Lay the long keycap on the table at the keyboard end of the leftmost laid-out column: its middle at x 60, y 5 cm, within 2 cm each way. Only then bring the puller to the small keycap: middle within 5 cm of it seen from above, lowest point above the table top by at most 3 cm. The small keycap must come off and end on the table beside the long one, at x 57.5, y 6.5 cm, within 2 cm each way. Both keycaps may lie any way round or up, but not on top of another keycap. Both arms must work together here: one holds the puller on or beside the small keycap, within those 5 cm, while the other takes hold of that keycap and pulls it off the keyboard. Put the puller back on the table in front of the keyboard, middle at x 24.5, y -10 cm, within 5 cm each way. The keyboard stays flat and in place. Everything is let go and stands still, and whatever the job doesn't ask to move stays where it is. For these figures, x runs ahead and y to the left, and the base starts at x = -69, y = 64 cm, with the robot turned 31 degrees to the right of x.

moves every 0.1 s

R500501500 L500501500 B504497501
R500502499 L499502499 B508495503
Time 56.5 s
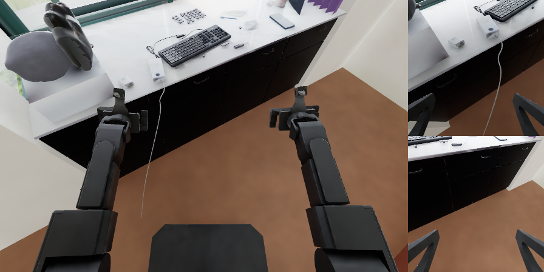C560 R575625351508552585599486499099e581604233 L435626348488551585598518503099e432604230

L499502499 B513492505
L500502499 B516490505
L500502499 B518489506
B518489507
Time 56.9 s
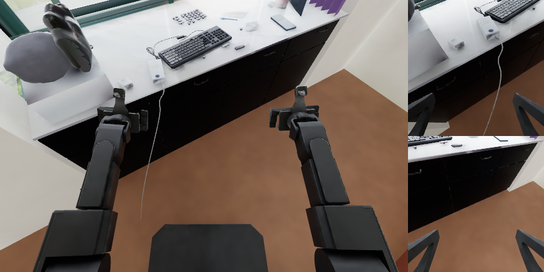C560 R575625351508552585599486499099e581604233 L435626348488551585598518503099e432604230

B518489507
B518489507
B517489507
B517489506
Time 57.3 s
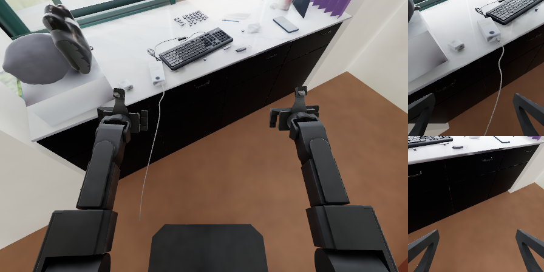C560 R575625351508552585599486499099e581604233 L435626348488551585598518503099e432604230

B517489506
B518489507
B518489507
B518489507
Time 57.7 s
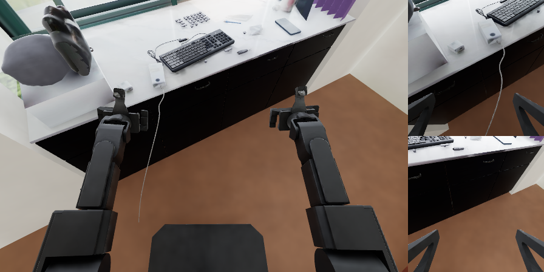C560 R575625351508552585599486499099e581604233 L435626348488551585598518503099e432604230

B518489507
B518489506
B517489506
B517489507
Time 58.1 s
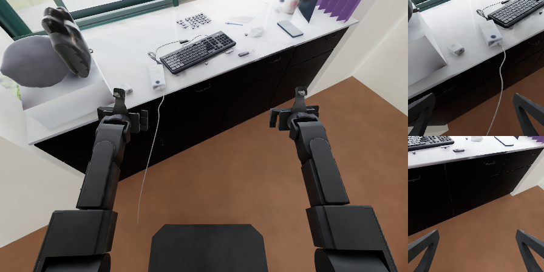C560 R575625351508552585599486499099e581604233 L435626348488551585598518503099e432604230

B517489507
B518489507
B518489507
B518489506
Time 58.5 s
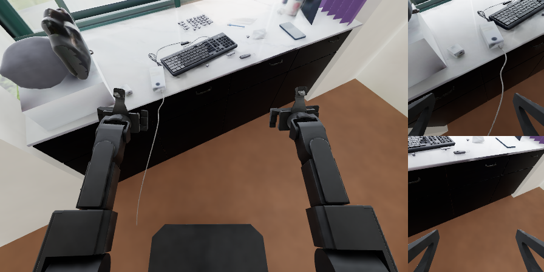C560 R575625351508552585599486499099e581604233 L435626348488551585598518503099e432604230

B518489507
B517489507
B517489507
B517489507
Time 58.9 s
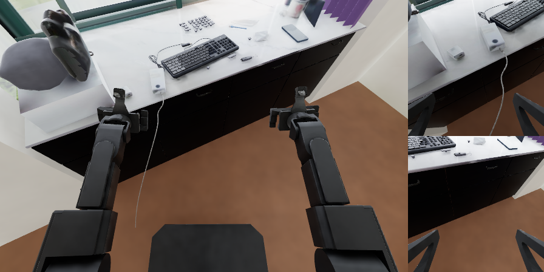C560 R575625351508552585599486499099e581604233 L435626348488551585598518503099e432604230

B517489506
B518489506
B518489506
B518489507
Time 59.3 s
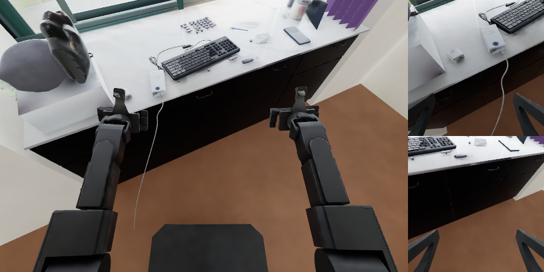C560 R575625351508552585599486499099e581604233 L435626348488551585598518503099e432604230

B518488507
B518488507
B517488507
B517489506
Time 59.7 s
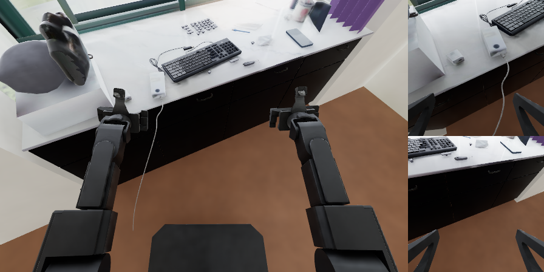C560 R575625351508552585599486499099e581604233 L435626348488551585598518503099e432604230

B517489506
B517489506
B518489507
B518489507
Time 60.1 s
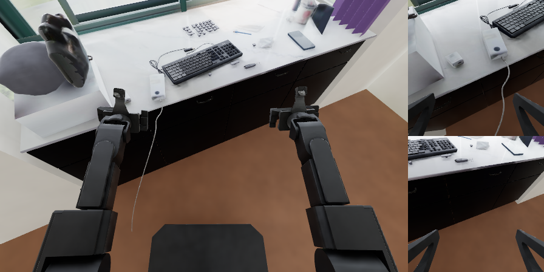C560 R575625351508552585599486499099e581604233 L435626348488551585598518503099e432604230

B518489507
B518489507
B517489507
B517489506
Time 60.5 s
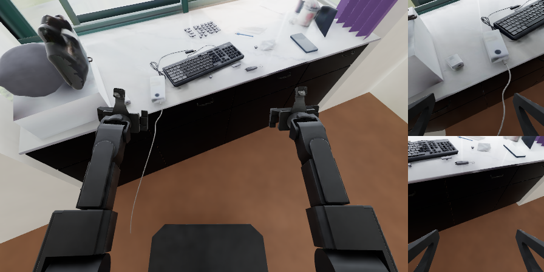C560 R575625351508552585599486499099e581604233 L435626348488551585598518503099e432604230

B517489506
B517489506
B518489507
B518489507
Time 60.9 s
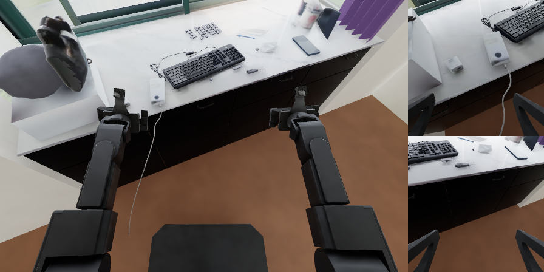C560 R575625351508552585599486499099e581604233 L435626348488551585598518503099e432604230

B518489507
B518489507
B517489506
B517489506
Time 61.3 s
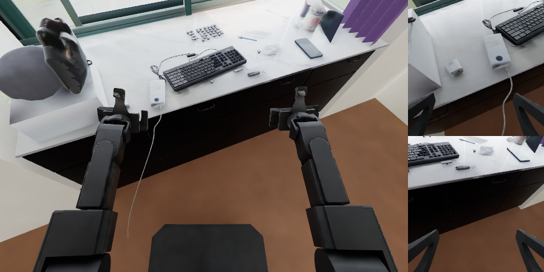C560 R575625351508552585599486499099e581604233 L435626348488551585598518503099e432604230

B517489507
B517488507
B517488507
B518488507
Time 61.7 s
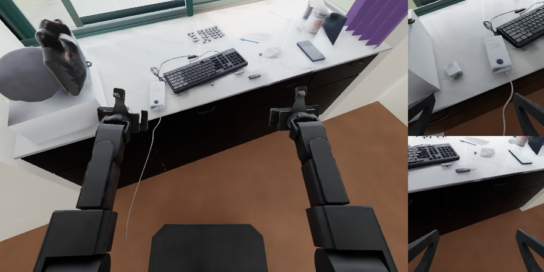C560 R575625351508552585599486499099e581604233 L435626348488551585598518503099e432604230

B518489506
B518489506
B518489506
B517489507
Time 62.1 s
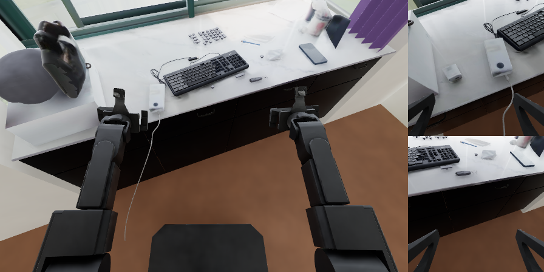C560 R575625351508552585599486499099e581604233 L435626348488551585598518503099e432604230

B517489507
B517489507
B517489507
B517489507
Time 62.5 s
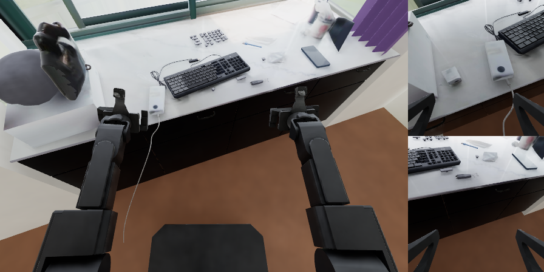C560 R575625351508552585599486499099e581604233 L435626348488551585598518503099e432604230

B517489506
B518489506
B518488506
B518488507
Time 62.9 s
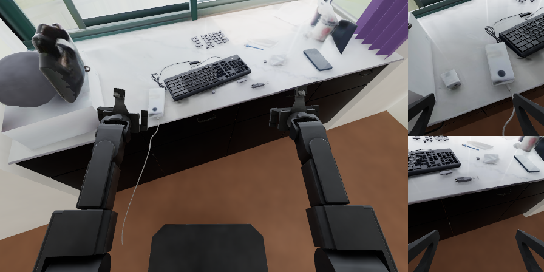C560 R575625351508552585599486499099e581604233 L435626348488551585598518503099e432604230

B517488507
B517489507
B517489507
B517489506
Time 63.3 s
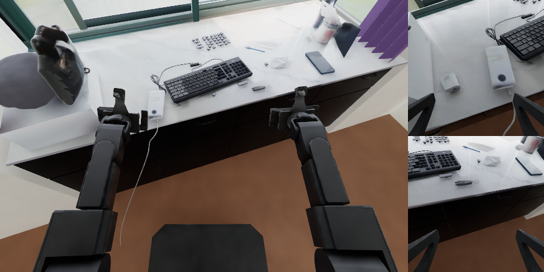C560 R575625351508552585599486499099e581604233 L435626348488551585598518503099e432604230

B517489506
B518489506
B518489507
B518489507
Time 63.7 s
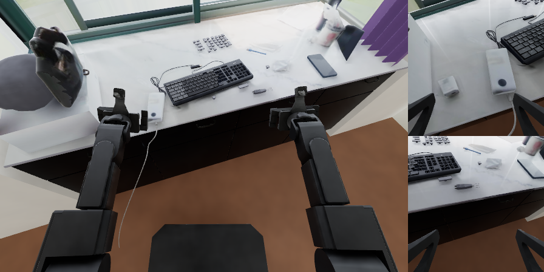C560 R575625351508552585599486499099e581604233 L435626348488551585598518503099e432604230

B517488507
B517488507
B517488506
B517489507
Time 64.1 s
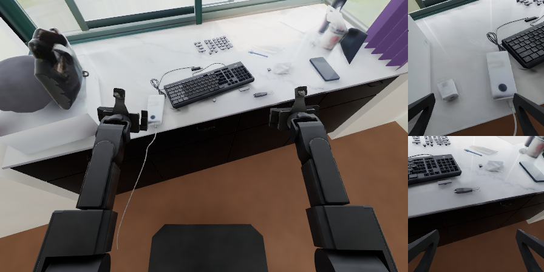C560 R575625351508552585599486499099e581604233 L435626348488551585598518503099e432604230

B517489507
B517489507
B517489507
B518489506
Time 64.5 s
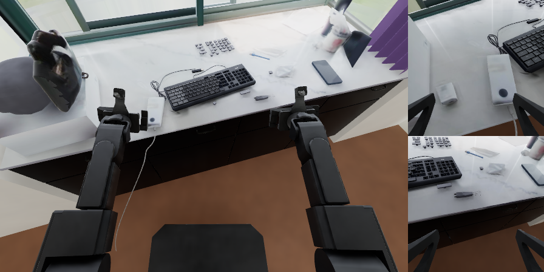C560 R575625351508552585599486499099e581604233 L435626348488551585598518503099e432604230

B518489506
B518489507
B517489507
B517488507
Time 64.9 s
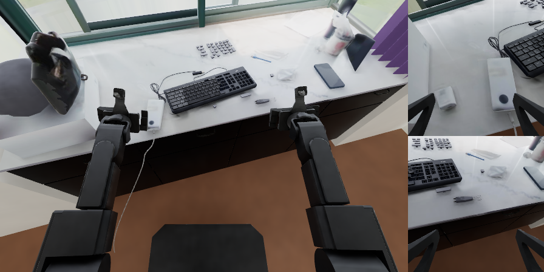C560 R575625351508552585599486499099e581604233 L435626348488551585598518503099e432604230

B517488507
B517488506
B517489506
B517489507
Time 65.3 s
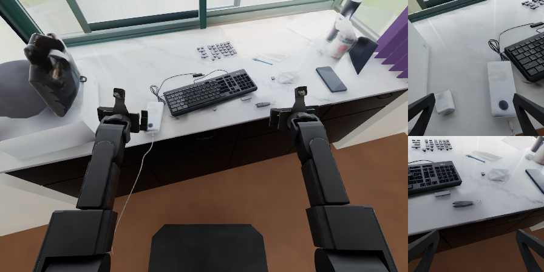C560 R575625351508552585599486499099e581604233 L435626348488551585598518503099e432604230

B517489507
B517489507
B517489506
B518489506
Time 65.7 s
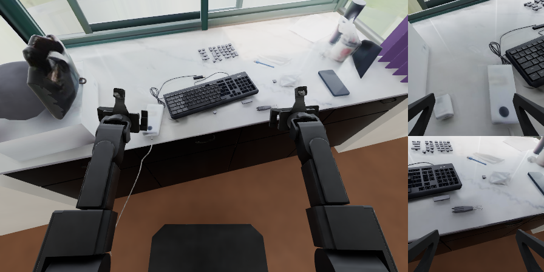C560 R575625351508552585599486499099e581604233 L435626348488551585598518503099e432604230

B518489506
B518488507
B517488507
B517488507
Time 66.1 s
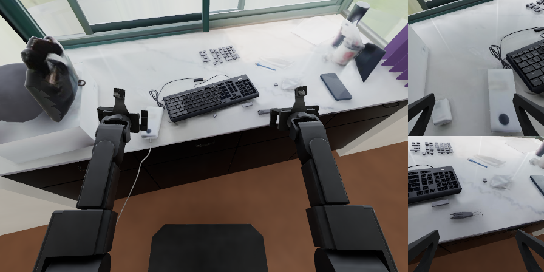C560 R575625351508552585599486499099e581604233 L435626348488551585598518503099e432604230

B517488507
B517489506
B517489506
B517489506
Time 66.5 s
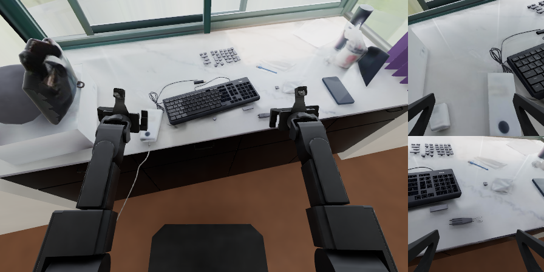C560 R575625351508552585599486499099e581604233 L435626348488551585598518503099e432604230

B517489507
B517489507
B517489507
B517488507
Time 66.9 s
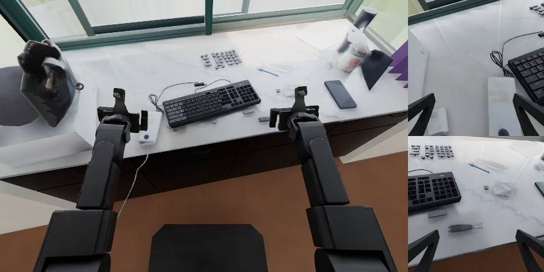C560 R575625351508552585599486499099e581604233 L435626348488551585598518503099e432604230

B517488507
B518488507
B518489507
B518489506
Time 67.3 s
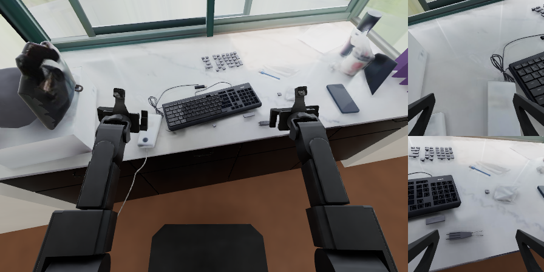C560 R575625351508552585599486499099e581604233 L435626348488551585598518503099e432604230

B517489506
B517489507
B517488507
B517488507
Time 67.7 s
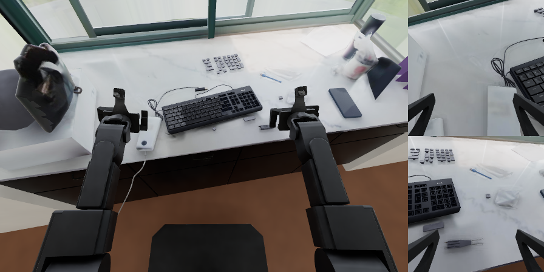C560 R575625351508552585599486499099e581604233 L435626348488551585598518503099e432604230

B517488507
B517488506
B517489506
B517489506
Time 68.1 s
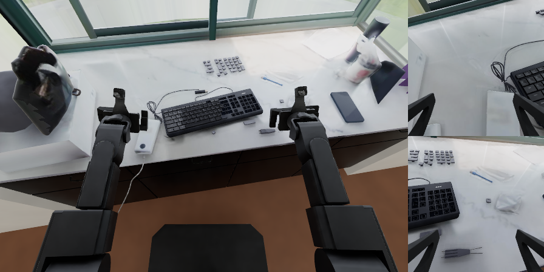C560 R575625351508552585599486499099e581604233 L435626348488551585598518503099e432604230

B517489506
B517489507
B517489507
B517488507
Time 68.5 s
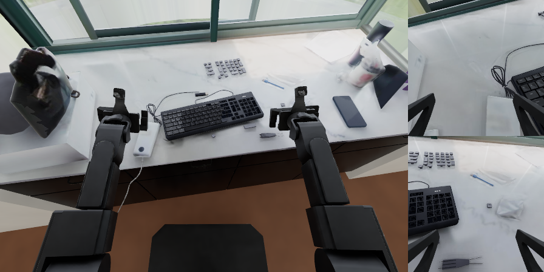C560 R575625351508552585599486499099e581604233 L435626348488551585598518503099e432604230

B517488507
B517488506
B517489506
B517489507
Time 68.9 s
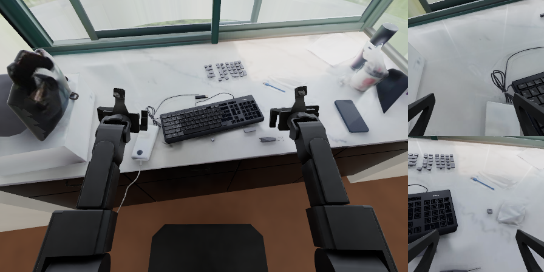C560 R575625351508552585599486499099e581604233 L435626348488551585598518503099e432604230

B517489507
B517489507
B517488507
B518488506
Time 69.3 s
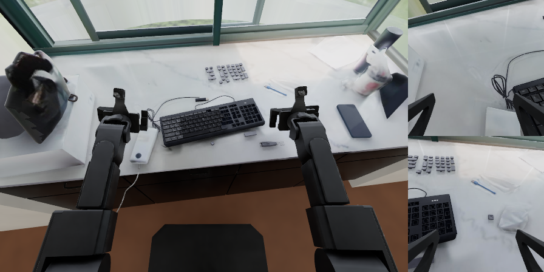C560 R575625351508552585599486499099e581604233 L435626348488551585598518503099e432604230

B517488506
B518488506
B517489507
B517489507
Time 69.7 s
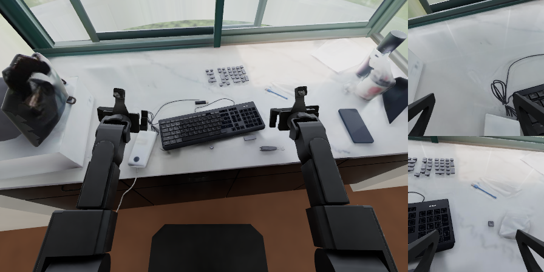C560 R575625351508552585599486499099e581604233 L435626348488551585598518503099e432604230

B517489507
B517489507
B517488507
B517488507
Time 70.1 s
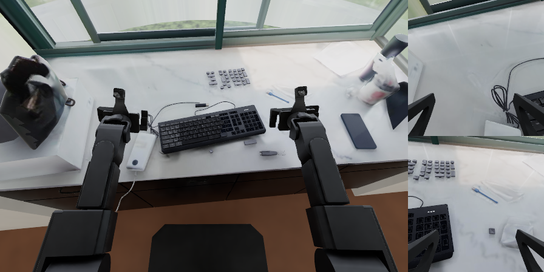C560 R575625351508552585599486499099e581604233 L435626348488551585598518503099e432604230

B517488507
B517488506
B517489506
B517489506
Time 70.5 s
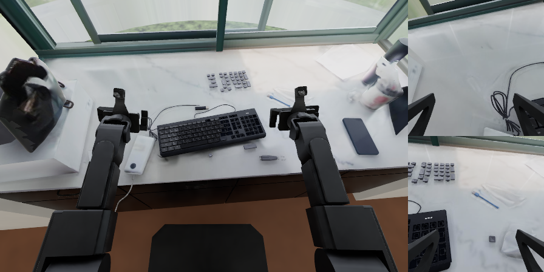C560 R575625351508552585599486499099e581604233 L435626348488551585598518503099e432604230

B517489507
B517489507
B517488507
B517488507
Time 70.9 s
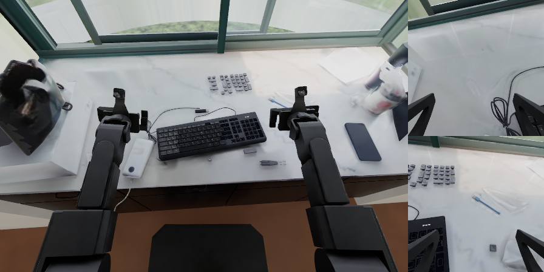C560 R575625351508552585599486499099e581604233 L435626348488551585598518503099e432604230

B517488506
B517489506
B517489507
B517489507
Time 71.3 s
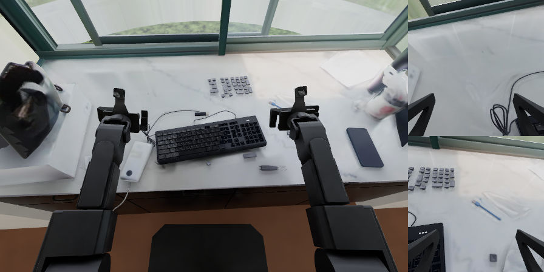C560 R575625351508552585599486499099e581604233 L435626348488551585598518503099e432604230

B517489507
B517488506
B517488506
B517488507
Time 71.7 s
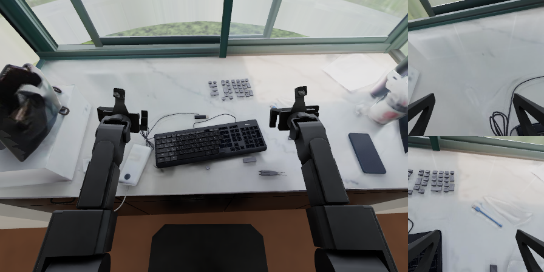C560 R575625351508552585599486499099e581604233 L435626348488551585598518503099e432604230

B517488507
B517489507
B517489507
B517489506
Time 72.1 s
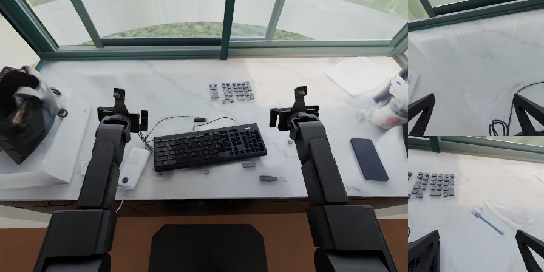C560 R575625351508552585599486499099e581604233 L435626348488551585598518503099e432604230

B517489506
B517488506
B517488507
B517488507
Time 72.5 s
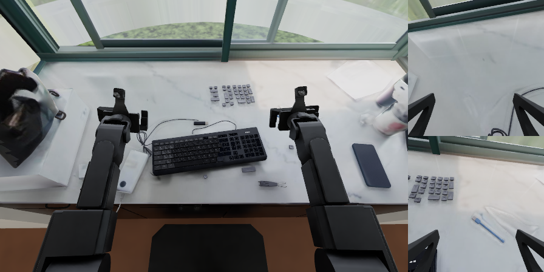C560 R575625351508552585599486499099e581604233 L435626348488551585598518503099e432604230

B513491505
B508494503
B504496501
hold
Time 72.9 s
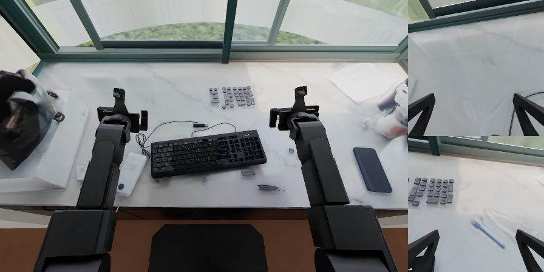C560 R575625351508552585599486499099e581604233 L435626348488551585598518503099e432604230

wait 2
R500507500e500507500 L500507500e500507500
R500514500e500514500 L500514500e500514500
R500521500e500521500 L500521500e500521500
R500527500e500527500 L500527500e500527500
R500531500e500531500 L500531500e500531500
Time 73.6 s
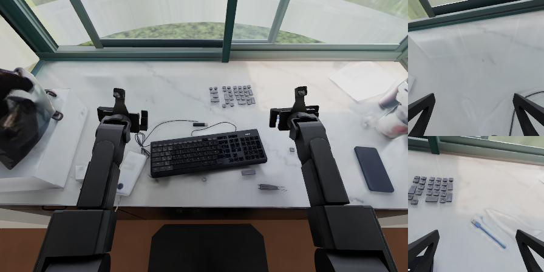C560 R575625351508552585599486499099e581604233 L435625348488551585598518503099e432603230

R500535500e500535500 L500535500e500535500
R500539500e500539500 L500539499e500539500
R500543499e500543500 L500542499e499543500
R500544499e500547500 L500542499e499547500
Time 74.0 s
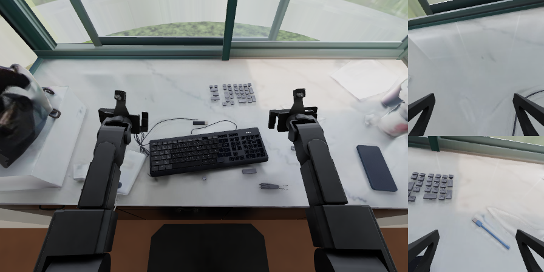C560 R574628351508551586599486499099e581604233 L435628349488550586598518503099e432604230

R500537499e501545500 L501537499e499545500
R501531498e502542500 L500530499e498542500
R502526499e503540500 L499525500e497540500
R501523500e503538500 L499523500e497538500
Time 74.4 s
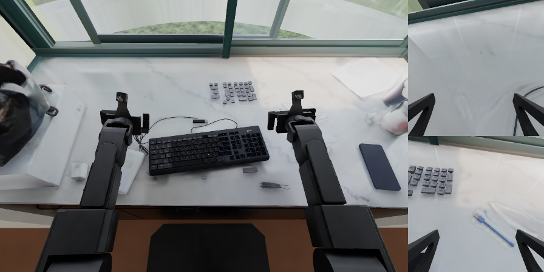C560 R574629351508552585599486500099e581604233 L435630348488552585598518503099e432604230

R501521500e503536500 L499521500e497536500
R501519501e503534500 L499519501e497534500
R501519501e502532500 L499519501e497532500
R500519501e502530500 L500520501e498530500
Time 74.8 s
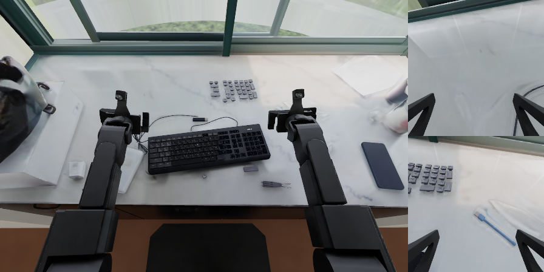C560 R574628351508553585599486499099e581604233 L436628348488552585598518503099e432604230

R500518501e502529500 L500520500e498529500
R500518501e502527500 L500520500e498527500
R501518501e502525500 L499520501e498525500
R502518501e502523500 L499519501e498523500
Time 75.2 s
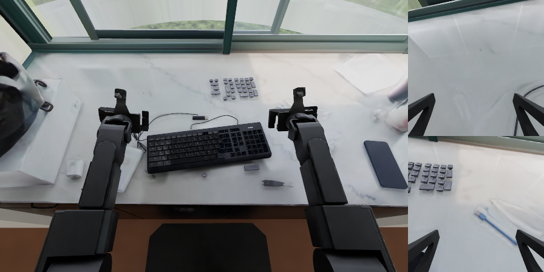C560 R574627351508553585599487499099e581604233 L436626348488551585598518503099e432604230

R502518500e502521500 L498519500e498521500
R502516500e502519499 L498517500e498519500
R502514500e501517500 L498515501e498517500
R501512500e501514500 L498512501e498514500
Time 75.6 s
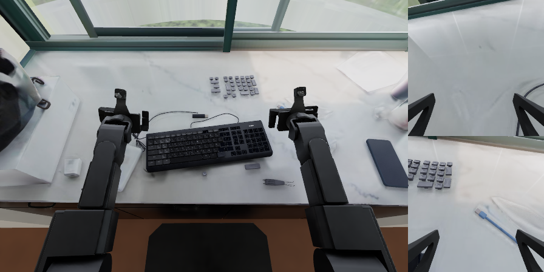C560 R574626351508552585599487499099e581604233 L436626348488551585598518503099e432603230

R501509501e501511500 L498509500e499511500
R502506501e501508500 L498507500e498508499
R501505500e501505500 L499504500e498505500
R500504499e501504500 L499503500e498504500
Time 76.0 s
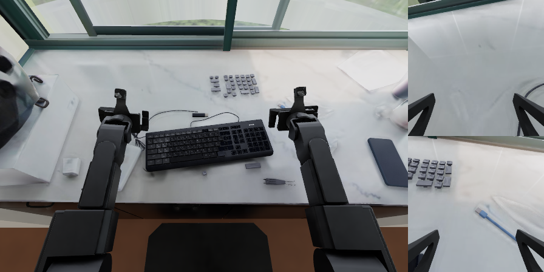C560 R574626351508552585599487499099e581604233 L436626348488551585598518503099e432604230

R500503499 L499503499
R501503500 L499503499
R501503500 L499502500
R501503500 L499502500
R501503500 L499503500
R501503500 L499502500
R501503499 L499502500
R501503499
R501502500
R501502500
R500502500
R500502500
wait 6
R497501496499496500460
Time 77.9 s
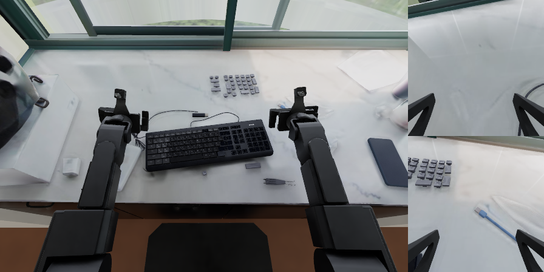C560 R574626351507552585599487500092e582604232 L435626348488551585598518503099e432604230

R494500492498492499460
R490497482497483497460
R480495473496475498476
R478493467495470496491
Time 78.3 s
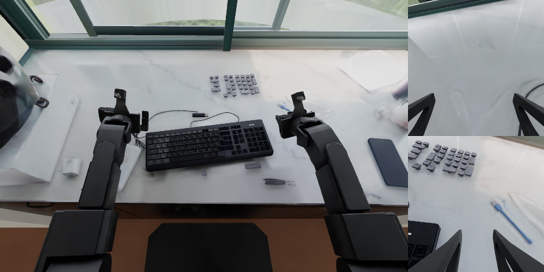C560 R569627343485558580595487528039e592600229 L435626348488551585598518503099e432604230

R475490465495466495500
R473489464495464495500
R474491463494465495500
R473493464494465496500
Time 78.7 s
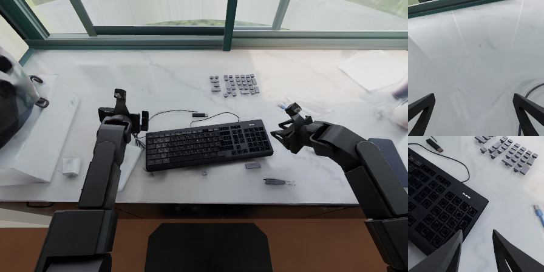C560 R559625327452567556568488573039e610591229 L435626348488551585598518503099e432604230

R471490468495464497500
R473491472496465496500
R475497471495465496500
R477507469493467496500
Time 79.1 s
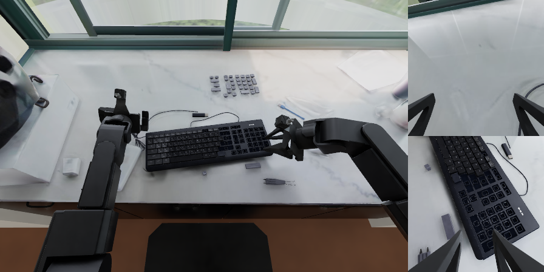C560 R547622312434573519521493598039e618582240 L435626348488551585598518503099e432604230

R479511471494470496500
R482512478495478497500
R485512483496485498500
R488509490498492500500
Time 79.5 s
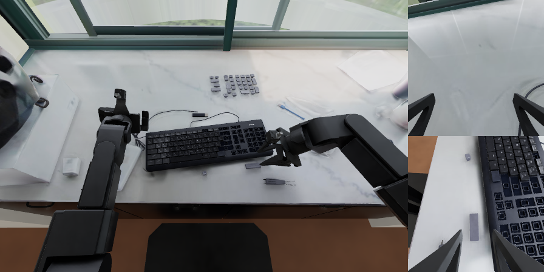C560 R543627303436577496493499600039e617580248 L435626348488551585598518503099e432604230

R489507495500496501500e499499508
R492504498e501498506
R497502498
R500499502
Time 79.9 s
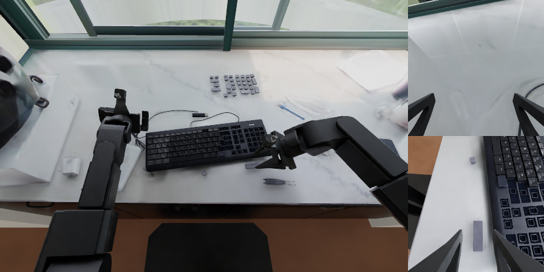C560 R540628302435576494491500600039e617580250 L435626348488551585598518503099e432604230

R499499502
R499498502
R499498502
hold
hold
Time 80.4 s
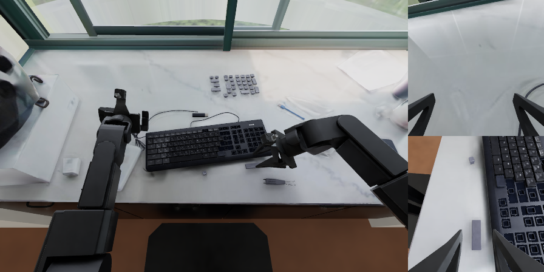C560 R540628302435576494490499600039e617579250 L435626348488551585598518503099e432604230

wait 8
R501505500500500500492
R502508500500500500492
R503515499
R503520499499502500500
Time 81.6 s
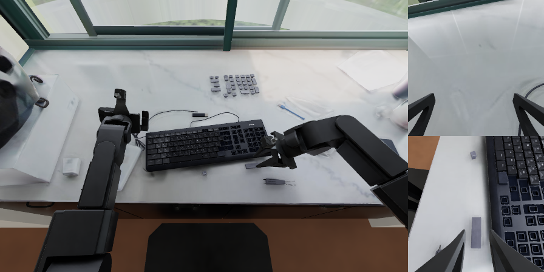C560 R542630302437577495488497599031e617579250 L435626348488551585598518503099e432604230

R502521499497503501500e499502501
R499522496497502501500e500501502
R502523493497500498500
R504516500
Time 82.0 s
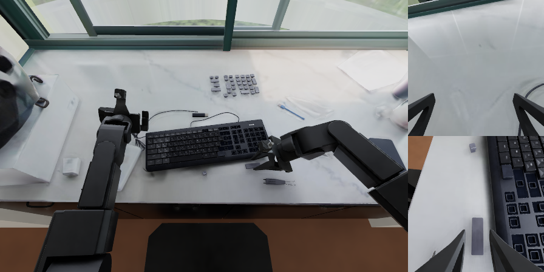C560 R541635302436576495489498599031e616580251 L435626348488551585598518503099e432604230

R503514501
R501513499
R501511499
R499510498e501499504
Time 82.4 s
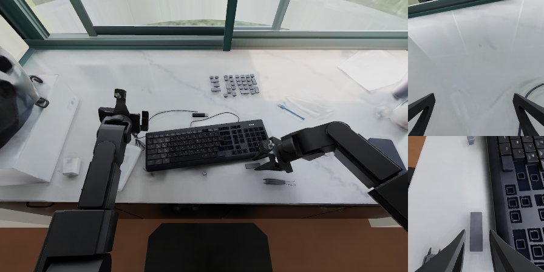C560 R542638303436577496490498600031e616580251 L435626348488551585598518503099e432604230

R499509498e501499504
R502506498
R505505501
R503504501
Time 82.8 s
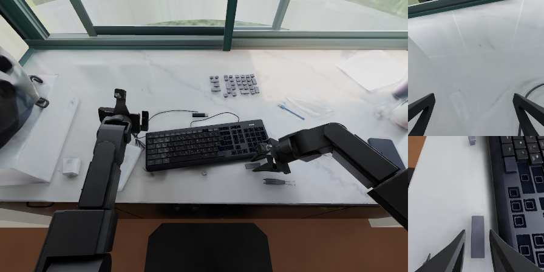C560 R541639302436577495490498599031e617579252 L435626348488551585598518503099e432604230

R503504501
R501503500
R501503501
R500502500
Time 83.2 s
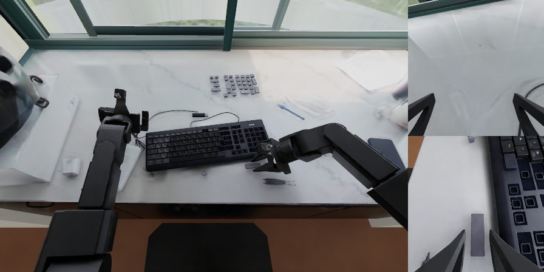C560 R542639302436577495491499600031e617579252 L435626348488551585598518503099e432604230

hold
hold
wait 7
R500502499500500501477
R500502500500500501477
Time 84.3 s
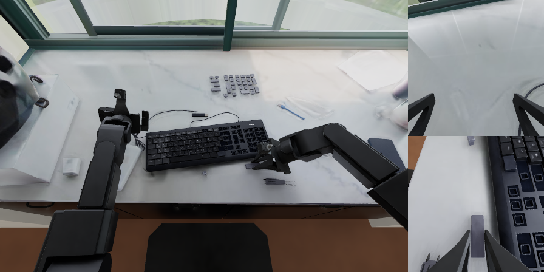C560 R541639302435576495491499600017e617579252 L435626348488551585598518503099e432604230

R501503500500500499489
R501503500500500499492
R501503499500500499492
R501503500500500499492
R501499500
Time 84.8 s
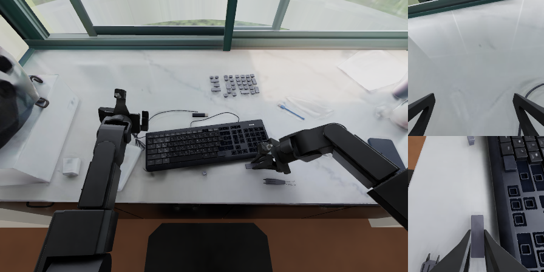C560 R541639302435576495491499600016e617579252 L435626348488551585598518503099e432604230

R501495500
R499487502
R498479504500501501490
R493473519502505502490
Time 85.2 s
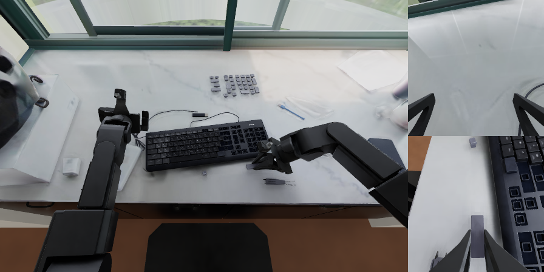C560 R541636302437577493493503600016e616579253 L435626348488551585598518503099e432604230

R489472533504508501490
R479475550504512502490
R470480560503515503490
R465485565501518504490
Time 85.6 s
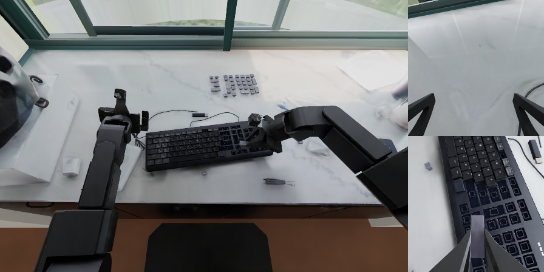C560 R534629321438578508513500599016e611579260 L435626348488551585598518503099e432604230

R469488567501519503490
R471492567501520503490
R471494568501520502490
R470499566500519502490
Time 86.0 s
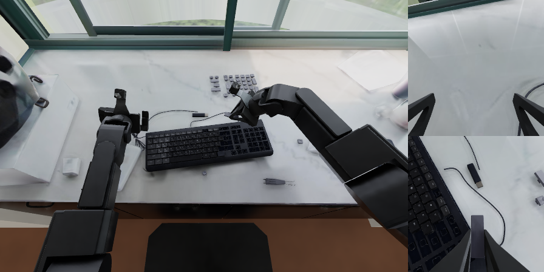C560 R523627347443578527541499591016e595582273 L435626348488551585598518503099e432604230

R471502566500520502490
R474506561500518502490
R475510555500514502490
R483513543499510501490
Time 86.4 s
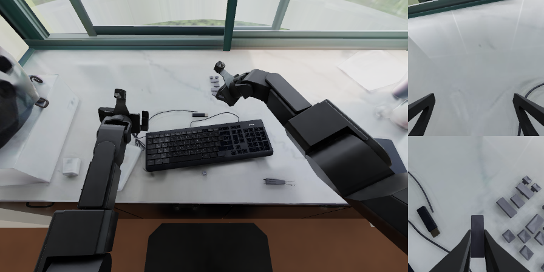C560 R513629371449576541561499579016e578578286 L435626348488551585598518503099e432604230

R487514532498506500490
R494515518498503499490
R496513509
R498507504
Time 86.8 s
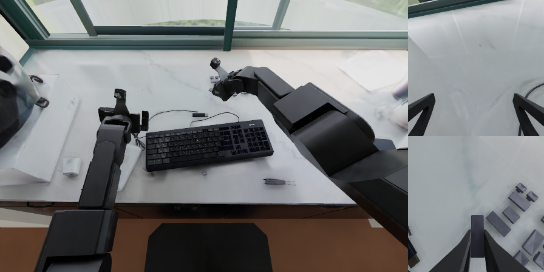C560 R512634378451577542565500576016e570571294 L435626348488551585598518503099e432604230

R497501502
R495497502
R494496502
R494496502
R494496502
R494496502
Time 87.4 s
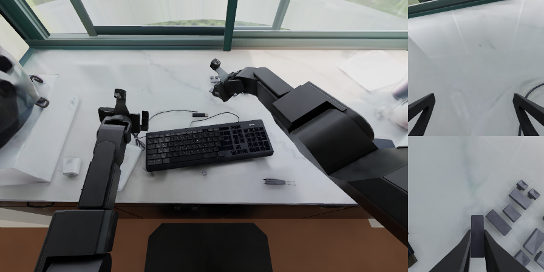C560 R511634378451577541565500576016e569571295 L435626348488551585598518503099e432604230

R496497502
R498499501
hold
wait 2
R499503500
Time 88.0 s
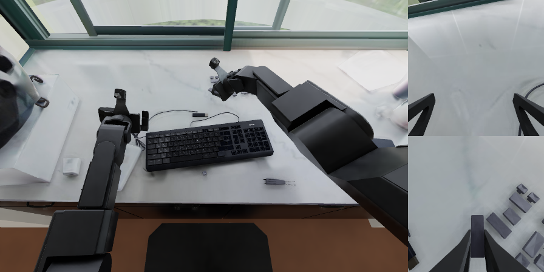C560 R511633379451576542564500577016e569570295 L435626348488551585598518503099e432604230

R499505500
R499509500
R500513499
R502515498
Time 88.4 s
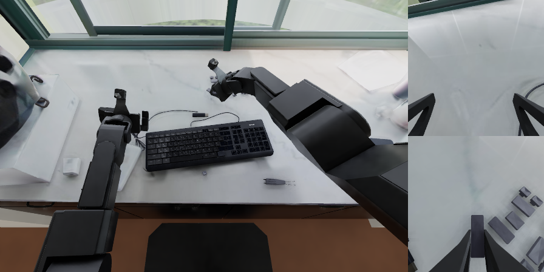C560 R509635379450575542564499577016e567569296 L435626348488551585598518503099e432604230

R503515498
R504513498 L504501495499502500460
R504511499 L508500490498505501460
R503509499 L518498478498510502461
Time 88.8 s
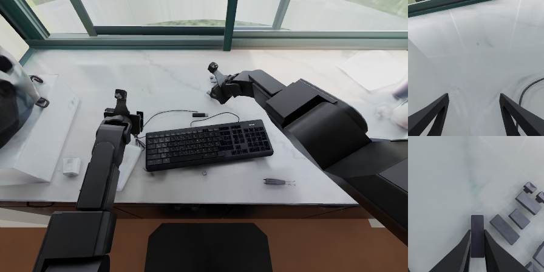C560 R509638379450576542564499577016e565568297 L437626346491553585598519498057e431603228

R502508499 L528497468496514502482
R502505499499500500518 L539496459495518502500
R502505498499500500518 L543491457496520503500
R503504499500500499514 L544490455495521504500
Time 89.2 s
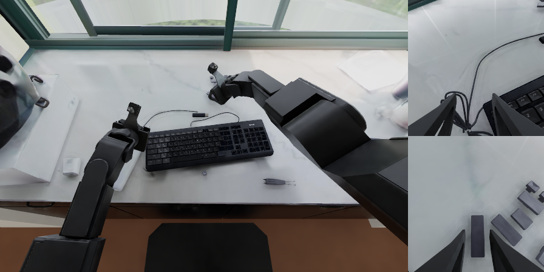C560 R509638379450576542564500577032e564567298 L451626331510561579594521472045e425602218

R503504499 L544490455495521503500
R503502499 L545490456496521502500
R503500499 L545490456495521503500
R501493499 L549493461494521503500
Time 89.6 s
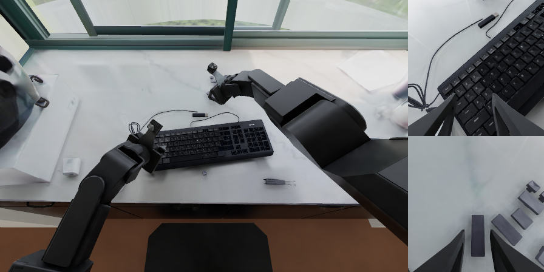C560 R509638379451577541563499578032e565568297 L468624313528569567580522444045e420599212

R501486500 L552493467495521502500
R507481491500498502506 L558496476495521501500
R513479483500495503506 L560497483495521502500
R521479471502489503500 L562494492496521501500
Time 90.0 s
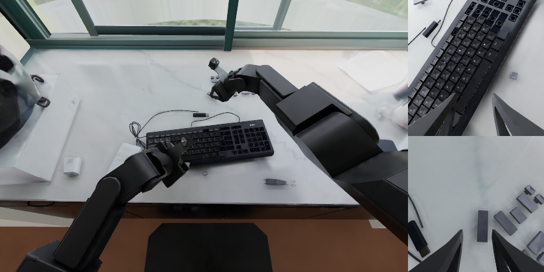C560 R512630373448578536557500582037e574572292 L489624302541577549559519421045e422600219

R528480463502485503500 L567495492496521500500
R534485456502483502500 L566501489494521501500
R538491453502482501500 L565502488493521501500
R533496455502483502500 L564502491494520502500
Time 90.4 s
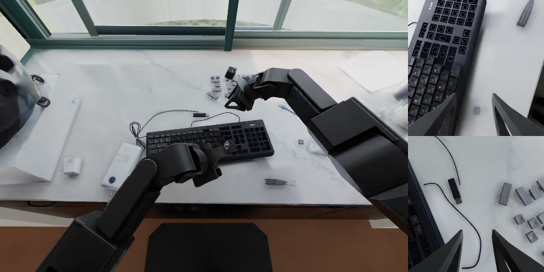C560 R524625356439577521534500594037e591576283 L513624297550582528532512406045e433603234

R530501459501485501500 L564502490494520502500
R520502469500490501500 L564502488494521502500
R512504478500493500500 L563503489494520503500
R504504485500496501500 L556505491495517502500
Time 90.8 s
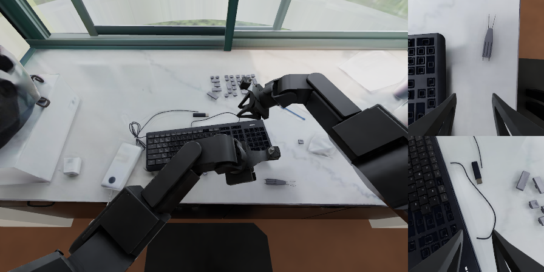C560 R531625347436576514521500598037e600575278 L537625293552585506504505400045e448602250

R502504492 L551505491495514501500e533490539
R503505494 L538509491496509502500e522490530
R503505495 L529510496500506503500
R503505495 L525508495
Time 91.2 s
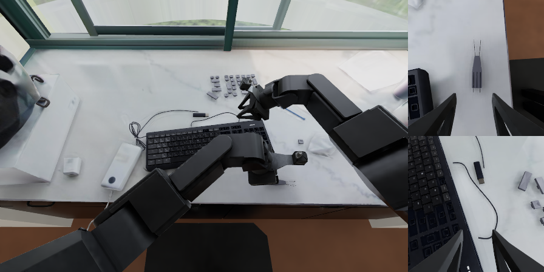C560 R531625346436575514520500598037e600575277 L551628290551586496493500400045e457599260

R502504496 L522507494
R501502497 L515504497e506495512
R501501499 L510503498e501494515
L505500500
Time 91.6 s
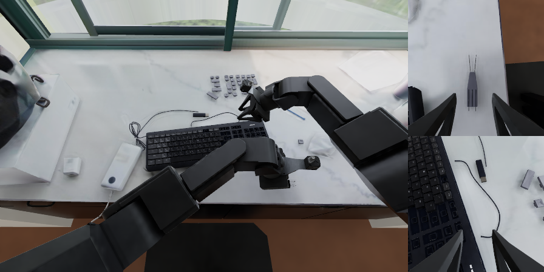C560 R532625345436575513520500598037e601575277 L557628288551586496493500400045e460598262

L500502503
L499502501
hold
hold
hold
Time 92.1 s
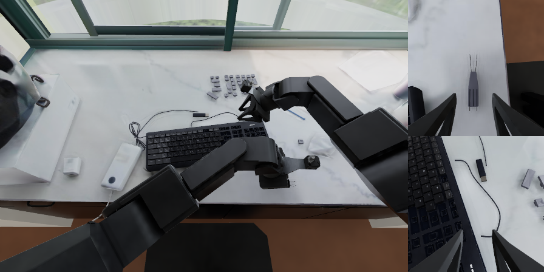C560 R532625344436576513520500598037e601575276 L557629288551586496492500400045e460598263

hold
hold
hold
hold
L500505500500500500495
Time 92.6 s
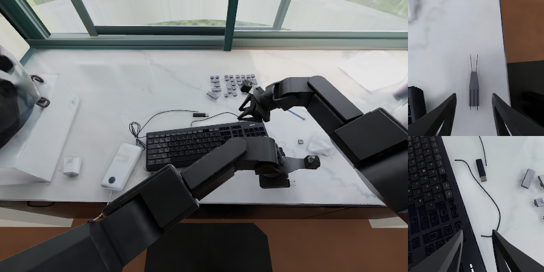C560 R532625344436576513520500598037e601575276 L557629288551586496492500400044e460597263

L499508501500500500495
L497516502
L495523503
L494525502e494498506
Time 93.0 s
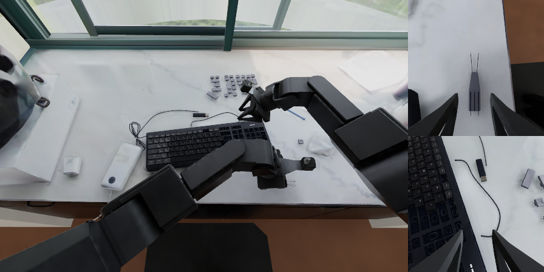C560 R532625344436576513520500598037e601575276 L557633289552585496492500400040e459597264

L495524501e495498507
L496518502
L498514501
L499509501
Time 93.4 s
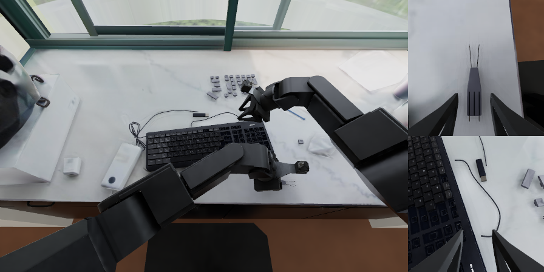C560 R532625344436576513520500598037e601575276 L556639289551586495492499400040e458596265

L499507500
L500505501
L500504501e499499504
L500503501
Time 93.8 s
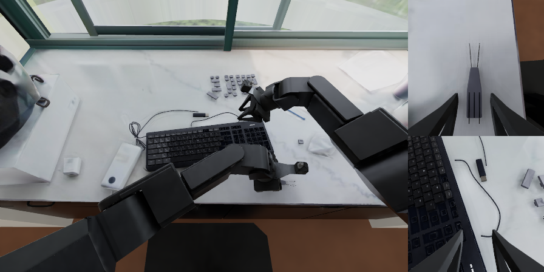C560 R532625344436576513520500598037e601575276 L556640289551586496492500400040e458596266

L499502501
L499503500
L500503500
L499503500
L499502499
L500502499
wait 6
L500501500500499500467
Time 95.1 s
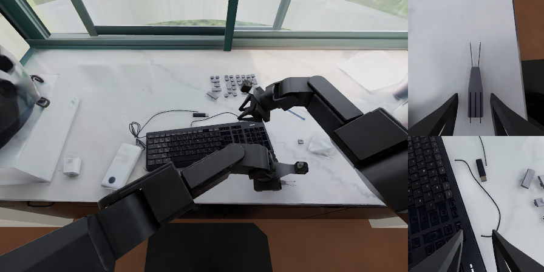C560 R532625344436576513520500598037e601575276 L556640289551586496492500400033e458596266

L500501500500499500467
L500501500500500500481
L500501499500500500491
L500501500500500500491
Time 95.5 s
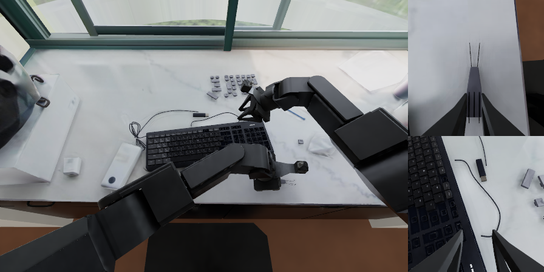C560 R532625344436576513520500598037e601575276 L556640290551586497493500400017e458596266

L500502499500500500491
L500499500
L500496499
L500491499
L502484498
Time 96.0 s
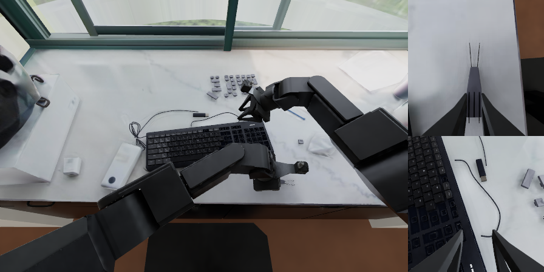C560 R532625344436576513520500598037e601575276 L555638289548587497492500400017e457596266

L500478501500497497490
L496475504500493496490e490502498
L487480506498487494490e481507488
L479485507498483494490
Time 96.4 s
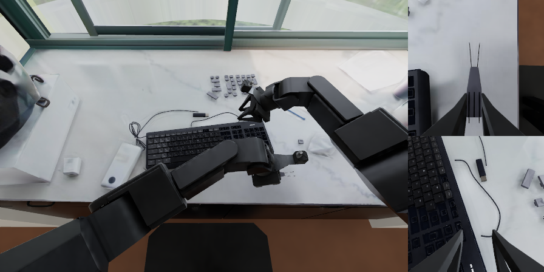C560 R532625344436576513520500598037e601575276 L551630292552586503507500400017e453597263

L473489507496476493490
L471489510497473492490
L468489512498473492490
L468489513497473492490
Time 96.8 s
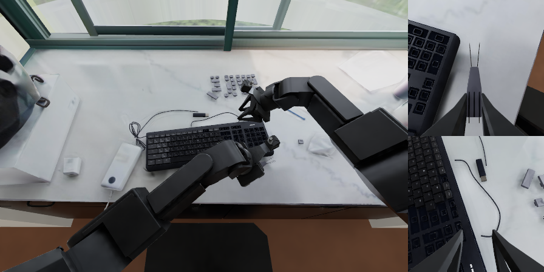C560 R532625344436576513520500598037e601575276 L538628297555582519544491411017e445602248

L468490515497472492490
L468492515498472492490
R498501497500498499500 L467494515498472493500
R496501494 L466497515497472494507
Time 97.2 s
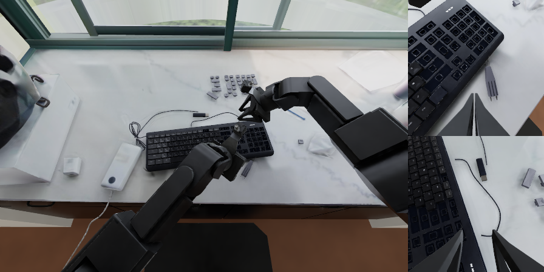C560 R532626344436576513520500598037e601576276 L523626304550578537575483436002e443605235

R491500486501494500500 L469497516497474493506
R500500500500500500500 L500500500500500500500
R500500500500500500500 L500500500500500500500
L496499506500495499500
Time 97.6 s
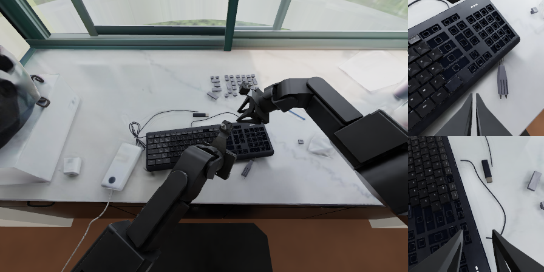C560 R531625342436576512517500598037e601576276 L518627305547578541582479447004e443606230

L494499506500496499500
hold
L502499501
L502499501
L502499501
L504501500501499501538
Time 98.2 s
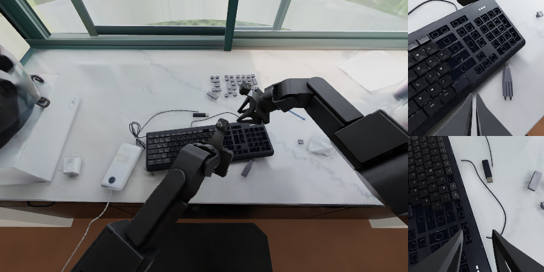C560 R531625342436576511517500599037e601576276 L517627306545578543583480448011e444606230

L508501498501500502538
L522503491500502504524
L530504488500502507506
L540506483499504506500
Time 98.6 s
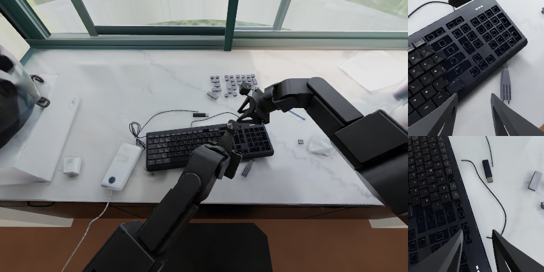C560 R531625342436576511517500599037e601576276 L522627305538581545585489449042e449607230

L538508484499504508500
L532515485499503508500
L531517488500503507500e519500513
L522520490499503506500e510500514
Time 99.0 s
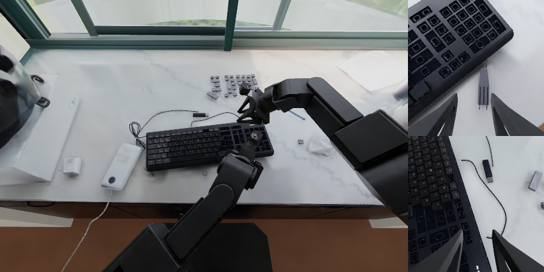C560 R531625342436576511517500599037e601576276 L533632299530585543585497447042e458607231

L516520495500504505500
L508514502
L507513501
L505510501e497500511
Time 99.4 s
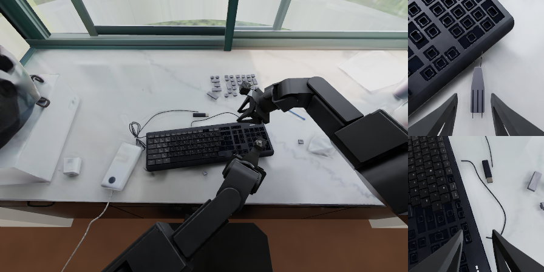C560 R531625342436576511517500599037e601576276 L535638299528586543584499446042e459607233

L504509500e496500513
L504505501
L499507501
L500506500
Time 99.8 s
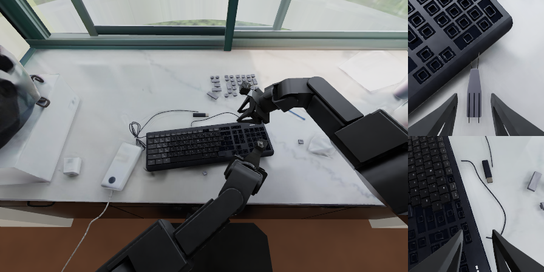C560 R531625342436576511517500599037e601576276 L536639299529585543584499446042e458607235

L501504500
L501503500
L501503500
L501503500
L500502501
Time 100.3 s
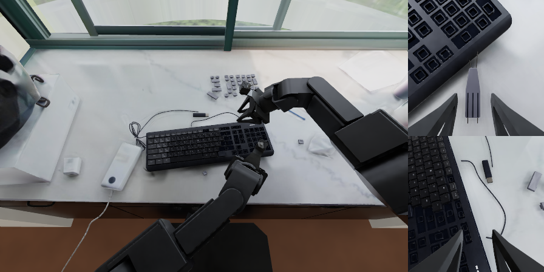C560 R531625342436576511517500599037e601576276 L536639299529586543584499445042e458607235

L500502501
L501502500
hold
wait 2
L500501500500500500465
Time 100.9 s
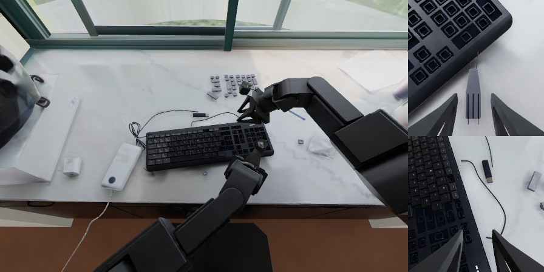C560 R531625342436576511517500599037e601576276 L536639299529586543584500445035e458606236

L500501500500500500465
L500501500500500500479
L500501500500500500491
L500501500500500500491
L500501500500500500491
L499501499
L498501497
L496500493
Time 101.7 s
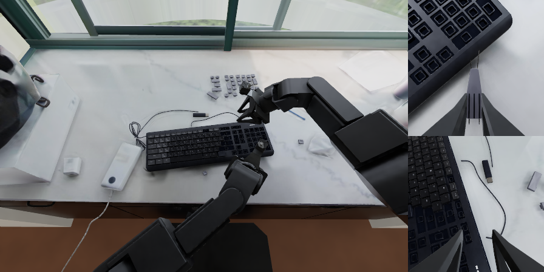C560 R531625342436576511517500599037e601576276 L536639299528586543584500445017e458606236

L493501489
L491498486e487502495
L491498481e486502492
L492492482
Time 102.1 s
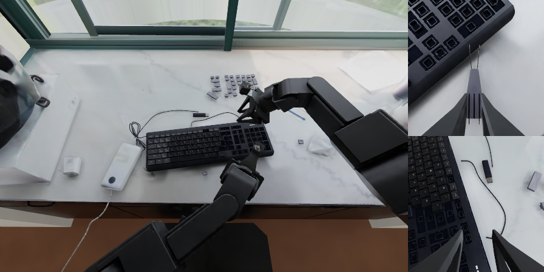C560 R531625342436576511517500599037e601576276 L533638295527586543584501445017e453606235

L493485485
L490480494500498496490
L484478502501496494490
L476481510500492491490
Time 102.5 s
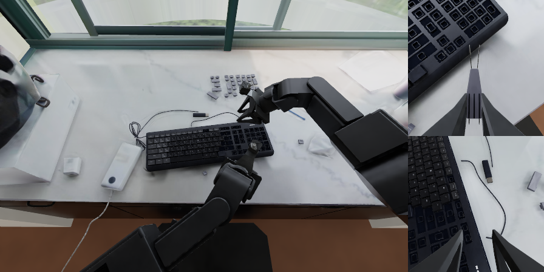C560 R531625342436576511517500599037e601576276 L529630294532584544585496447017e449606234

L469484517500489489490
R498501496500499500500 L465488522500488488490
R496501492501497500500 L465491525500487488490
R490502481502493500500 L465497526500488490490
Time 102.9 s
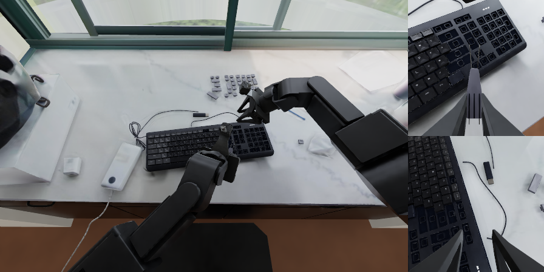C560 R530624341435576511515499599037e601576275 L518625304539578549589480460017e442606232

R486503472502490500500 L469501524500490490490
R481506462502488500500 L473506520500492494490
R479508457502487499500 L478510516499494497490
R479507456502486500500 L487511509499497499490
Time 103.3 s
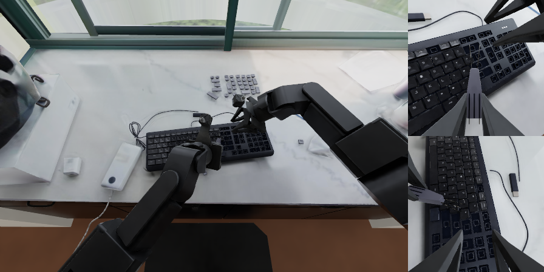C560 R523624329435576503499495600037e602578272 L510625311542574552590471467017e438605231

R480506459503487500500 L488511505
R483508465502491500500 L492507502
R485511466501493500500 L494505502
R488514472500496500500 L495504502
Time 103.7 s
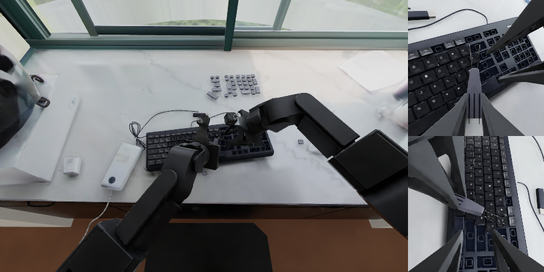C560 R518626318435576498488492599037e602581269 L509627311542574552590472467017e437605231

R490515476 L496503501
R492512483 L496503501
R492509486 L496503502
R494506491 L497503501
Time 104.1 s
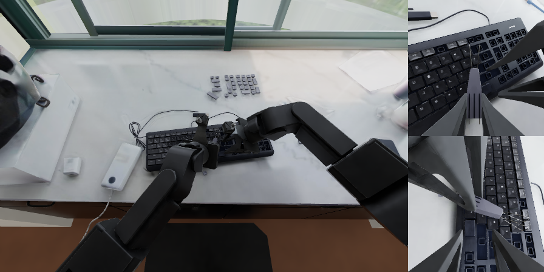C560 R517629314436576498487492599037e602583266 L508627312541574553591472468017e437605230

R495505492 L498503499
R496505493 L499502499
R496505493
R496504494
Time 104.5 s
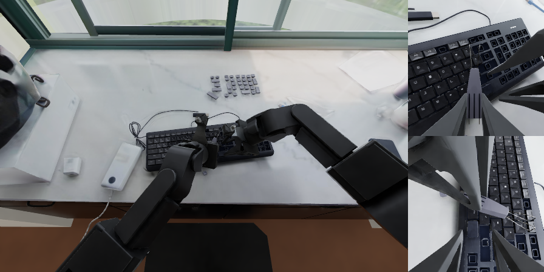C560 R517630313435576497487492599037e602583265 L508627312541574553591472468017e437605230

R496502497
R497501499
R498502500
R499502500
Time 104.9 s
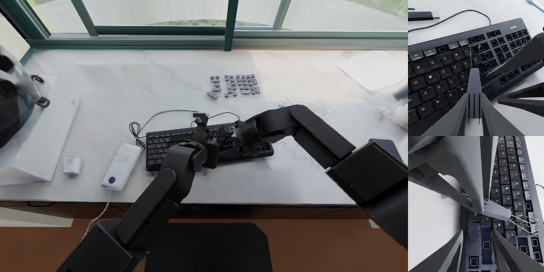C560 R516630312435576497487492599037e601584265 L508627312541574553591472469017e437605230

hold
hold
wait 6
R500503499 L499505500
R500505498 L499508500499500500490
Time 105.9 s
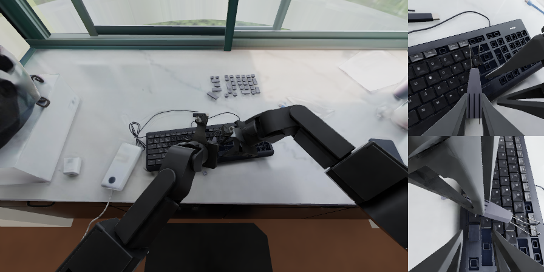C560 R516630312435576497487492599037e601584265 L508627312541574553591472468017e437605230

R500509498 L497513499
R499512498 L497518499498500500490
R499513499 L497519497
R502514499 L498519497
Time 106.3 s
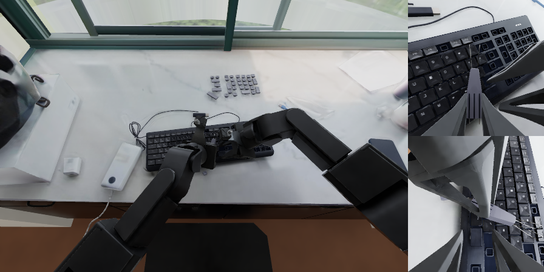C560 R515632311434575497486491599037e600585264 L507631313542574553591472468017e436605230

R504514500 L500517496
R503513501 L500516495
R502510501 L500513495
R502508500 L500511495
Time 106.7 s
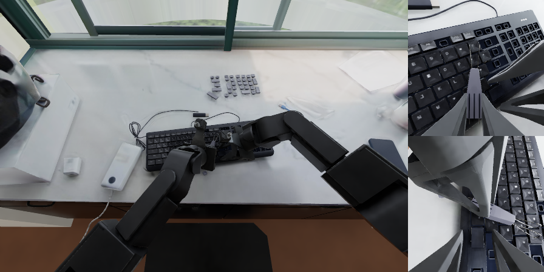C560 R515635311434575497486491599037e600585264 L507634313541574553591472468017e436605230

R503506501 L500509496
R503505501 L500507496
R503505501 L500507496
R503505500 L500507496
R503505501 L500507496
R502504500 L500507495
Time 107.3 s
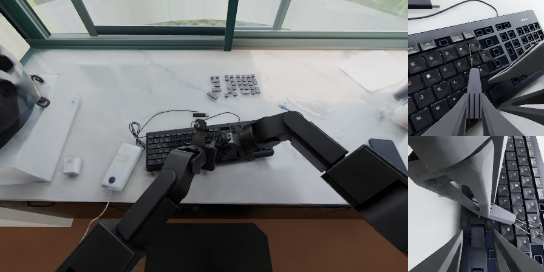C560 R515636311435576497486492599037e600585264 L507634313542574553591472468017e436605230

R502504500 L500506496
R502504500 L500506496
R502503500 L500506496
R502503500 L501506496
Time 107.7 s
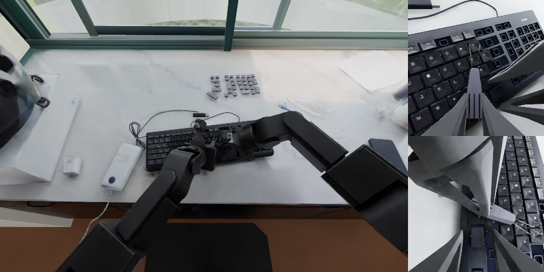C560 R515636311434575497486492599037e600585264 L507634313542574553591472468017e436605230

R502503500 L501506497
R502503500 L501506496
R502503500 L501505497
R502503500 L500505497
R502503500 L500505497
R502503500 L500505497
R501503500 L500505497
R501503500 L500505497
R502503500 L500505497
R502503500 L500505497
R501503500 L500505498
R501503500 L500505498
R502503500 L500505498
R502503500499500499462 L500505498
R501503500499500499462 L500505498
R501503500500500500477 L500505498
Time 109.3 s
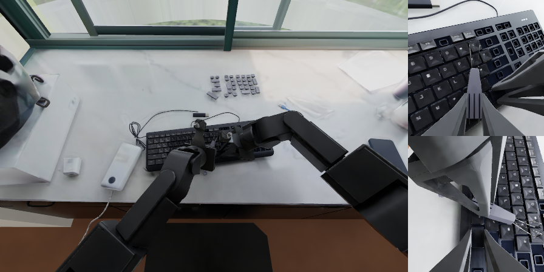C560 R515636311434575497486492599016e600585264 L507634313542574553591471468017e436605230

R501503500500500500485 L500505498
R501503500500500499485 L500505498
R500503500500500499485 L500504498
R500502501 L500505498
R500501501 L500505498
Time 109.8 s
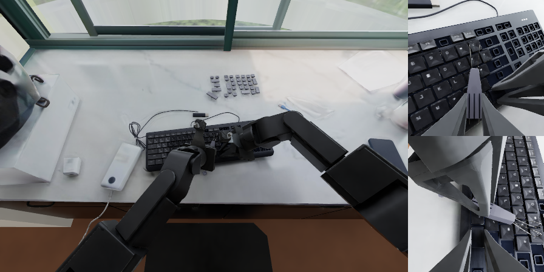C560 R515636311434575497486492599016e600585264 L507635313542574553591471469017e436605230

R500499501 L499505498
R500497501 L499505498
R498495502 L499505498
R497493502 L500505498
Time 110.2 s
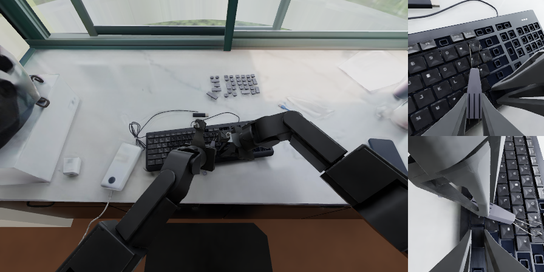C560 R515636311435576497487493599016e599586264 L507635313542574553591471469017e436605229

R497491502 L500505498
R496489503 L500505498
R496482503 L499505498
R496476502502498502490 L499505498
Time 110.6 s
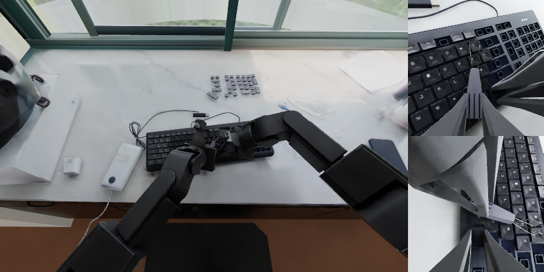C560 R515635311437578496488496599016e599586264 L507634313542574553590471468017e437605229

R496473503502498503490 L499505499
R495469503504497504490 L498505499
R494470504505497505490 L497505501
R492473505505497505490 L496505502
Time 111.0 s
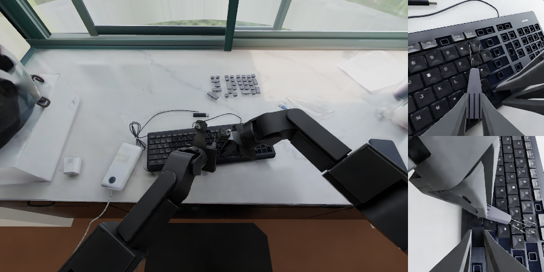C560 R516632310438578495488497599016e600585264 L508635312543574552590470468017e437605229

R492481505504497505490 L495505502
R492482505504497505490 L496505502
R493483505504498504490 L496504502
R494484505504499503490 L496505502
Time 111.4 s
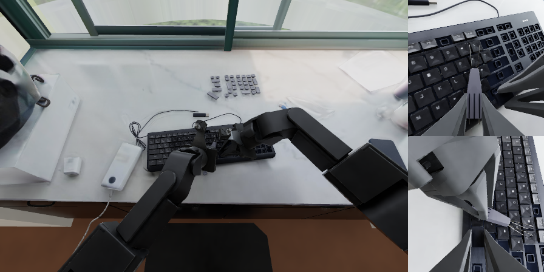C560 R515630310437577495486495599016e601585265 L508635312543574552590470468017e437605229

R495487506503499503490 L496504502
R497491506 L496505502
R499495504 L496504502
L496505502
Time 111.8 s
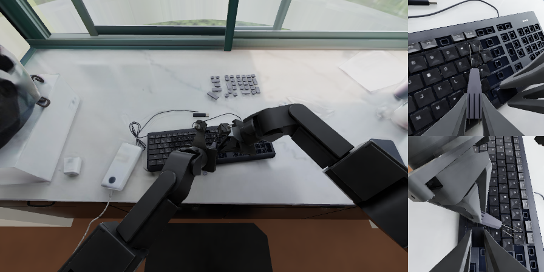C560 R514627311435576496486493599016e601584265 L508635312543574552590470468017e437605229

L496505502
L496504502
L496505502
L496505502
L496504502
R500502500 L496505502
R500502500 L496504502
R500502500 L496505502
R501502500 L496504502
R500501506500503500490 L496504502
R499500511499506500490 L496505502
R497498524499513500490 L496504502
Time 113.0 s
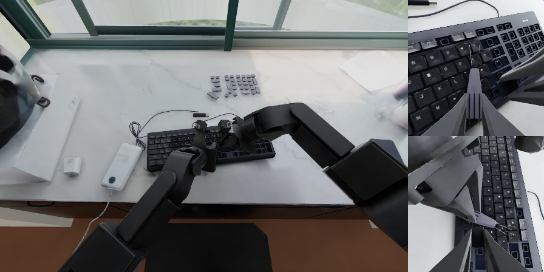C560 R514626315435576501493493599016e600585265 L508635312543574552590470469017e437605229

R494498535499519500490 L496504502
R491499546497524501490 L496504502
R491503552497527501490 L496505502
R492507556497528502490 L496505502
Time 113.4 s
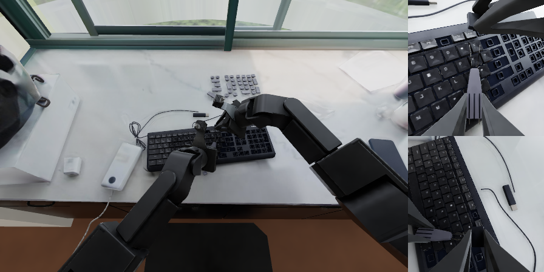C560 R511624334438575522528495596016e592588267 L508635312543574552590470469017e437605229

R492509556497528501490 L496504502
R493513556496529500490 L496505502
R491513555497527501490 L496504502
R492515549497523501490 L496504502
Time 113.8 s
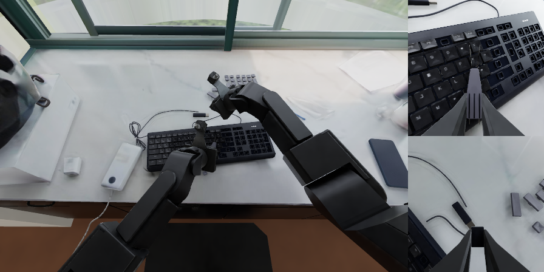C560 R508627357450574544564498577016e578589273 L508635312543574552590470469017e437605229

R494518545496519500490 L496504502
R497521534496512499490 L496504502
R498522525497507499490 L496505502
R502521515497504498490 L496504502
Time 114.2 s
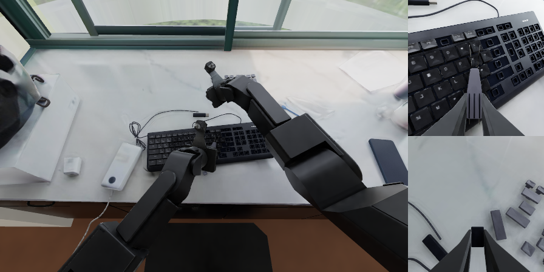C560 R506631370456574550575500566016e569586280 L508635312543574552590470469017e437605229

R503519507497502498490 L496504502
R501511503 L496504502
R500507500 L496504502
R498505499 L496504502
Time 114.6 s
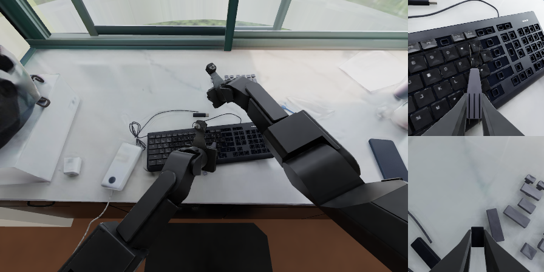C560 R507633372457575550576501565016e568584282 L508635312543574552590470469017e437605229

R498505500 L496505502
R498505499 L496504502
R498505500 L496504502
R499503500 L496505502
R500502500 L496505502
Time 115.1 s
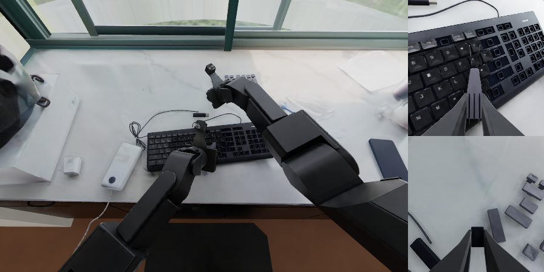C560 R506634372457576550576501565016e567584282 L508635312543574552590470469017e437605229

L496505502
L496504502
L496505502
L496505502
L496505502
R500504501 L496504502
R500506502 L496505502
R499511501 L496505502
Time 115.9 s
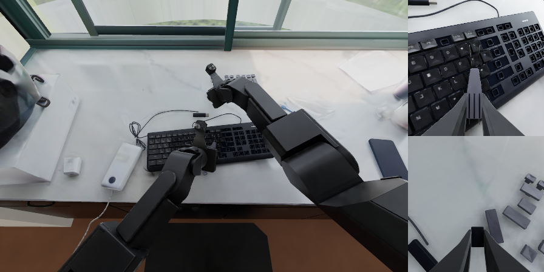C560 R507635373458575550577500564016e567584283 L508635312543574552590470469017e437605229

R498514500 L496504502
R498515498 L496504502
R499514497 L496505502
R499511497 L496504502
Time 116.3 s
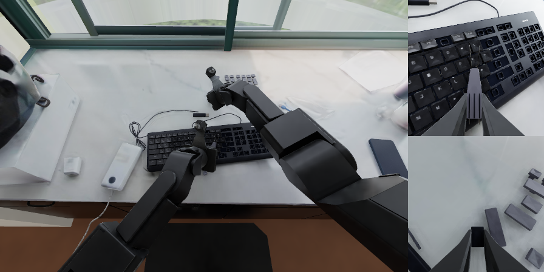C560 R507638373458575550577500564016e566583284 L508635312543574552590470469017e437605229

R498508497 L496505502
R497505498499499499514 L496501501
R497503498499499499512 L496498500
R498502499500499500510 L498490497500501502490
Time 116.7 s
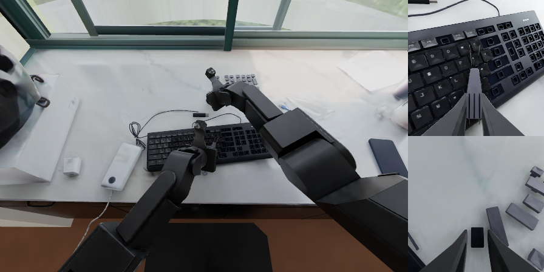C560 R507639373458576550577500564026e565583284 L507635311542575550590470469017e437605229

R498503498 L501483495
R499502498 L512479490504505504490
R499500498 L524476487506510505490
R500493498 L537475484507514505490
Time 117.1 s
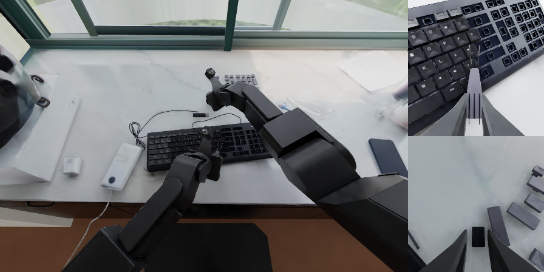C560 R507639373458577549576500565026e566583284 L511634303538581544590478463017e438605228

R502487498e510502498 L541477484507515506490
R511477494e521507490 L548480485506516505490
R526478488 L550481489507516505490
R543479479 L548487495508516506490
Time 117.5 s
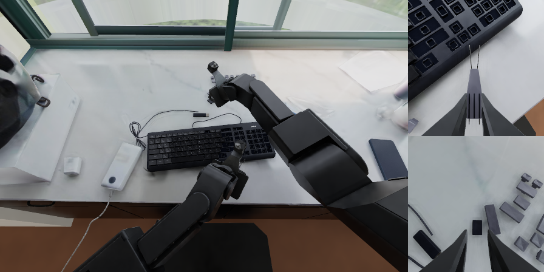C560 R511631369458577548575500566026e573584281 L526634292537585537582488444017e445606231

R551481472 L548492497508515506490
R553481474 L543497499506513506490
R549480477 L539499501506511505490
R532483483 L527500507507506502490
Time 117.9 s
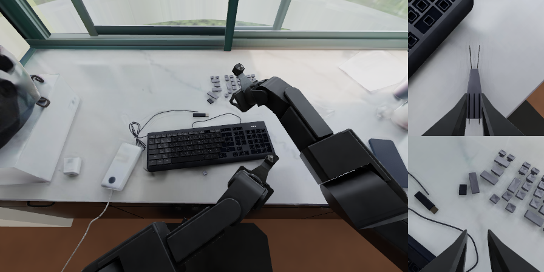C560 R529625360458577548576500565026e588588270 L541638287535588532573497431017e454606237

R522489488 L521502508505503500490
R511495493 L512501510505502500490
R507499495 L507502509504502500490
R505501496 L502501510504501501490
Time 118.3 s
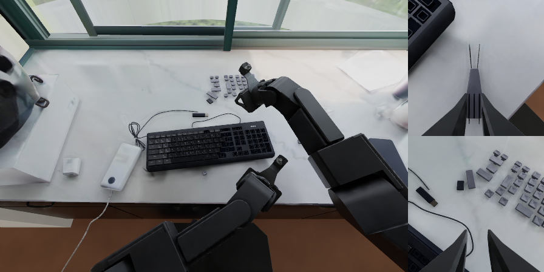C560 R532622358457576549575500566026e591588267 L546639286537587533571496430017e458606237

R506501496 L499502510503501501490
R506502496 L499502509503501501520e497499514
R506502497 L498501509503500502520e497499514
R505502498 L497500509503501502515
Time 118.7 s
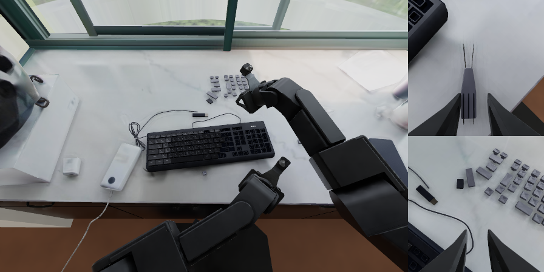C560 R533623358457576549576500565026e592589266 L548640285538586533571496429034e458606238

R502501499 L493501513503500502500
L493501514503500502500
L493501513503500502500
L493501513503500502500
L493499513504500502500
L493497513504500502500
L492490514503500502500
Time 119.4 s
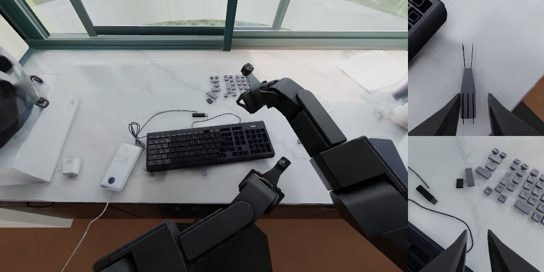C560 R533622358457576549576500565026e592589266 L547640285537587532570496429035e458606239

L491483513503500502500
L484472511505499500500
L480462509507499498500
L476457506508500496500e472498507
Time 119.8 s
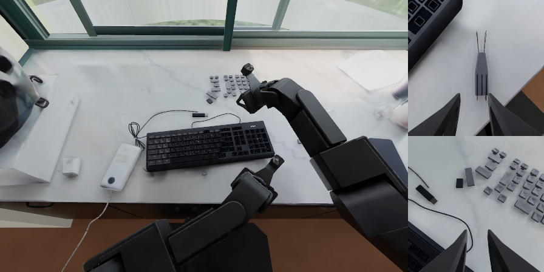C560 R533622358457576549576500565026e592589266 L539635284533589531572498430035e453606239

L474458502506501496500e470498505
L480467501506502497500
L489472504506501495500
L497480504504500496500
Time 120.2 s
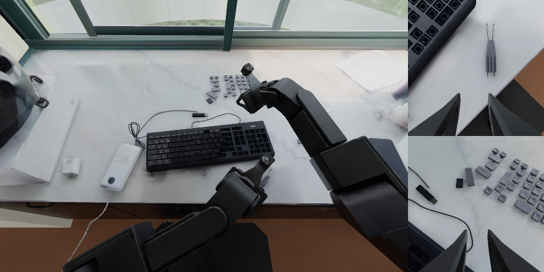C560 R533622358457576549576500565026e592589266 L531628282534588533571499430035e445605238

L499484506504500497500
L502487507504501497500
L502487508504501497500
L501487508504500497500
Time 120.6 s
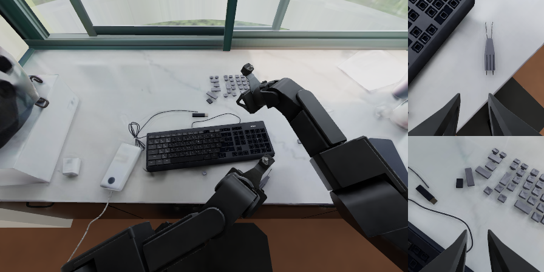C560 R533622358457576549576500565026e592589266 L531627282534588532571498429035e445605238

L502487508504500497500
L501490508504500498500
L500495506
L500497505
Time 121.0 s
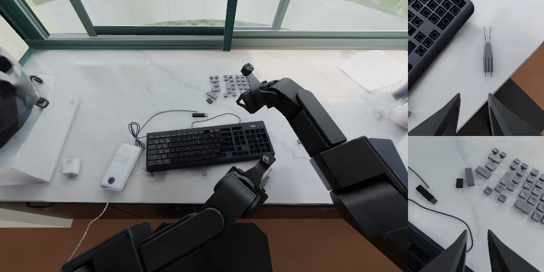C560 R533622358457576549576500565026e592589266 L532625282536587534571498429035e444605238

L500498504
L500498503
L500499502
hold
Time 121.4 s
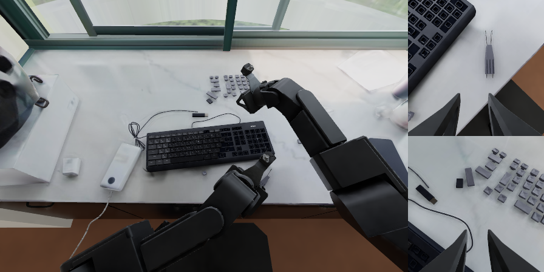C560 R533622358457576549576500565026e592589266 L532624283536587535571499429035e444605239

hold
hold
hold
hold
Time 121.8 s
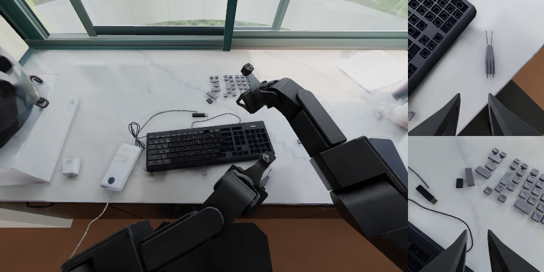C560 R533622358457576549576500565026e592589266 L531624283536587535571499429035e444605239

hold
hold
hold
hold
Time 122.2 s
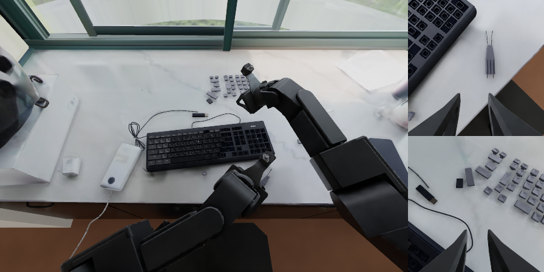C560 R533622358457576549576500565026e592589266 L531624283536586535571499429035e444605239

hold
hold
hold
hold
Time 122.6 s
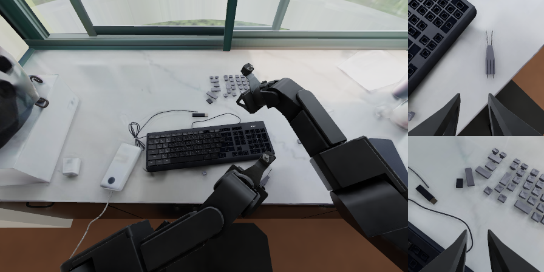C560 R533622358457576549576500565026e592589266 L531624283536586535571499429035e444605239

done
